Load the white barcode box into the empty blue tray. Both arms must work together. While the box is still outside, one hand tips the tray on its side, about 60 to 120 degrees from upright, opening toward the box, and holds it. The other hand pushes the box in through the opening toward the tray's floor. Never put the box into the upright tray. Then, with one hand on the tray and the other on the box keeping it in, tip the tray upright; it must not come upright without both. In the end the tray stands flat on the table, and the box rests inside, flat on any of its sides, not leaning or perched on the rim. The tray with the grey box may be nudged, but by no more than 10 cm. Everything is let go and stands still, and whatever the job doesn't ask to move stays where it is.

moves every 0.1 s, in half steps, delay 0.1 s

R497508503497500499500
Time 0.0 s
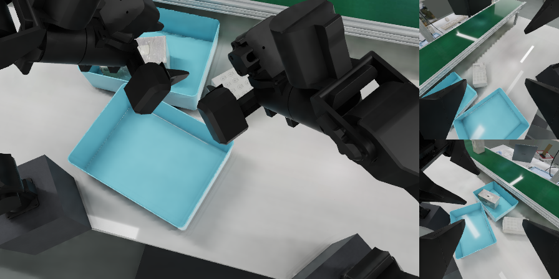C569 R508619323452563561579501561085 L486620334568565534543502410086

R489536510488500496500
R481570517475500494500
R476604523461500490500
R474630522452500489500
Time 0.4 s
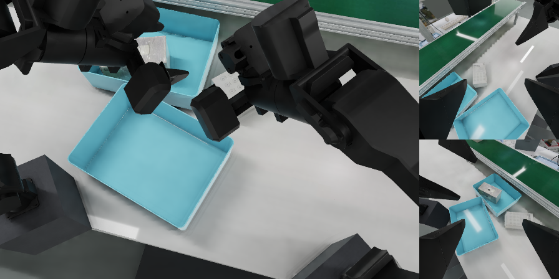C569 R505631326456574550580507560085 L486620334568565534543502410086

R476654517445502487500
R484668508439506487500
R494674494434510487500
R502670480434512487500
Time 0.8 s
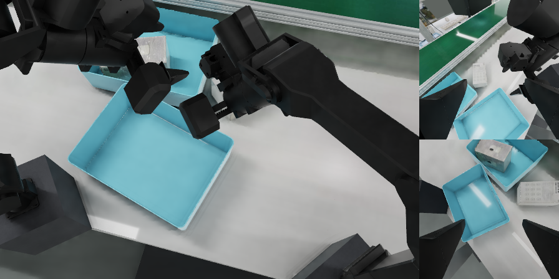C569 R502664327465592517583522550085 L486620334568565534543502410086

R509660470435514489500
R512644462439514489500
R515624459445514489500
R516598461454514490500
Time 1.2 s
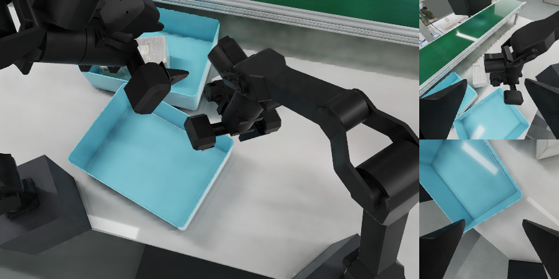C569 R505694319474594480590532529085 L486620334568565534543502410086

R514570468466512493500
R508540480480506496500
R502516493494502500500
hold
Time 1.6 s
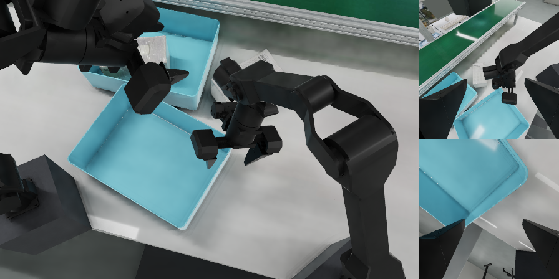C569 R507703315476591466593532519085 L486620334568565534543502410086

hold
hold
hold
R497504503494514496491 L501502502500500500490
R496512506490530491491 L501504504500500500490
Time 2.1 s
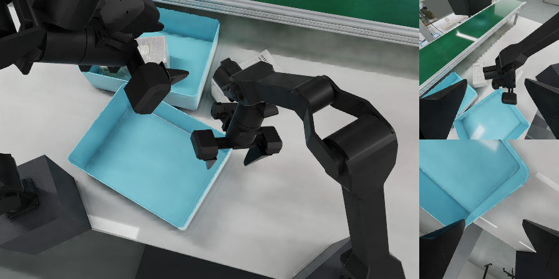C569 R507703315475591466593532517078 L486620334568565534543502410080

R494516508490538489486 L502504506
R496518506488536489491 L504504505
R494520506488536489483 L504502505498500501500
R494522506490536489495 L503504503
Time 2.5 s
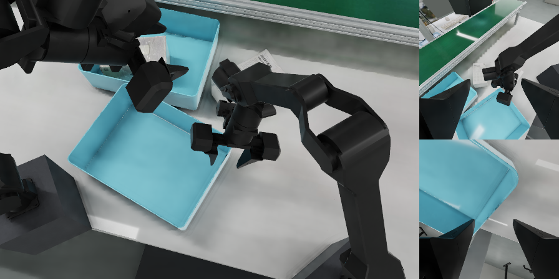C569 R506707316474590466597524490059 L487621335568565533543501410076

R496522506489536487482 L503504503
R494522506490536489495 L502504506
R494520508488536489482 L502504506
R494520506488536489500 L502502506498500501500
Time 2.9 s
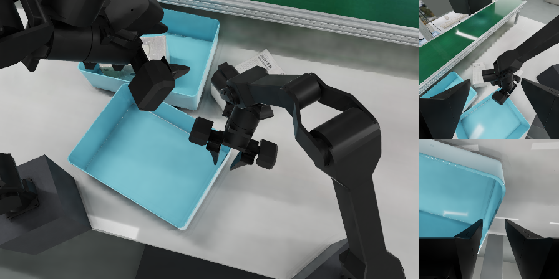C569 R505711317473590466592514464035 L487622336568566533543501410076

R494516506490528491485 L504504505
R497514503493522492500 L503502503
R499506503497512497475 L503504503
R500502500500504500486 L502504506
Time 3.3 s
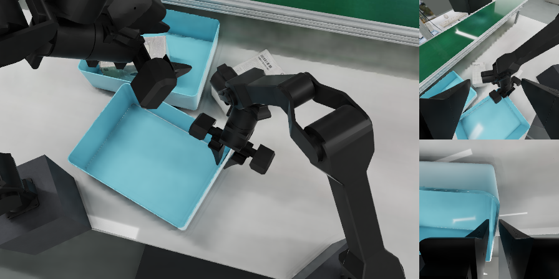C569 R504713318473590466586507449008 L488623337568566532543500410076

R511498496502500499492 L505506507499500503500
R521492493505498496500 L505506507
R526490491507498495500 L505508507
R521492493505498496500 L505504507498500501500
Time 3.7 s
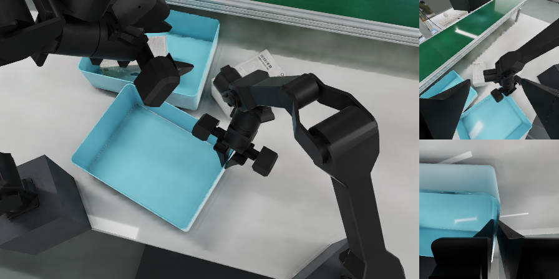C569 R507712317475591468586506450001 L488624338567567532543500410076

R521490493503500497500 L505506507
R521486495508498497500 L505506507
R524486490507498495500 L505508509498500501500
R524484490507498495500 L505508509
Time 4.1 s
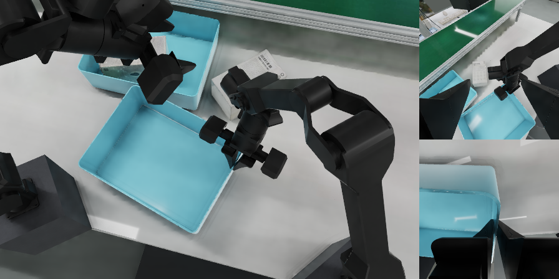C569 R511710315477593472587506451001 L489626339566568531544499410076

R525484492507498495500 L505508509498500501500
R525484492508498497500 L505508509
R523486492506498498500 L505508509498500501500
R523484492507498495500 L505506507
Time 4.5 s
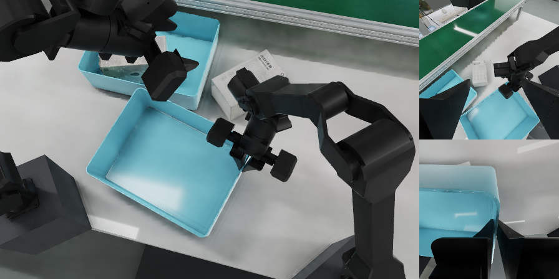C569 R516707314480595475588506452001 L490627341566569530544498410076

R521482493507498495500 L505508509498500501500
R522480490508498497500 L505508509
R522482490508498497500 L505508509496500501500
R516486492505498496500 L504506505
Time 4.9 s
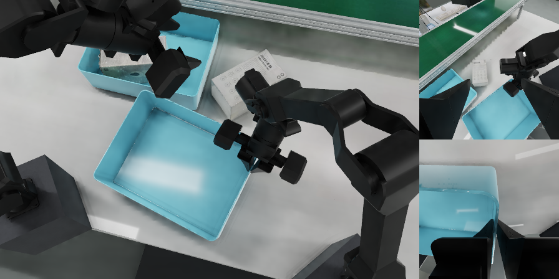C569 R521703312483596480588506454001 L491629343566570529544497410076

R514486493506498498499 L505506507
R516484492508498497499 L505508509
R520482491509496497499 L505510509499500503500
R521480493509496495499 L505510509
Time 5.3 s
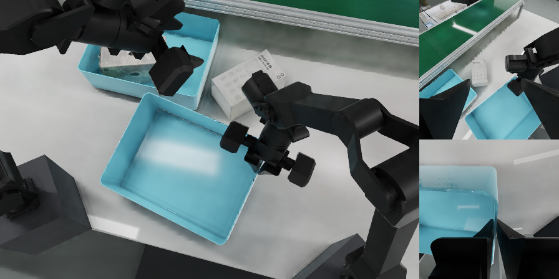C569 R524700310485598484589506456001 L492631344565570529544496410076

R520480491507496495499 L506510511498500501500
R520480491508498497499 L507510508498500501500
R513488494 L504506505
R513488494508498497499 L504506505498500501500
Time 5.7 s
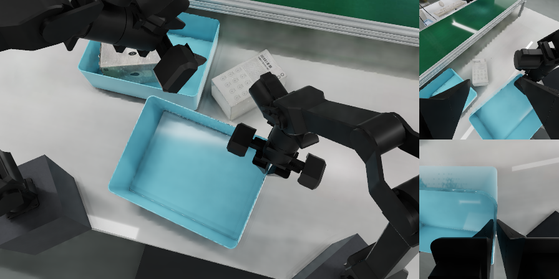C569 R528697309488599488590506457002 L493633346564571528544495410076

R518486492509498495499 L505508509
R522484490509498495499 L508512512496500501500
R522484490509496497499 L508512510
R522484490511496496499 L506510511
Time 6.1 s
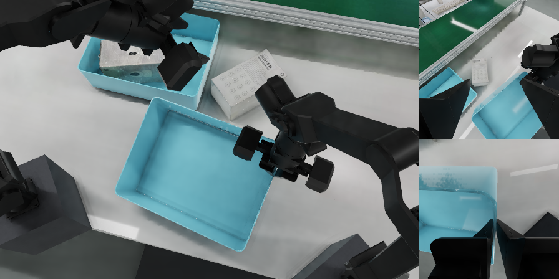C569 R531694307491599493591506459002 L494634347564572527544494411076

R524484490511498494499 L506512511498500501500
R520486491509498495499 L506510511
R520488491509498497499 L508510510499500503500
R524490490511500496499 L508510510497500503500
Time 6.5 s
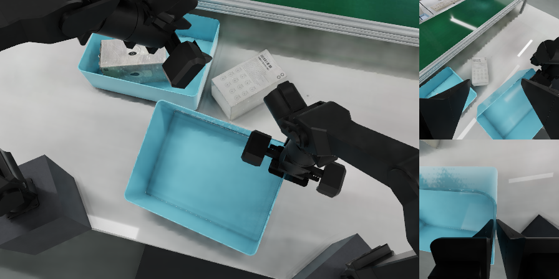C569 R536691305494600500592506462002 L495637349563573526545493411076

R526490489511500496499 L508514512
R526490489511500496499 L508514512
R524488490511500496499 L508514512498500501500
R524490490511500494499 L506514511
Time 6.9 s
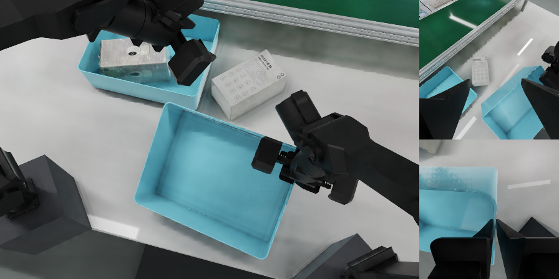C569 R541689303497600508592506462002 L497640352562575525545492411076

R525490492511500494499 L508514510496500501500
R526490489511502496499 L508516512
R526492489511504496499 L508516512496500501500
R526492491511506496499 L509516514496500501500
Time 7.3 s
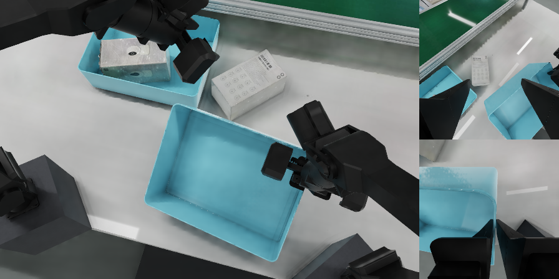C569 R546688301500599514592506462002 L498643353561576523545491411076

R526492489509504495499 L509516514496500501500
R524492490509504495499 L508516512
R525492492508506497499 L511516513497500503500
R526492491508508497499 L512518515
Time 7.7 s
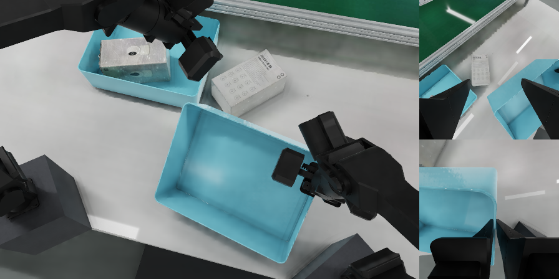C569 R551686298504598521591505459002 L500647356560577521546489412076

R526492491508510497499 L512522515496500501500
R526494491507510495499 L510524516496500501500
R527492493507510495499 L512522515496500501500
R526494491507510495499 L512520515497500503500
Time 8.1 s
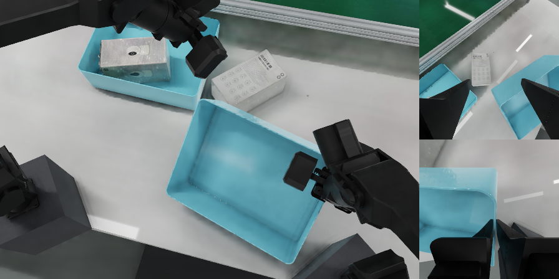C569 R557685296508597525588505453002 L502652359559579519546487412076

R525494493508512497499 L513520513
R523496494506512498499 L511522513496500501500
R523494494505514496499 L510524516494500502500
R523496494505514496499 L512522515
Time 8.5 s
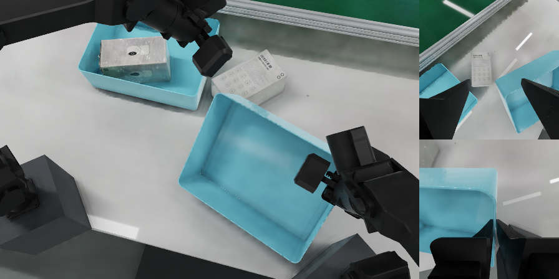C569 R562684295512595528584505447002 L504656362557580517546485413076

R523496494506512498499 L512522515496500501500
R521496495504512499499 L510520511
R520496495504512499499 L511520513496500501500
R520496495503514497499 L513522513
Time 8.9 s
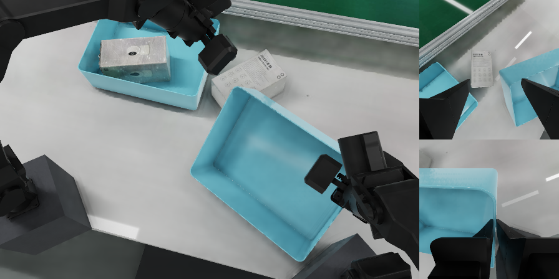C569 R565684294516595529580505440002 L506660364557581515547484413076

R520496497503516497499 L512524515497500503500
R520496497503514497499 L511526513
R518496498502512499499 L510520511496500501500
R518498496502514499499 L512520511
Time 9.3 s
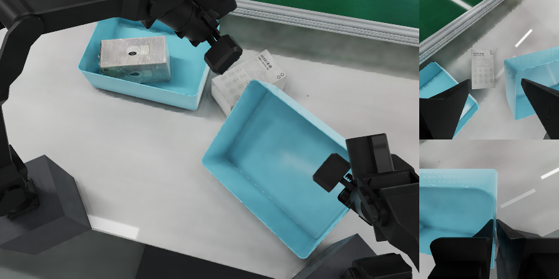C569 R570683292521594528573504432002 L508666367555582513547483413076

R516496499504516499499 L511522513496500501500
R516498499504516499499 L511524513497500503500
R518498498502516499499 L511524513494500502500
R518498498502514499499 L510522511
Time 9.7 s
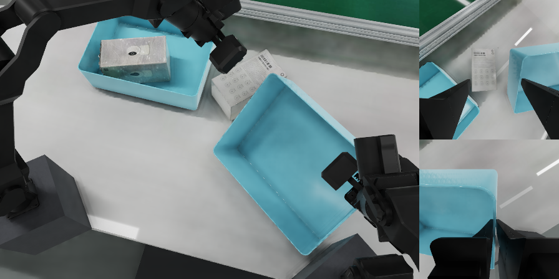C569 R573683292524593527566504425002 L510670369554584511547481414076

R517496500502514499499 L510522511496500501500
R515498501501516497499 L511522513
R515498501501516497499 L513524513497500503500
R516498499502516499499 L512526511
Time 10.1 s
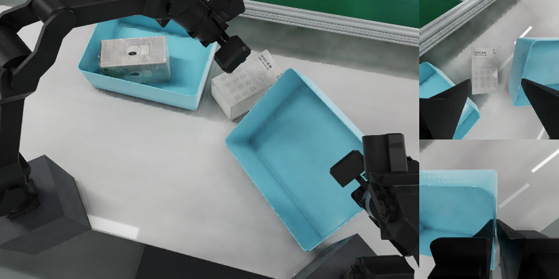C569 R576683291528593525559504419002 L512675371553584509548480415076

R515496499502516499499 L510520511496500501500
R513496502502516499499 L510522509
R513498502502518499499 L510522511496500501500
R515500501502518499499 L512526511
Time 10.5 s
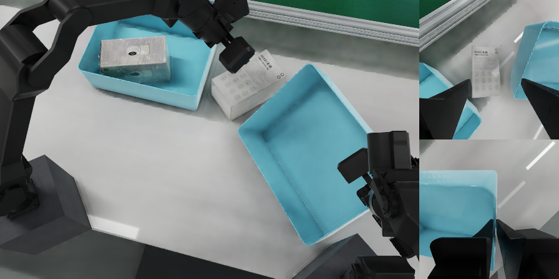C569 R579683291531593521548504413002 L514680374551586507548478415076

R513498502502516499499 L510524511496500501500
R513496502502516499499 L510522511
R511498502501518502499 L510524511496500501500
R512498504501520502499 L513524513
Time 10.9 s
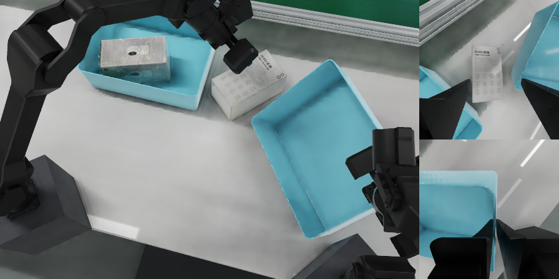C569 R581682291533593517538504408002 L516685376550586505548477416076

R511500502500520500499 L512524511497500503500
R510498505502520499499 L510524509
R510498505503520501499 L510524509496500501500
R508498506501520502499 L510524511
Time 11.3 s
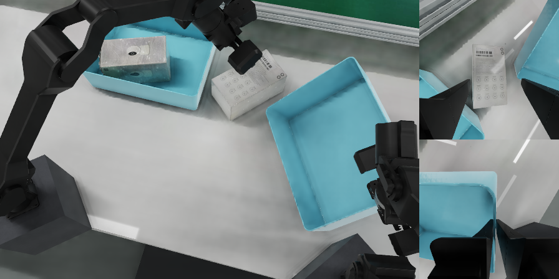C569 R583683291535593513525504403002 L518690378549587503549476416076

R508500504501518502499 L510520511496500501500
R506500504501518502499 L510518509
R503500503501516502499 L509516507498500501500
R502498506503514501499 L506516506498500501500
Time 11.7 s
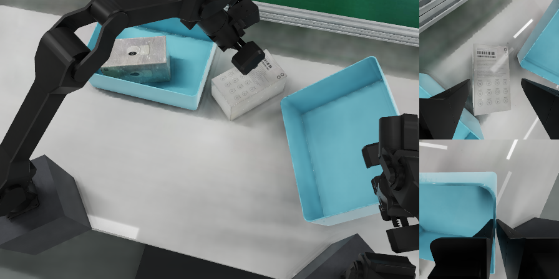C569 R584683291535593508514504401002 L519694379548588502549475417076

R502500506501514502499 L506516506
R502500506501512502499 L506512504498500501500
R501500504500512500499 L506512504
R499500504501510502499 L506510504498498501500
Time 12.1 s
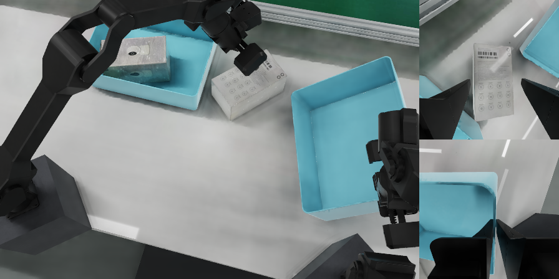C569 R584683292535594505504503400002 L521697380547588501549474417076

R499500504503508501499 L504510505
R499500504503506501499 L503510503
R499500504500506500499 L503508503498500501500
R497500503500506500499 L503508503
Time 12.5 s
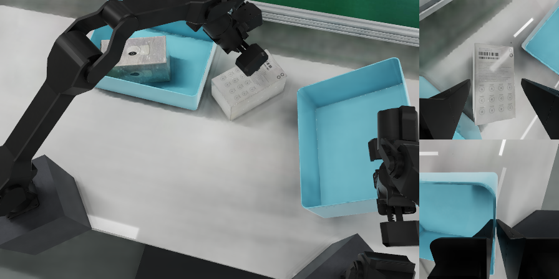C569 R584683292534594503499503400002 L521700381547588500550473418076

R498498505503506501499 L504508505
R499500504503506501499 L503510503
R499500504501506502499 L503508503
R499498504501506502499 L504508505498500501500
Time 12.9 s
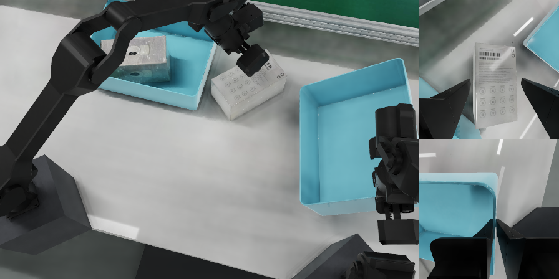C569 R584683293534594502496504400002 L522701381547588499550473418076

R498498505503506501499 L505506502
R498500505502506499499 L503508503
R498500505500506500499 L505506502
R499498504 L501506504
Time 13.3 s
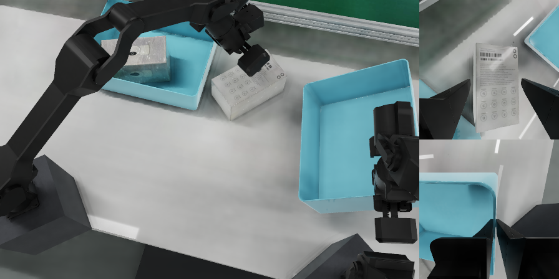C569 R583684293533594501492504400002 L522703382546589499550472418076

hold
hold
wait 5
L506510504
L511524507501498497500
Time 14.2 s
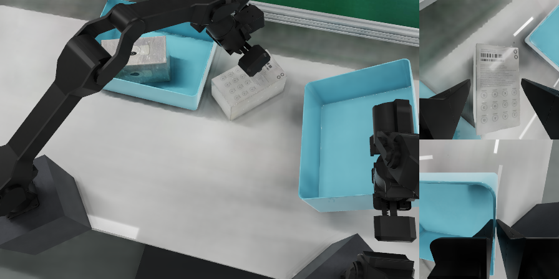C569 R583683293533594501491504400002 L523703382547588499550472418076

L515532506501498496500
L513530506502498495500
L513530506
L510530503
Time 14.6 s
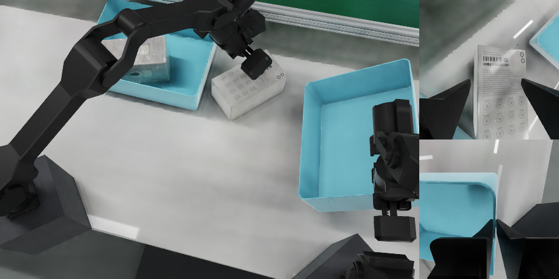C569 R583683293533594501491504400002 L526710384549587501550472418076

L504530501
L506522498501500497482
L506514498502500499482
L502508487499500503493
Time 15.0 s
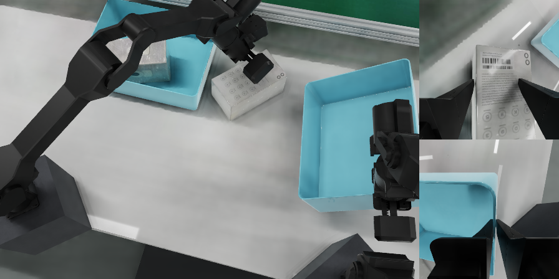C569 R583683293533594501491504400002 L527712384551586502550472418056

L499508473
L500510475
L498512469496504506500
L496512465496506506500
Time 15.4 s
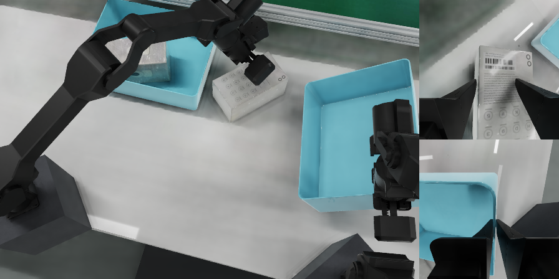C569 R583683293533594501491504400002 L527712383550587503551473418058

L496512459496508506500
L496512459496508506500
L496514459494508508500
L496514459494508508500
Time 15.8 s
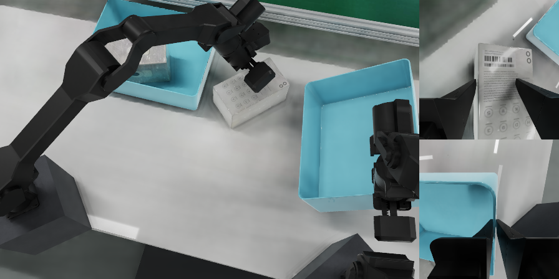C569 R583683294533594501491504400002 L527712376547588499548473416059

L493512460494508506500
L488512460496510506500
L487514462496510508500
L489514462496510508500
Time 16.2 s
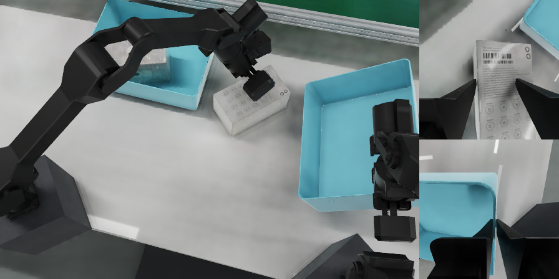C569 R583683294533594501491504400002 L526712370545589495544473414059

L488514460494512508500
L486512458494512508500
L488512470496508506500
L487512475496508506500
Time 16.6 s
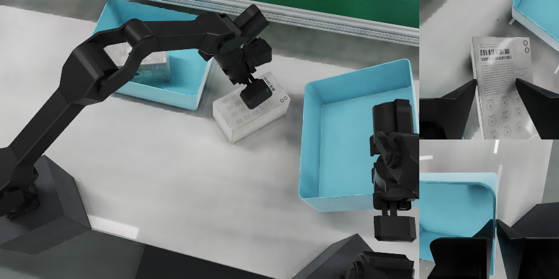C569 R583683294533594501491504400002 L525712365542590491540473412059

L483514470496512508500
L479514463495514510500
L477512464495514510500
L479504463494512508500
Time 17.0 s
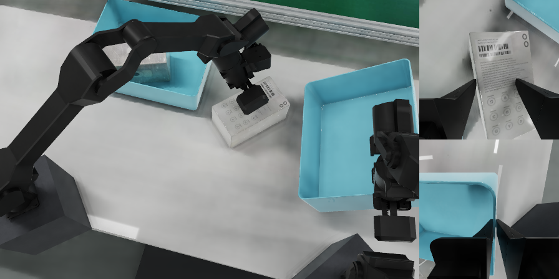C569 R583683294533594501491504400002 L523712362539591488536473411059

L468506452495520510500
L469508458495520510500
L471506470496516508500
L471506472496516508500
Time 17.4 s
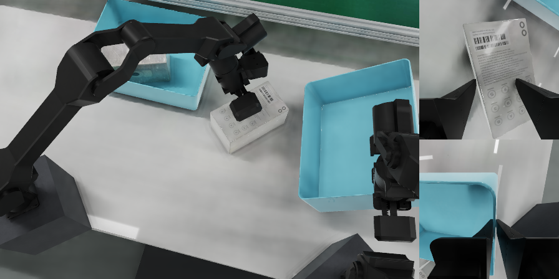C569 R583683294533594501491504400002 L518712356533593482527473408059

L473506476498516507500
L471512476497516510500
L473512476499516509500
L471510478498514507500
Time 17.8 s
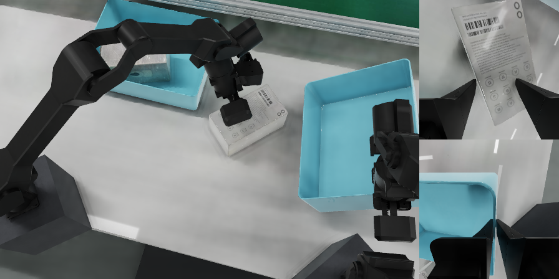C569 R583683294533594501491504400002 L513712352527594478518473405059

L468512479496514508500
L466512480497516510500
L466512480497516510500
L466510480499516509500
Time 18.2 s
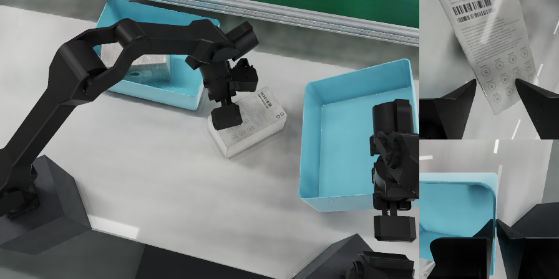C569 R583683294533594501491504400002 L509712349522594475509472404058

L464510483499516509500
L463510485498516507500
L462508488499514509500
L462510488499514509500
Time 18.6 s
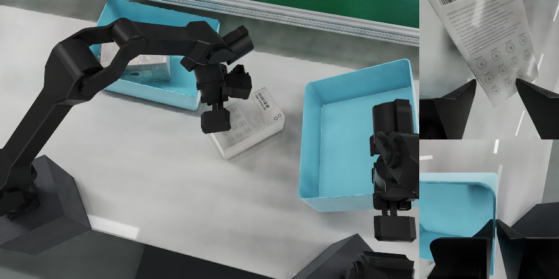C569 R583683294533594501491504400002 L503712346516595472500471404058

L476508491500508506500
L487494500501502504508
L492482503499500503508
L496446506
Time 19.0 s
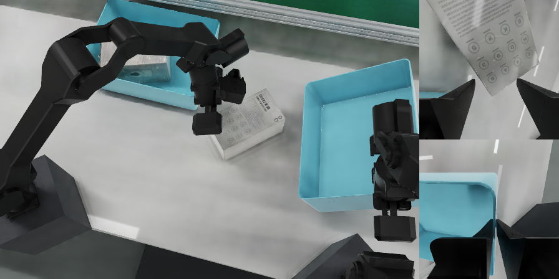C569 R583683294533594501491504400002 L499712346512595472497472404065

L500414506
L501438504
L498480501
L498504501
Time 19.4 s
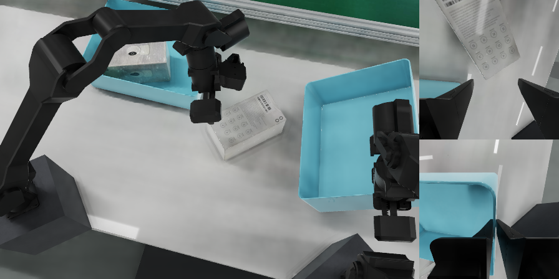C569 R583683294533594501491504400002 L499701347512595471498471404066

hold
L500500500
L500500500
hold
hold
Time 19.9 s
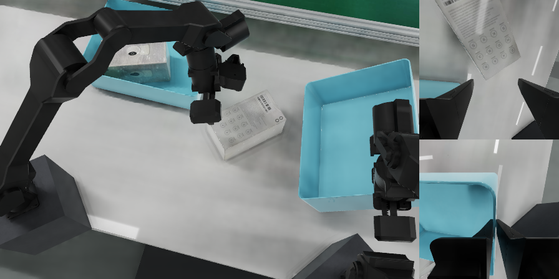C569 R583683294533594501491504400002 L499701347511595471498471404066

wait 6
L512500504503496497488
L523504507507490495488
L530502507507488495500
L530504507507488495500
L530502507507488495500
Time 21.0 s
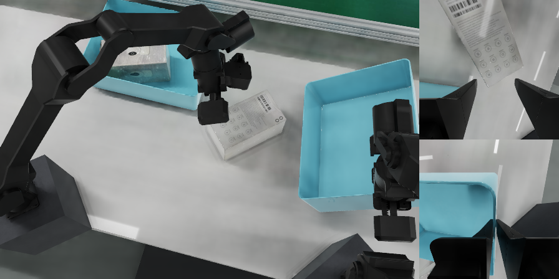C569 R583683294533594501491504400002 L503701348515596475502475403055

L526504508507490495500
L526502508507490495500
L526504508507488495500
L530502509508488493500
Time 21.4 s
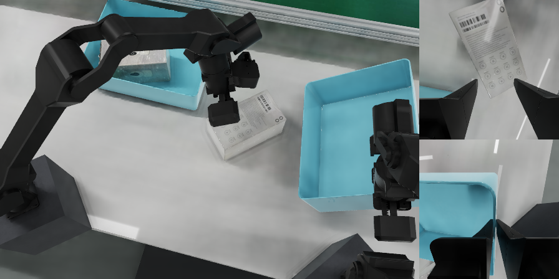C569 R583683294533594501491504400002 L509702349520596481508479402054

L530502509506488494500
L529502509507488495500
L525504506507490495500
L525504506507490495500
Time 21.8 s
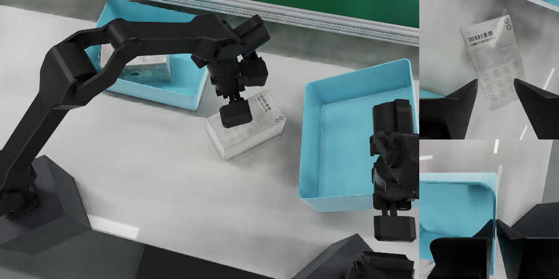C569 R583683294533594501491504400002 L515703351525596489517485403054

L528502507507490495500
L530502509507488495500
L530502509506488494500
L530502509506488494500
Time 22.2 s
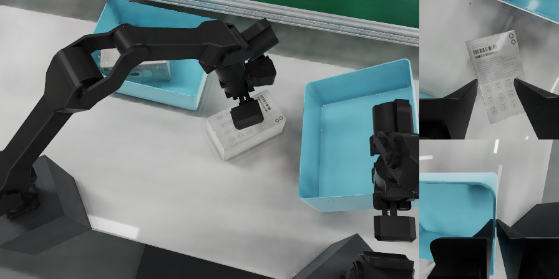C569 R583683294533594501491504400002 L521704352529596496523488403054

L526504508507490495500
L525502506507490495500
L528502507507488495500
L530502509509488495500
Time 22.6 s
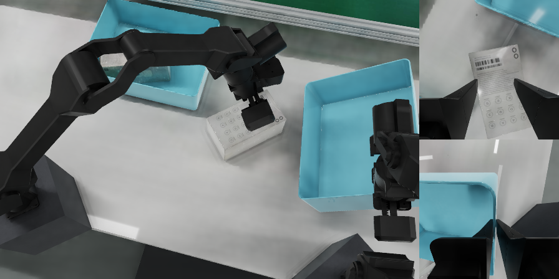C569 R583683294533594501491504400002 L526705354532595502530492405054

L530502509508490493500
L527502510506490494500
L528502507507488495500
L528502507507488495500
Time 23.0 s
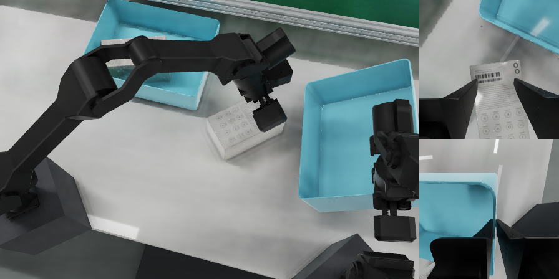C569 R583683294533594501491504400002 L532705355535593510537496407054

L530504507507488495500
L530502507506488494500
L529502509509488495500
L526502508507490495500
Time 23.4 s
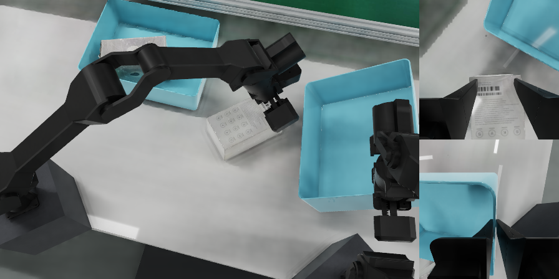C569 R583683294533594501491504400002 L538706357537591517544499410054

L522510507503494497500
L518518509
L517522511
L515514507
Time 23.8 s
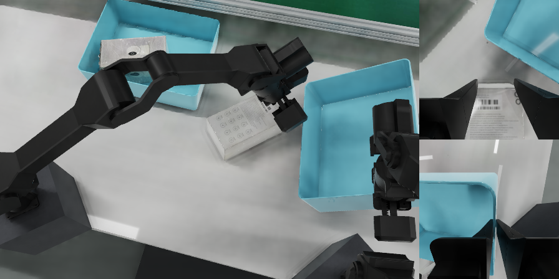C569 R583683294533594501491504400002 L542709358538590520546500411054

L510518505
L506524504
L505526502
L495516498
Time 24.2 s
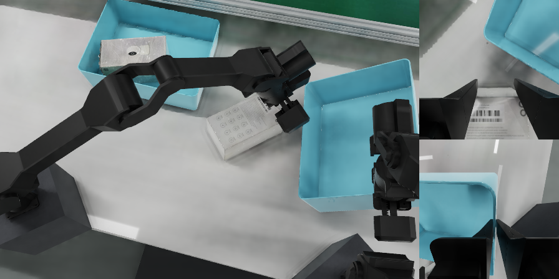C569 R583683294533594501491504400002 L543713359538590520546500411054

L487508494
L484506484500506500500
L483504476501512502500
L482506472501514502500
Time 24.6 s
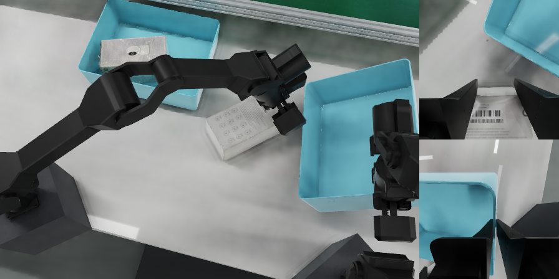C569 R583683294533594501491504400002 L541714357539590519544500410054

L487506481499510503500
L485506480499510503500
L481506475499512503500
L481508470501514502500
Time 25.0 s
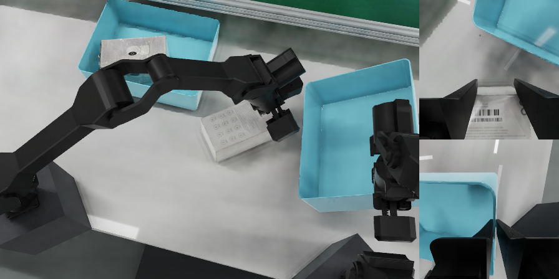C569 R583683294533594501491504400002 L538713353541590516536500407054

L482506472501514502500
L478506474499516503500
L474508475499516503500
L476508474499514503500
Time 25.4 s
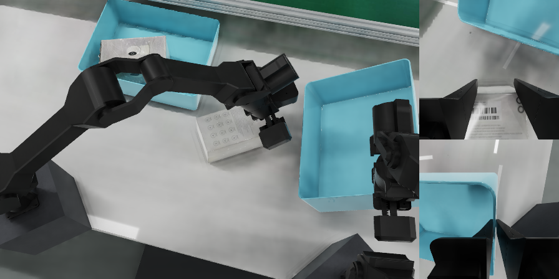C569 R583683294533594501491504400002 L536713348543590512526500404054

L476508474501514502500
L474510473499514503500
L470512474499516504500
L471512476499514504500
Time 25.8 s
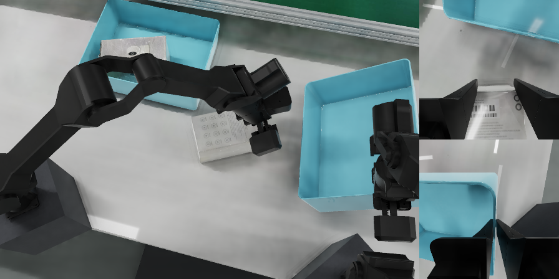C569 R583683294533594501491504400002 L532712344545589508517500401054

L469512479499512504500
L466512482499510503500
L465512485499510503500
L500500500500500500500
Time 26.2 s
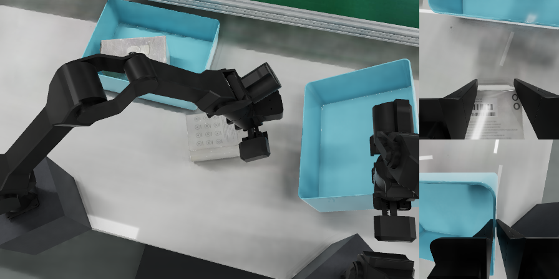C569 R583683294533594501491504400002 L529712341545589505510500401054

L500500500500500500500
L503498501
L496502499
hold
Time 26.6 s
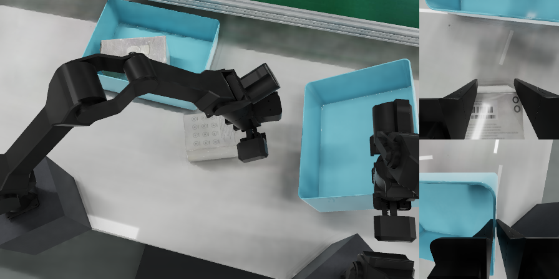C569 R583683294533594501491504400002 L528713340544590504509500400054

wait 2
L504510505499498515500
L508516512497498528500
L507516514495498535500
L506520511495498535500
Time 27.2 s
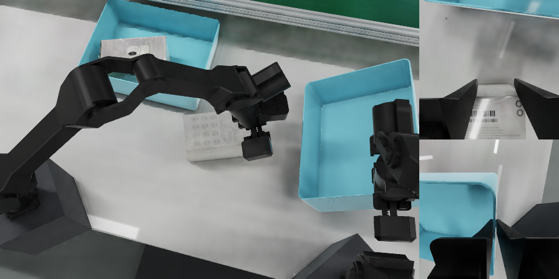C569 R583683294533594501491504400002 L529715342530595502510500400054

L489510506498498520500
L477500500500500506500
L475496494500504500500
L471496489501508502500
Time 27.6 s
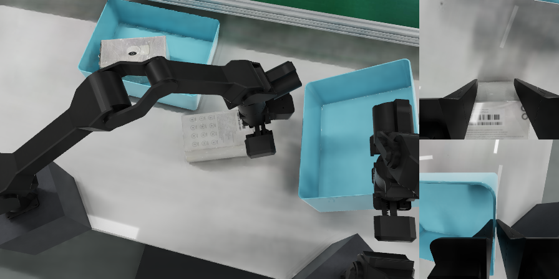C569 R583683294533594501491504400002 L526716342522598502510500400054

L472498486500510500500
L472498486500510500500
L473496488500510500500
L473496488501510502500
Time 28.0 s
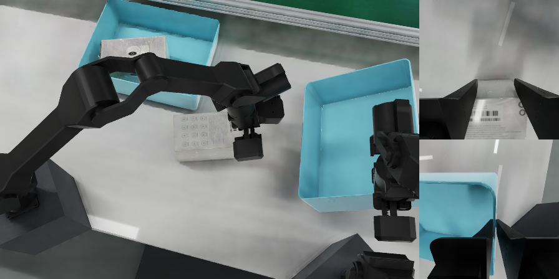C569 R583683294533594501491504400002 L521715340522598500503500400054

L472494493500506500500
L471496495
L473496497500502500500
L476496498
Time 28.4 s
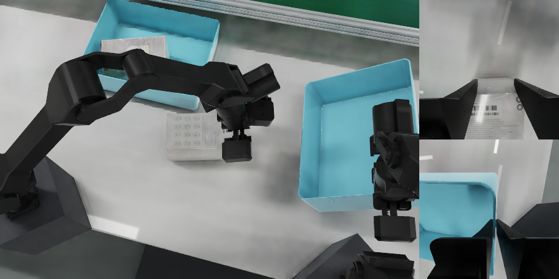C569 R583683294533594501491504400002 L516713338522598500500500400054

L485498499
L496488499
L502478499
L503454501
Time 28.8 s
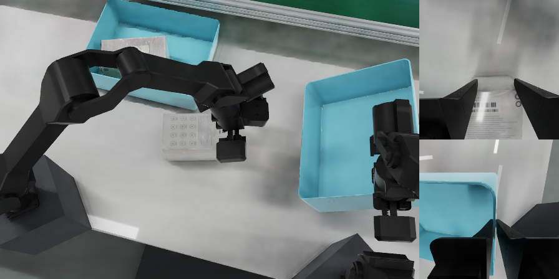C569 R583683294533594501491504400002 L514711338521598499499499400054

L496440501
L498458501
L501486502
hold
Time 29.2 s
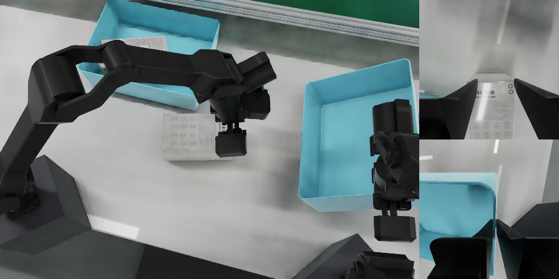C569 R583683294533594501491504400002 L513704338521598499499499400054

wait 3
R491500505 L489500499
R481500511 L475500502
R481500511 L475502502
R480498509 L475502502499500498500
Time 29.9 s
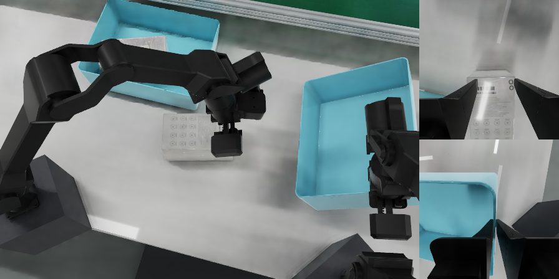C569 R580683295533594501491504401002 L510704339521598499499499400054

R479498507502498499499 L473500501
R477498508 L472500499
R477500506 L472500499501500497500
R477498506 L470500500
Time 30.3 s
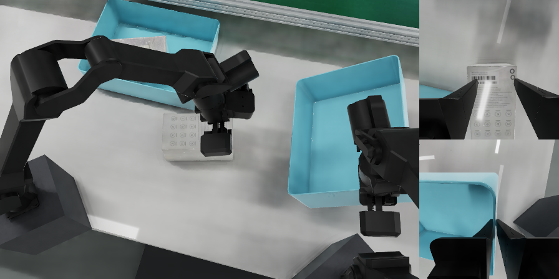C569 R576683296534594502492505400002 L505704338522597499499500400054

R479498505501498497498 L472500499
R480496505 L470500500
R479496501501498497498 L470502500499500498500
R479496501501498497498 L470502500
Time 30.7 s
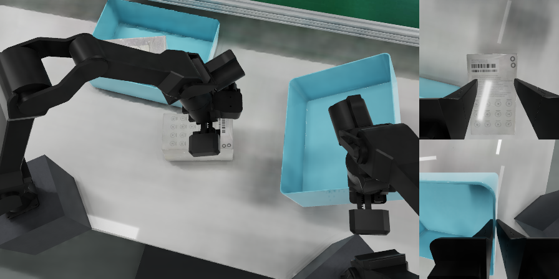C569 R572683297535594503493505400002 L499704339523597500499500400054

R478498499501496496498 L470502500499500498500
R480498498 L471500502
R480496498 L470502500501500497500
R482498496499498498498 L471500502
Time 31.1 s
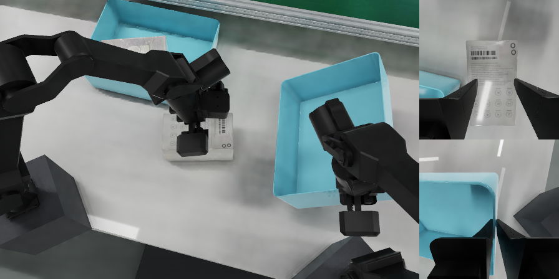C569 R568682296537593503495506400002 L493704339525597500500500400054

R481502494501498496498 L470502500499500498500
R481504494500498494498 L471500502
R483502493 L470500500499500498500
R482502491499498496498 L470500500
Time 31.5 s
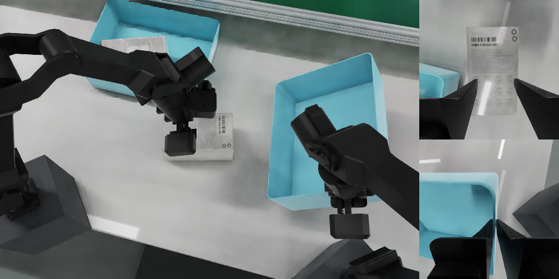C569 R565683295540591504496506400002 L487704339526597500500500400054

R482502491499496496498 L472500499501500496500
R482502491501496496498 L470502500
R484506491501498496498 L471502502
R485510486498498494498 L470500500
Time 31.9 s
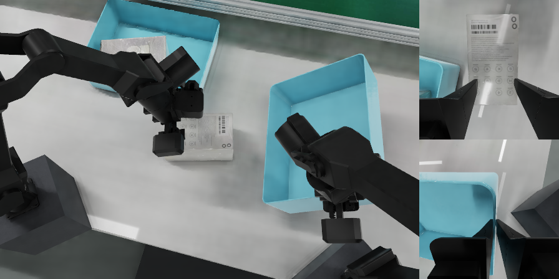C569 R562683294543590505498506400002 L482704339528596500500500400054

R485512486498498494498 L470502500499500498500
R485512486500498494498 L470502500
R487510486500498494498 L471502502
R487508487498498494498 L475500500501500497500
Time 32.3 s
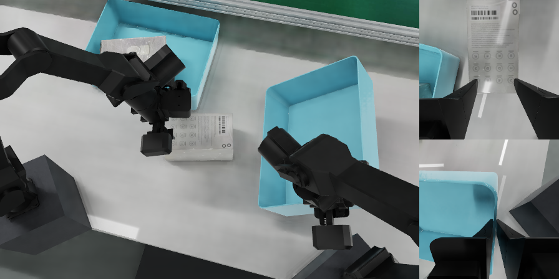C569 R558686291547588506499507400002 L475704339529596499500499400054

R488508489 L477502500
R490508491499498496498 L481500500
R493506492499500496498 L480502498
R495504491498500494498 L483502500
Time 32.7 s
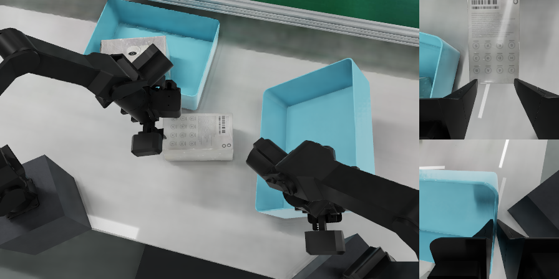C569 R556687289549587505500506400002 L471704340530595500500500400054

R495502493 L485502499
R495502493499500496498 L487500500499498498500
R498502494 L487500500
R496502495499500498498 L487502498
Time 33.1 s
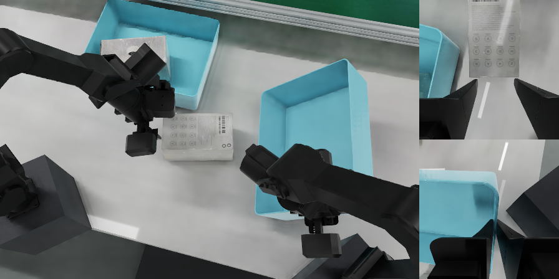C569 R556687288551586505500506400002 L468704340531595500501499400054

R496500495501500497499 L489502498
R498500494 L491502499
R498502494499498496499 L492502501
R499502496 L491500499
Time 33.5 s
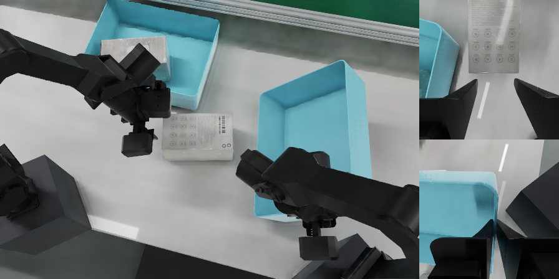C569 R555688287552585506500507400002 L466705339531595500501500400054

R497502497 L491500499
R496500495499500498499 L492500501
R496500495 L490502501501500497500
R496500495 L491502499
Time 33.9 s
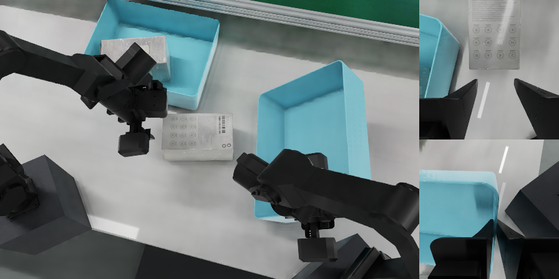C569 R554688287554584506501507400002 L464705340531595500501500400054

R497502497499500496499 L491502499
R498502494 L491500499
R499500496 L493500498
hold
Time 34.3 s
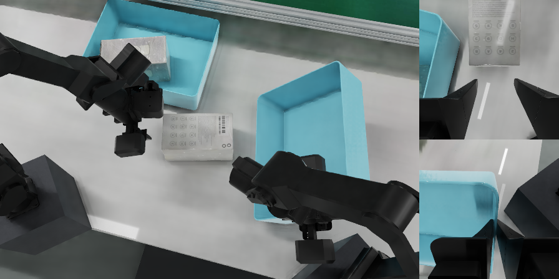C569 R554688286555583506500506400002 L463705340532595500501500400054

hold
hold
hold
R491498499498500494499
R483498500498500488499
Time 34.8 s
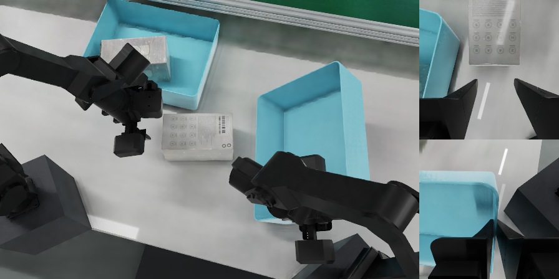C569 R553688286556582505501505400002 L463705340532595500501500400054

R477500502500502487499
R477502502500502487499
R476502504498502488499
R482502502499502490499
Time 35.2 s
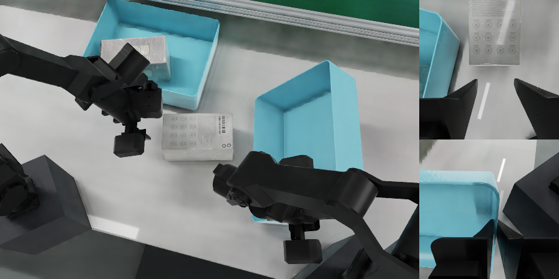C569 R549687286565576504501504400001 L463705340532595500501500400054

R480502503499502492499
R473502503499502492499
R470500504497502492499
R469502502498502494499
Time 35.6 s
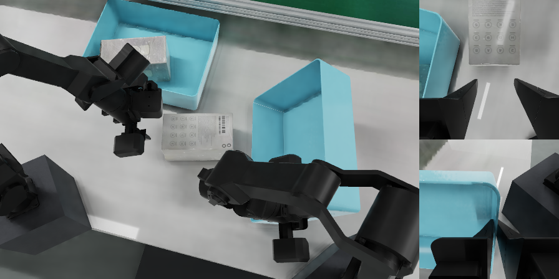C569 R545687286570571502500503400001 L463705340532595500501500400054

R465504504499502496500
R467504503501500496500
R475502502
R478504503499502498500
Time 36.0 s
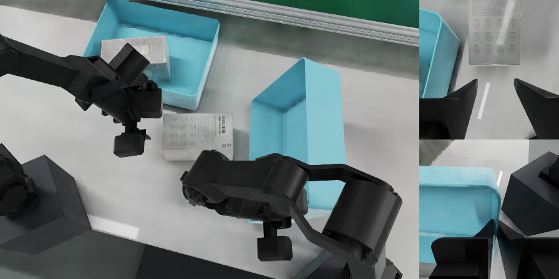C569 R540687287572569502500503400001 L463705340532595500501500400054

R476506504
R475506502
R479506501500500500500
R480506503
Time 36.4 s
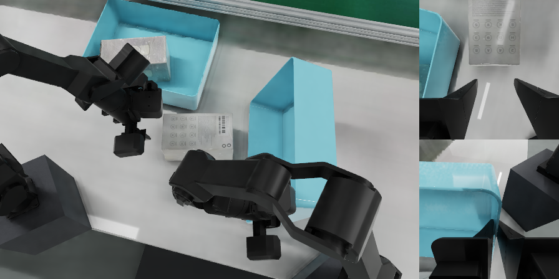C569 R535688287573568501500502400001 L463705340532595500501500400054

R480506503
R484506501
R486504503
R486504503498500501500
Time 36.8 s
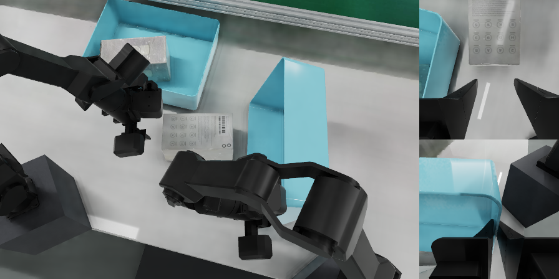C569 R532688287573568501500501400001 L463705340532595500501500400054

R488506502
R490504501
R492504501
R492506501
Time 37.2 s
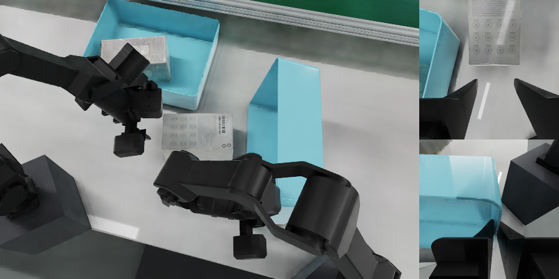C569 R530689287573568500500501400001 L463705340532595500501500400054

R490506501
R490504501
R490504501
R490506501
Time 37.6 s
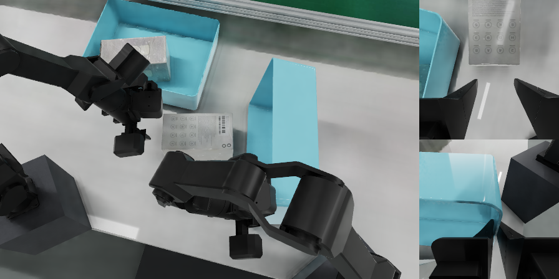C569 R528689287573568500500501400001 L463705340532595500501500400054

R490506501499500503500
R492504501
R491504503
R492504503
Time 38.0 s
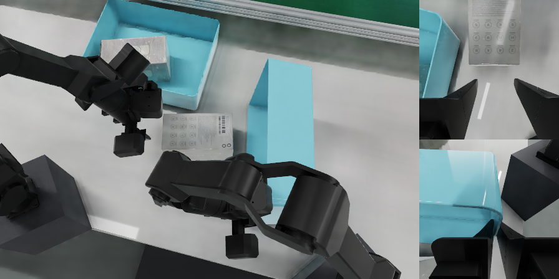C569 R526690288572569500500500400001 L463705340532595500501500400054

R496504501
hold
hold
hold
R500500500
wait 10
L500512500
L500524500499500498500
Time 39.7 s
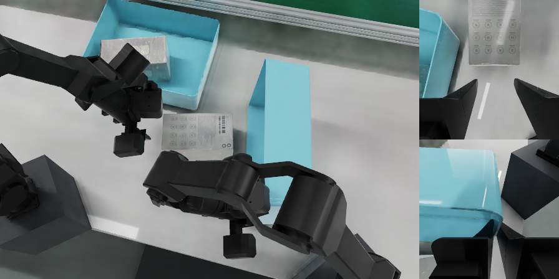C569 R526690288572569500500500400001 L463705340532595500501500400054

R498500501 L501530502
L501530502501500496500
L500530500
R498502501 L500530500
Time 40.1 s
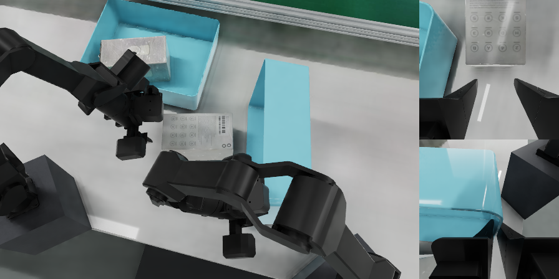C569 R526690288572569500500500400001 L463712340534594500501500400054

L500530500499502498500
L501530502
L500530500499500496500
R498502501 L500530500
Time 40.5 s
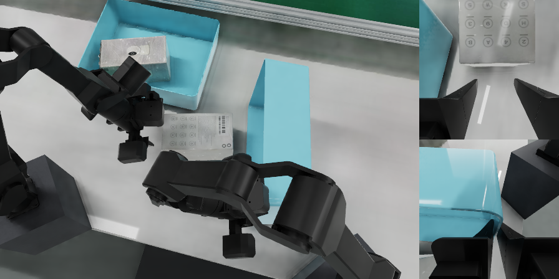C569 R526690288572569500500500400001 L463718340535594500500500400054

L500522500
L508520499
L515520499
L523508500501500497500
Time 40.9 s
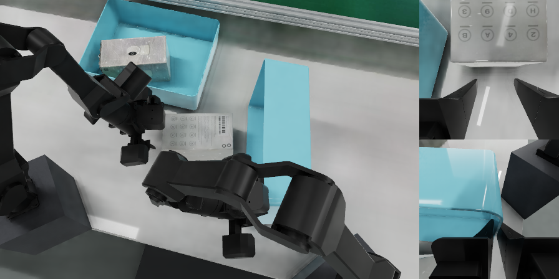C569 R525690288572569500500500400001 L464722340536593499500499400054

L528496501
L525492500501500497500
L523490505500504494500
L523488507500508487500
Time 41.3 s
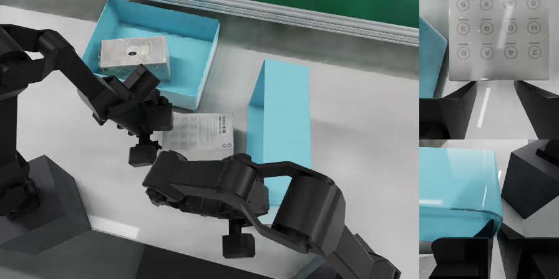C569 R525690288572569500500500400001 L468721340538593499500500400054

L529486509499508485500
L527488505500506487500
L530486502499502485500
L530486500499502485500
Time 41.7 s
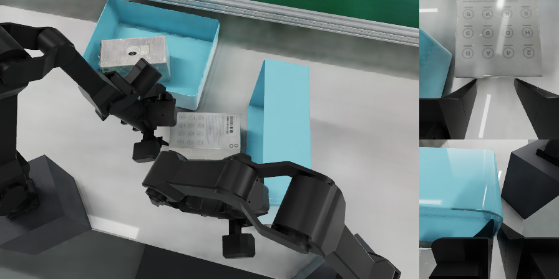C569 R525690288572569500500500400001 L474719341546589497495500400054

L525488500500502487500
L519484500500500494500
L513480500
L512474498501500497500
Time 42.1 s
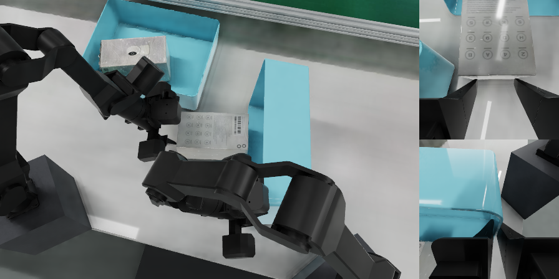C569 R525690288572569500500500400001 L477716341550586497495499400054

L513472500
L515470499
L513476500
L515478501
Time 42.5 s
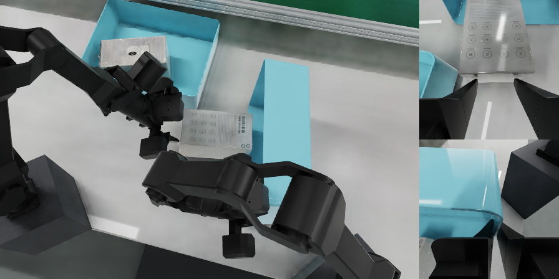C569 R525690288572569500500500400001 L479711341551586497495500400054

L517476500499500498500
L519472500
L521472499501500496500
L521472499
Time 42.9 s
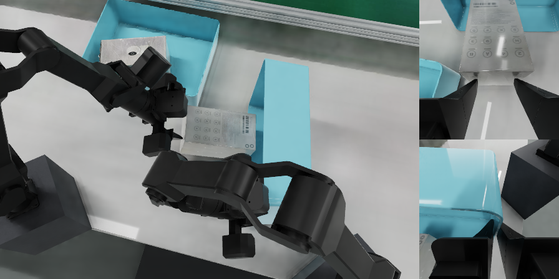C569 R525690288572569500500500400001 L482707341552585497495500400054

L521474499
L523474498
L523476498
L523476498499500496500
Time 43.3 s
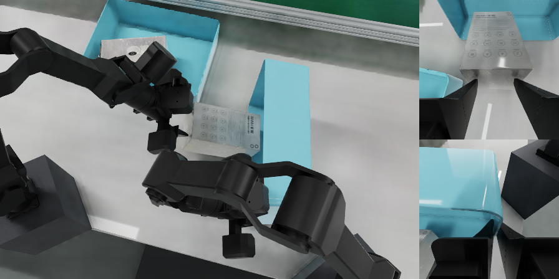C569 R525690288572569500500500400001 L486702341553585498495500400054

L525476498
L524478496
L522478497
L523480498
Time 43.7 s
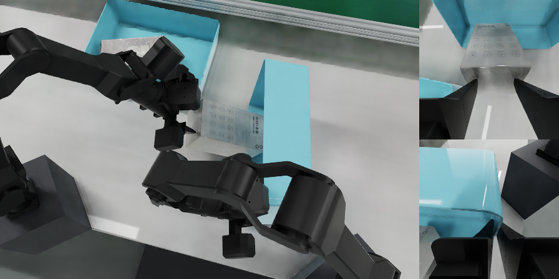C569 R525690288572569500500500400001 L490698340554584497495500400054

L525482498501500497500
L525482500
L525482498
L525482500
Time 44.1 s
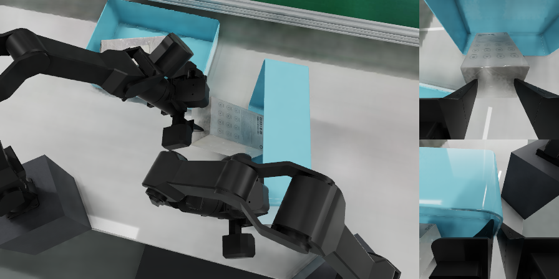C569 R525690288572569500500500400001 L495694340555584498495501400054

L523484498499500498500
L525484500
L527488497
L528488497
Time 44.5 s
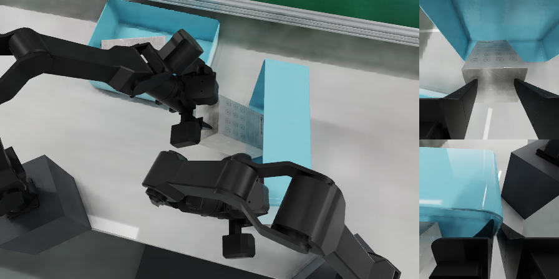C569 R525690288572569500500500400001 L500691340556583498495501400054

L528488497499500498500
L527488497
L527488499
L527490499
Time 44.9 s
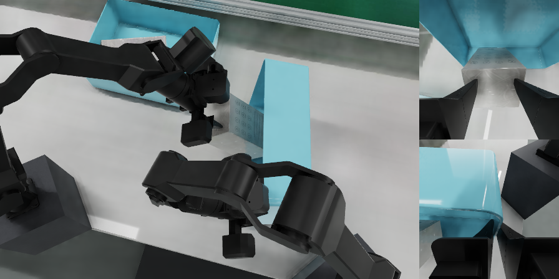C569 R525690288572569500500500400001 L505689340556583497495500400054

L529492498499500498500
L529494498
L529492498
L527494497
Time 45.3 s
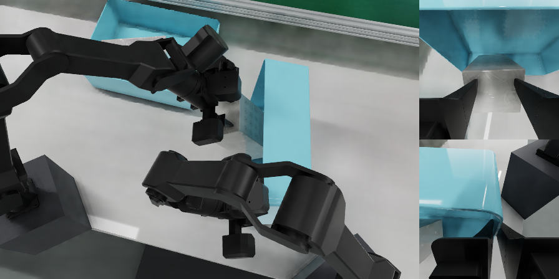C569 R525690288572569500500500400001 L511687340557582497495500400054

L516496499
L516498499499500498500
L518500498
L521500499
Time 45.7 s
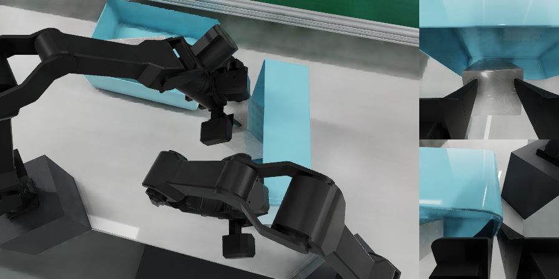C569 R525690288572569500500500400001 L515686339558581497494500400054

L518502498
L515500499
L513500500
L512502498
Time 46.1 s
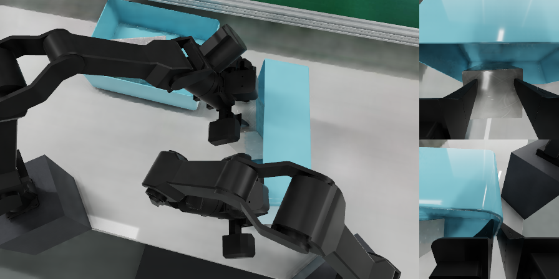C569 R525690288572569500500500400001 L518686339558581497494500400054

L513502500499498498500
L511502501
L510500499
L508502499
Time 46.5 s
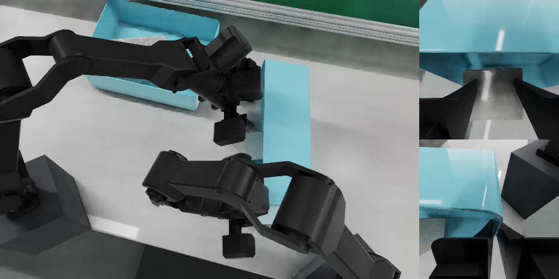C569 R525690288572569500500500400001 L521686339559581497495500400054

L508502499
L508502499
L506500498
L503496501
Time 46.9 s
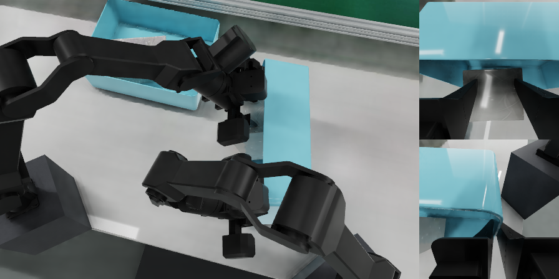C569 R525690288572569500500500400001 L522686339559581497495500400054

L502494499
L503490501
L502490499
L502490499
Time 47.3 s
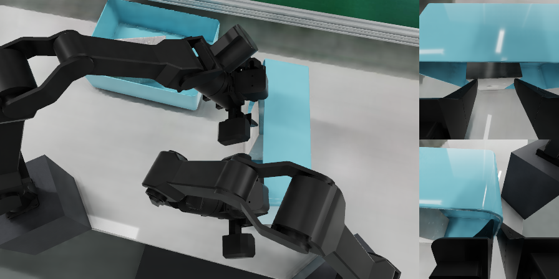C569 R525690288572569500500500400001 L523685339558581497495500400054

L502492499
L500496500
hold
hold
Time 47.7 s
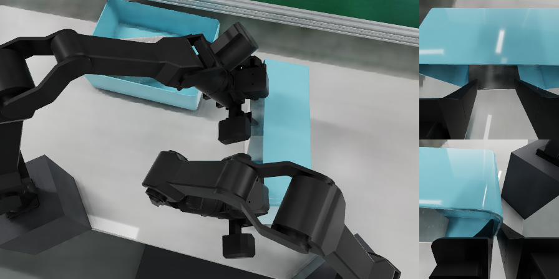C569 R525690288572569500500500400001 L523684339558581497495500400054

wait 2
L490502501501500496500
L478504503500502494500
L471506502499502492500
L477504502499502492500
L485512501499500492500
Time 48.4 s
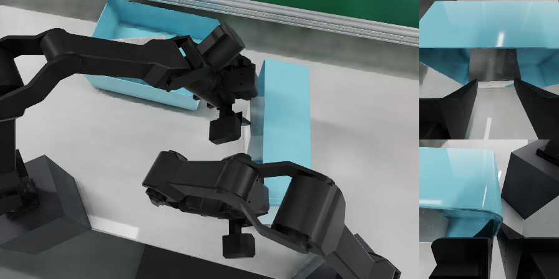C569 R525690288572569500500500400001 L518685339562578496495499400054

L488520502499500492500
L489526499501500491500
L489528499501500491500
L491520499500500494500
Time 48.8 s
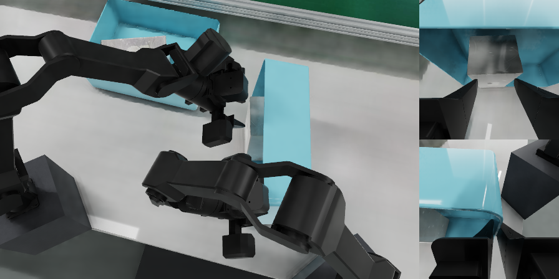C569 R525690288572569500500500400001 L516689339567574497495500400054

L496518501
L500524500
L502530499
L502530499499500498500
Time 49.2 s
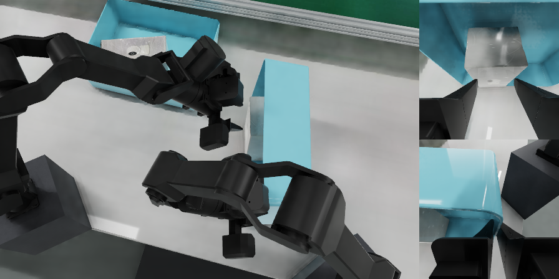C569 R525690288572569500500500400001 L515694339568573497495500400054

L502528499
L502528499
L500530500499502498500
L500530500
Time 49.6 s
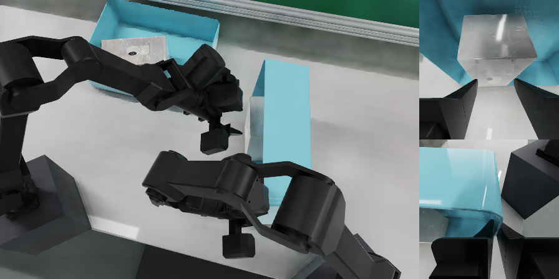C569 R525690288572569500500500400001 L515699339569572496495500400054

L500530500
L500530500
L502528499501500497500
L501530502
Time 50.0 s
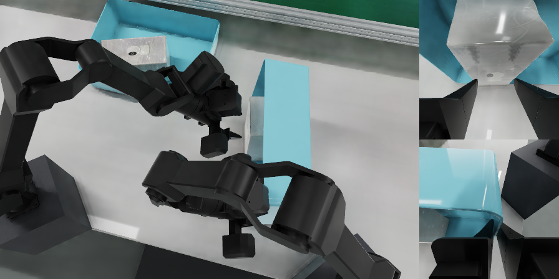C569 R525690288572569500500500400001 L515705339570572496495500400054

L500526500
L500526500
L502526499499500498500
L502530499
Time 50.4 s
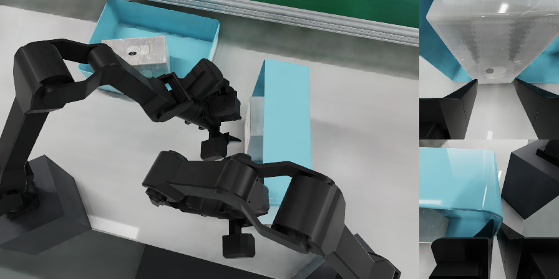C569 R525690288572569500500500400001 L515711339570571496495500400054

L502526499
L500526500499500498500
L503522501
L501520502
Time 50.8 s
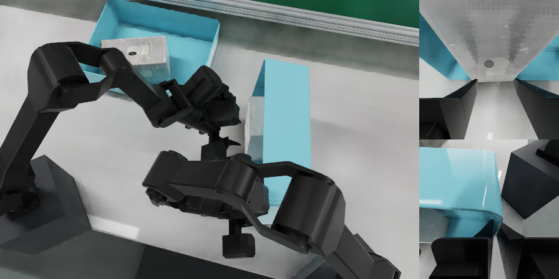C569 R525690288572569500500500400001 L515716339571570496495500400054

L500518500
L502510499
L504508501
L506510500
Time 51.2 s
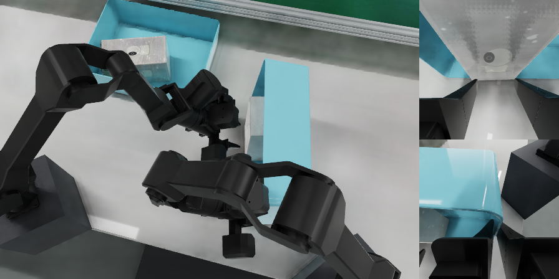C569 R525690288572569500500500400001 L515719339571570496495500400054

L506512500
L506512500
L506510500
L506508500
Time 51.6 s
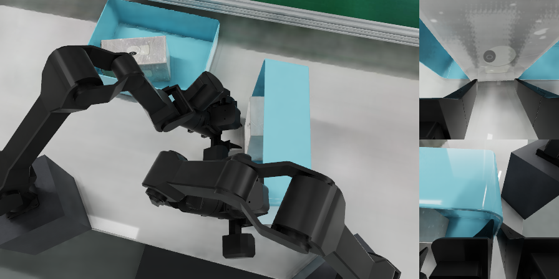C569 R525690288572569500500500400001 L517721339571570496495500400054

L504506501
L515494501499502498500
L528480503501506497500
L521484499
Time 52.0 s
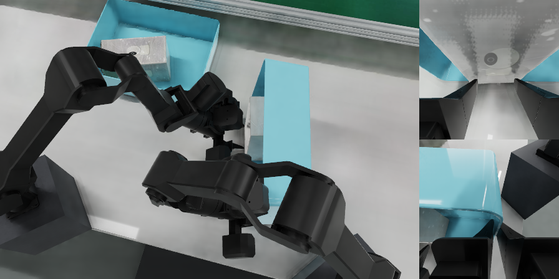C569 R525690288572569500500500400001 L519721340571570495494499400054

L508492499
hold
hold
R508498499501500508500 L504492501
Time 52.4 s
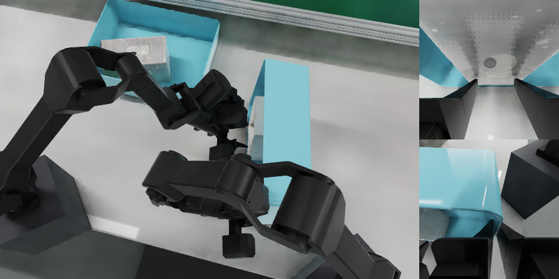C569 R525690288572569500500500400001 L520720339571570495493500400054

R521494499501500515500 L510490499
R525494500501500516500 L516488499501500502500
R527494499501500516500 L517486500
R528494501501500516500 L511488502
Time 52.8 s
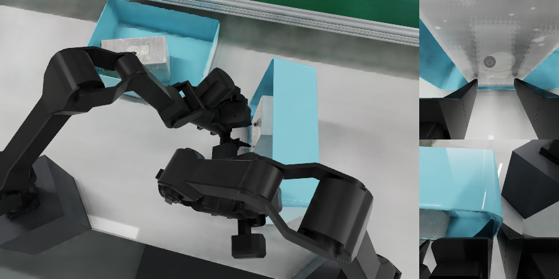C569 R530689287564576501500501400001 L522718339571571494492500400054

R526494502501500516500 L511488502499500503500
R526494502501500516500 L511486502
R528496503502498518500 L512484504
R531498504502498518500 L512486504
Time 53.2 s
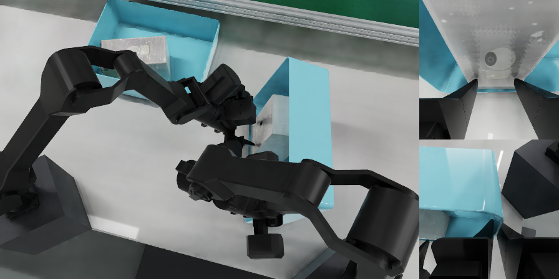C569 R535688287554584500499501400001 L525715339570571494492499400054

R527498505503500516500 L512488504501500502500
R525498506503500516500 L516492505
R525498506503500516500 L516492505
R528498507503498516500 L517490507
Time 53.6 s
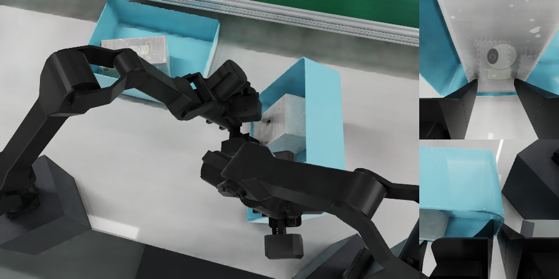C569 R540688287546589500499501400001 L527713340570572493491499400054

R527498510504498518500 L514494504501498504500
R527498510504500518500 L514492504
R525498510504500518500 L516494505
R526504508503500516500 L519496506
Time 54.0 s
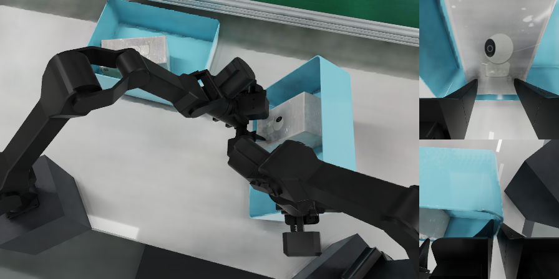C569 R546688288533594502498502400001 L531711341568573494492500400054

R528504507503500516500 L517496507499500503500
R526504508504498518500 L519496506
R527504510504498518500 L518496504
R525506510504498518500 L515494506501500502500
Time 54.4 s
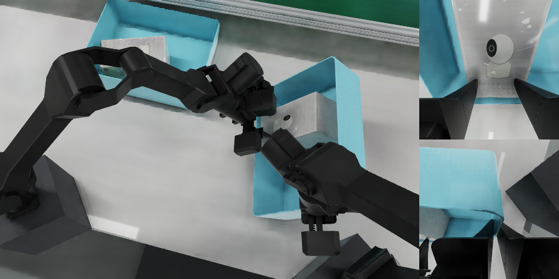C569 R552689289522597502498502400001 L535710342568573494491499400054

R525506510502500518500 L513496508
R514502510504500511500 L508498506
R512506511504500511500 L510498505501498502500
R518508511505498513500 L514502504
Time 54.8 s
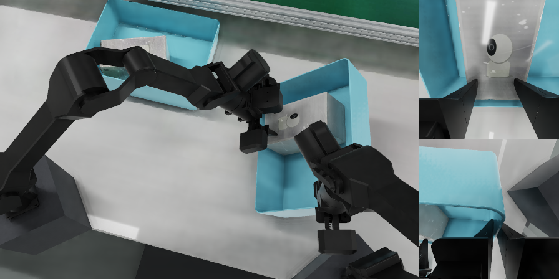C569 R556691289513599503497503400001 L537709343567574494492499400054

R526510508503498516500 L518502504501500504500
R523506511504498518500 L519500506
R513502513504498511500 L511500507
R511502513504498511500 L507498508
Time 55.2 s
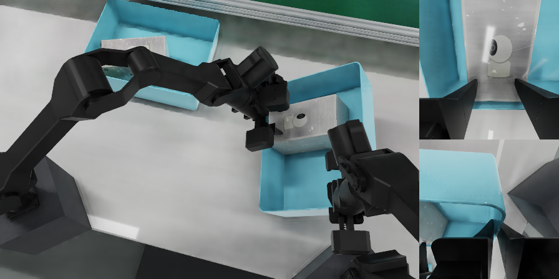C569 R561693290504600502498502400001 L540708344567574494492499400055

R515510512505498515500 L510500505
R521512512505498520500 L513500506501500504500
R521512512504498518500 L513502506
R512506511504500511500 L508504506
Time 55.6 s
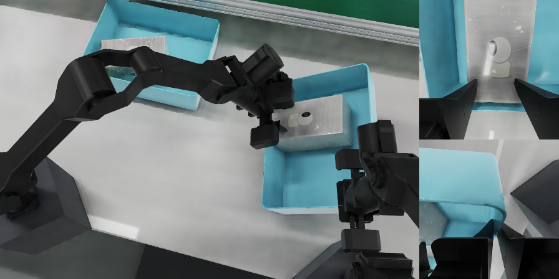C569 R564695291493600504496503400001 L543707345566575494492500400055

R512512511504498511500 L512508504
R516516509503498516500 L516508503
R520516508504498518500 L516504505499498503500
R519510512505498520500 L513502506
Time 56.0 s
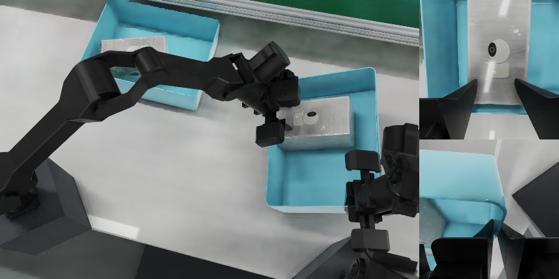C569 R568698291486599504496503400001 L545706346566575494491499400055

R511504513505498513500 L505504502
R510508511504498511500 L508504504501500504500
R514514510503498514500 L511510502
R518518511504498518500 L514506504
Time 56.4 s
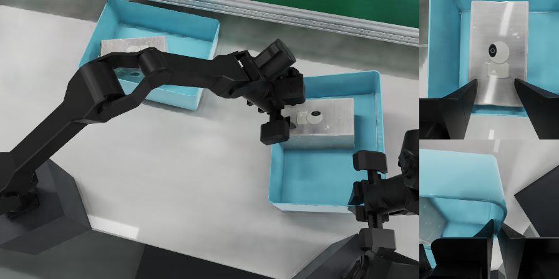C569 R571701292475597504495503400001 L548706347565576494492499400055

R518518511507498519500 L514506504
R510510509505500513499 L507506502
R510510509503500509499 L507510502499500504500
R511516507503500508499 L511512501
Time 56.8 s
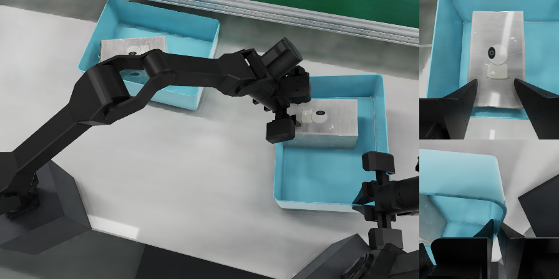C569 R573704293466594505494504400001 L550706347564576494492499400055

R513518506503500509499 L513508502
R513516508503498509499 L511510501
R513512506503498509499 L511508501501498504500
R515510506504498505499 L509508501
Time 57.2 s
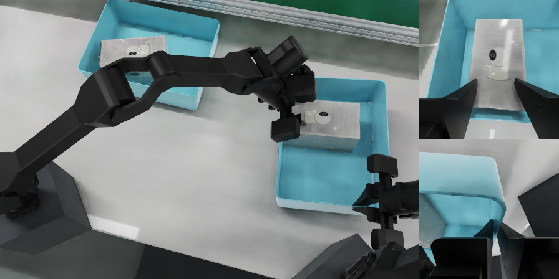C569 R574707292458591505491501400002 L553706348564577494492500400055

R531510521515492499499 L504512499
R518506509507496502499 L502512499
R513510508 L501514497
R501512504 L504508499
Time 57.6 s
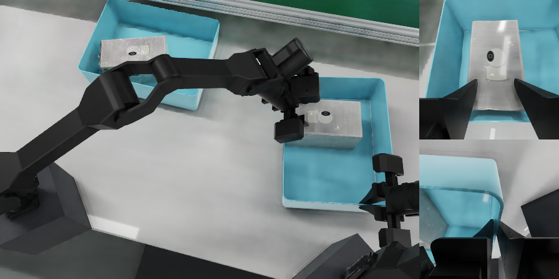C569 R578709294458591507494505400002 L555707348563577495492500400055

R501514504 L504510501
R501512504 L504508499
R501510504 L502510499
R501508504 L503510501
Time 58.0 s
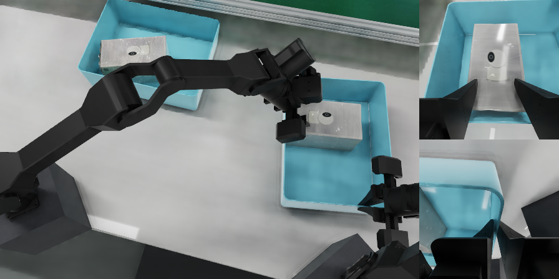C569 R579712294458591507494505400001 L556708348563578495492500400055

R501508504 L504508501499500503500
R504508505 L504508501
R503508503 L503508501
R503506503 L504508501
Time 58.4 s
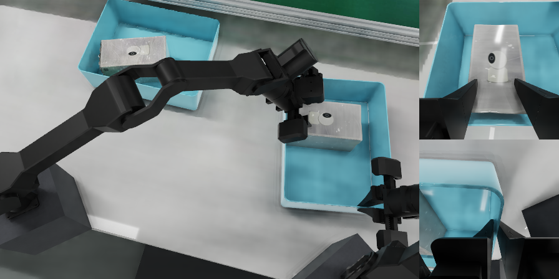C569 R579713294458590507493505400001 L557708348562578494492499400055

R505504502 L504508499
R511504509 L503510497501500504500
R510504505503502501499 L504508499
R510502503 L501508497
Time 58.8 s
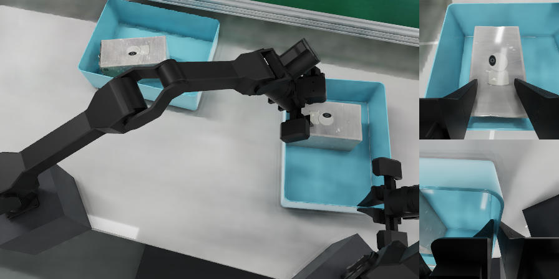C569 R579714294456589508493506400001 L558708348562578495492500400055

R508502504 L499506498
R520502514506498494500 L497508499
R510498503 L497508499
R508498504 L497508499
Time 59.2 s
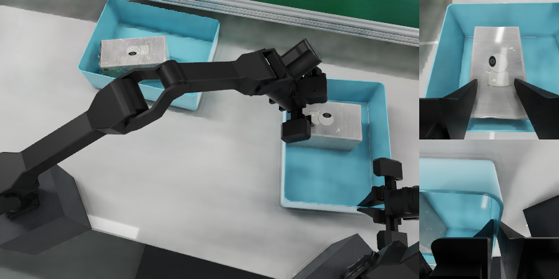C569 R579714294455589509493506400001 L558708348562578495492500400055

R500500500500500500500 L500500500
R500500500 L500500500
L497504499
L499504498
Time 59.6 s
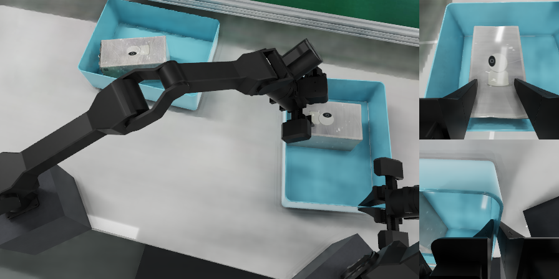C569 R580714294455589509493506400001 L558708348561579495492500400055

L500504500
L500504500
hold
hold
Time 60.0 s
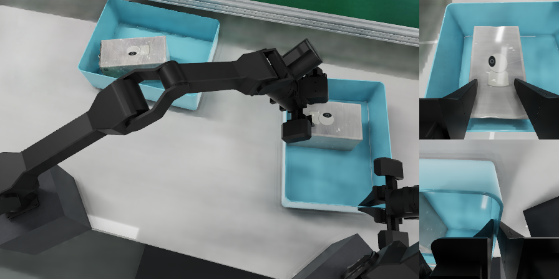C569 R580714294455589509493506400001 L558708348561579495492500400055

L499504498
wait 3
R503500501499500498536 L496494499
R501500502500500500536 L493484498
R500494500500500500528 L489478499
R497488499500500500506 L491468503
R497486497 L490466501
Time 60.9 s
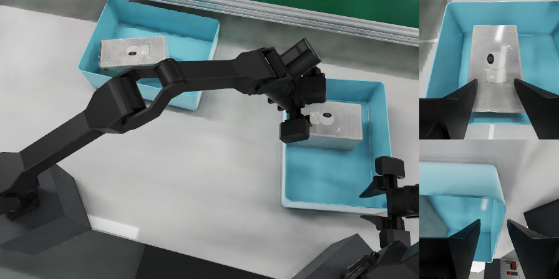C569 R581714295457590509493507400038 L556706348560580495492500400055

R497486499 L490468501
R497486497 L490466501
R497490499 L494480500
R497456499 L484454501
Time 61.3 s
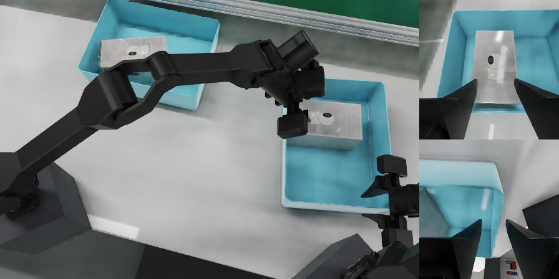C569 R581711295457590509493507400035 L554701348560579495492500400055

R497418499 L470424500
R497402497 L469412502
R497402497 L473424503
R497422497 L479448501
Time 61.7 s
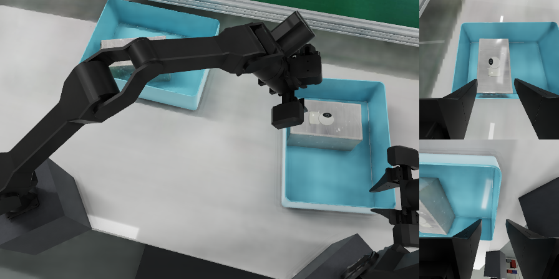C569 R581694295457590509493507400035 L549686349561579495492500400055

R499440498 L485460499
R499470498 L494478500
R497490499 L499490498
R497500497 L502496499
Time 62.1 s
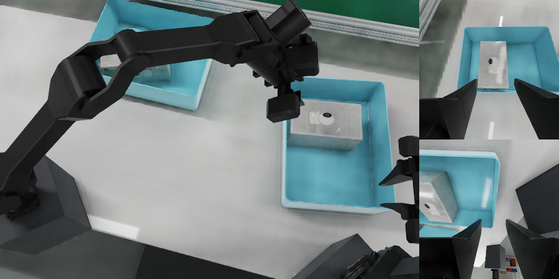C569 R581686295457590509493507400035 L547682349561579495492500400055

L502494499
L502494499
L502496499
hold
L501496502
L501496502
hold
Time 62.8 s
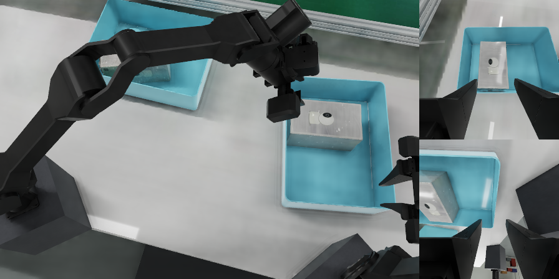C569 R581686295457590509493507400035 L547681349561579495492500400055

hold
hold
hold
hold
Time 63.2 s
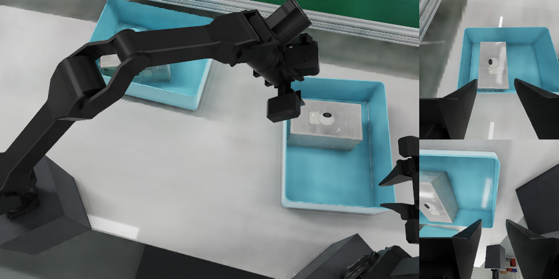C569 R581686294457590509493507400035 L547681349561579495492500400055

hold
hold
hold
hold
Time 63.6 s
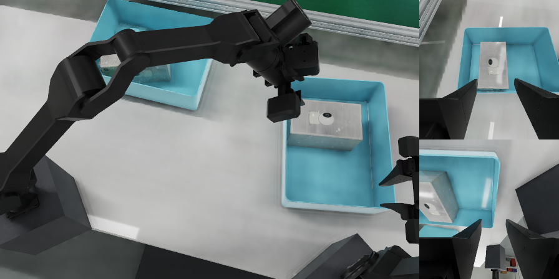C569 R581686294457590509493507400035 L547681349561579495492500400055

hold
hold
hold
hold
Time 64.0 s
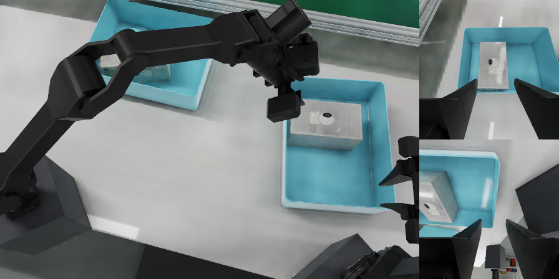C569 R581686294457590509493507400035 L547681349561579495492500400055

done
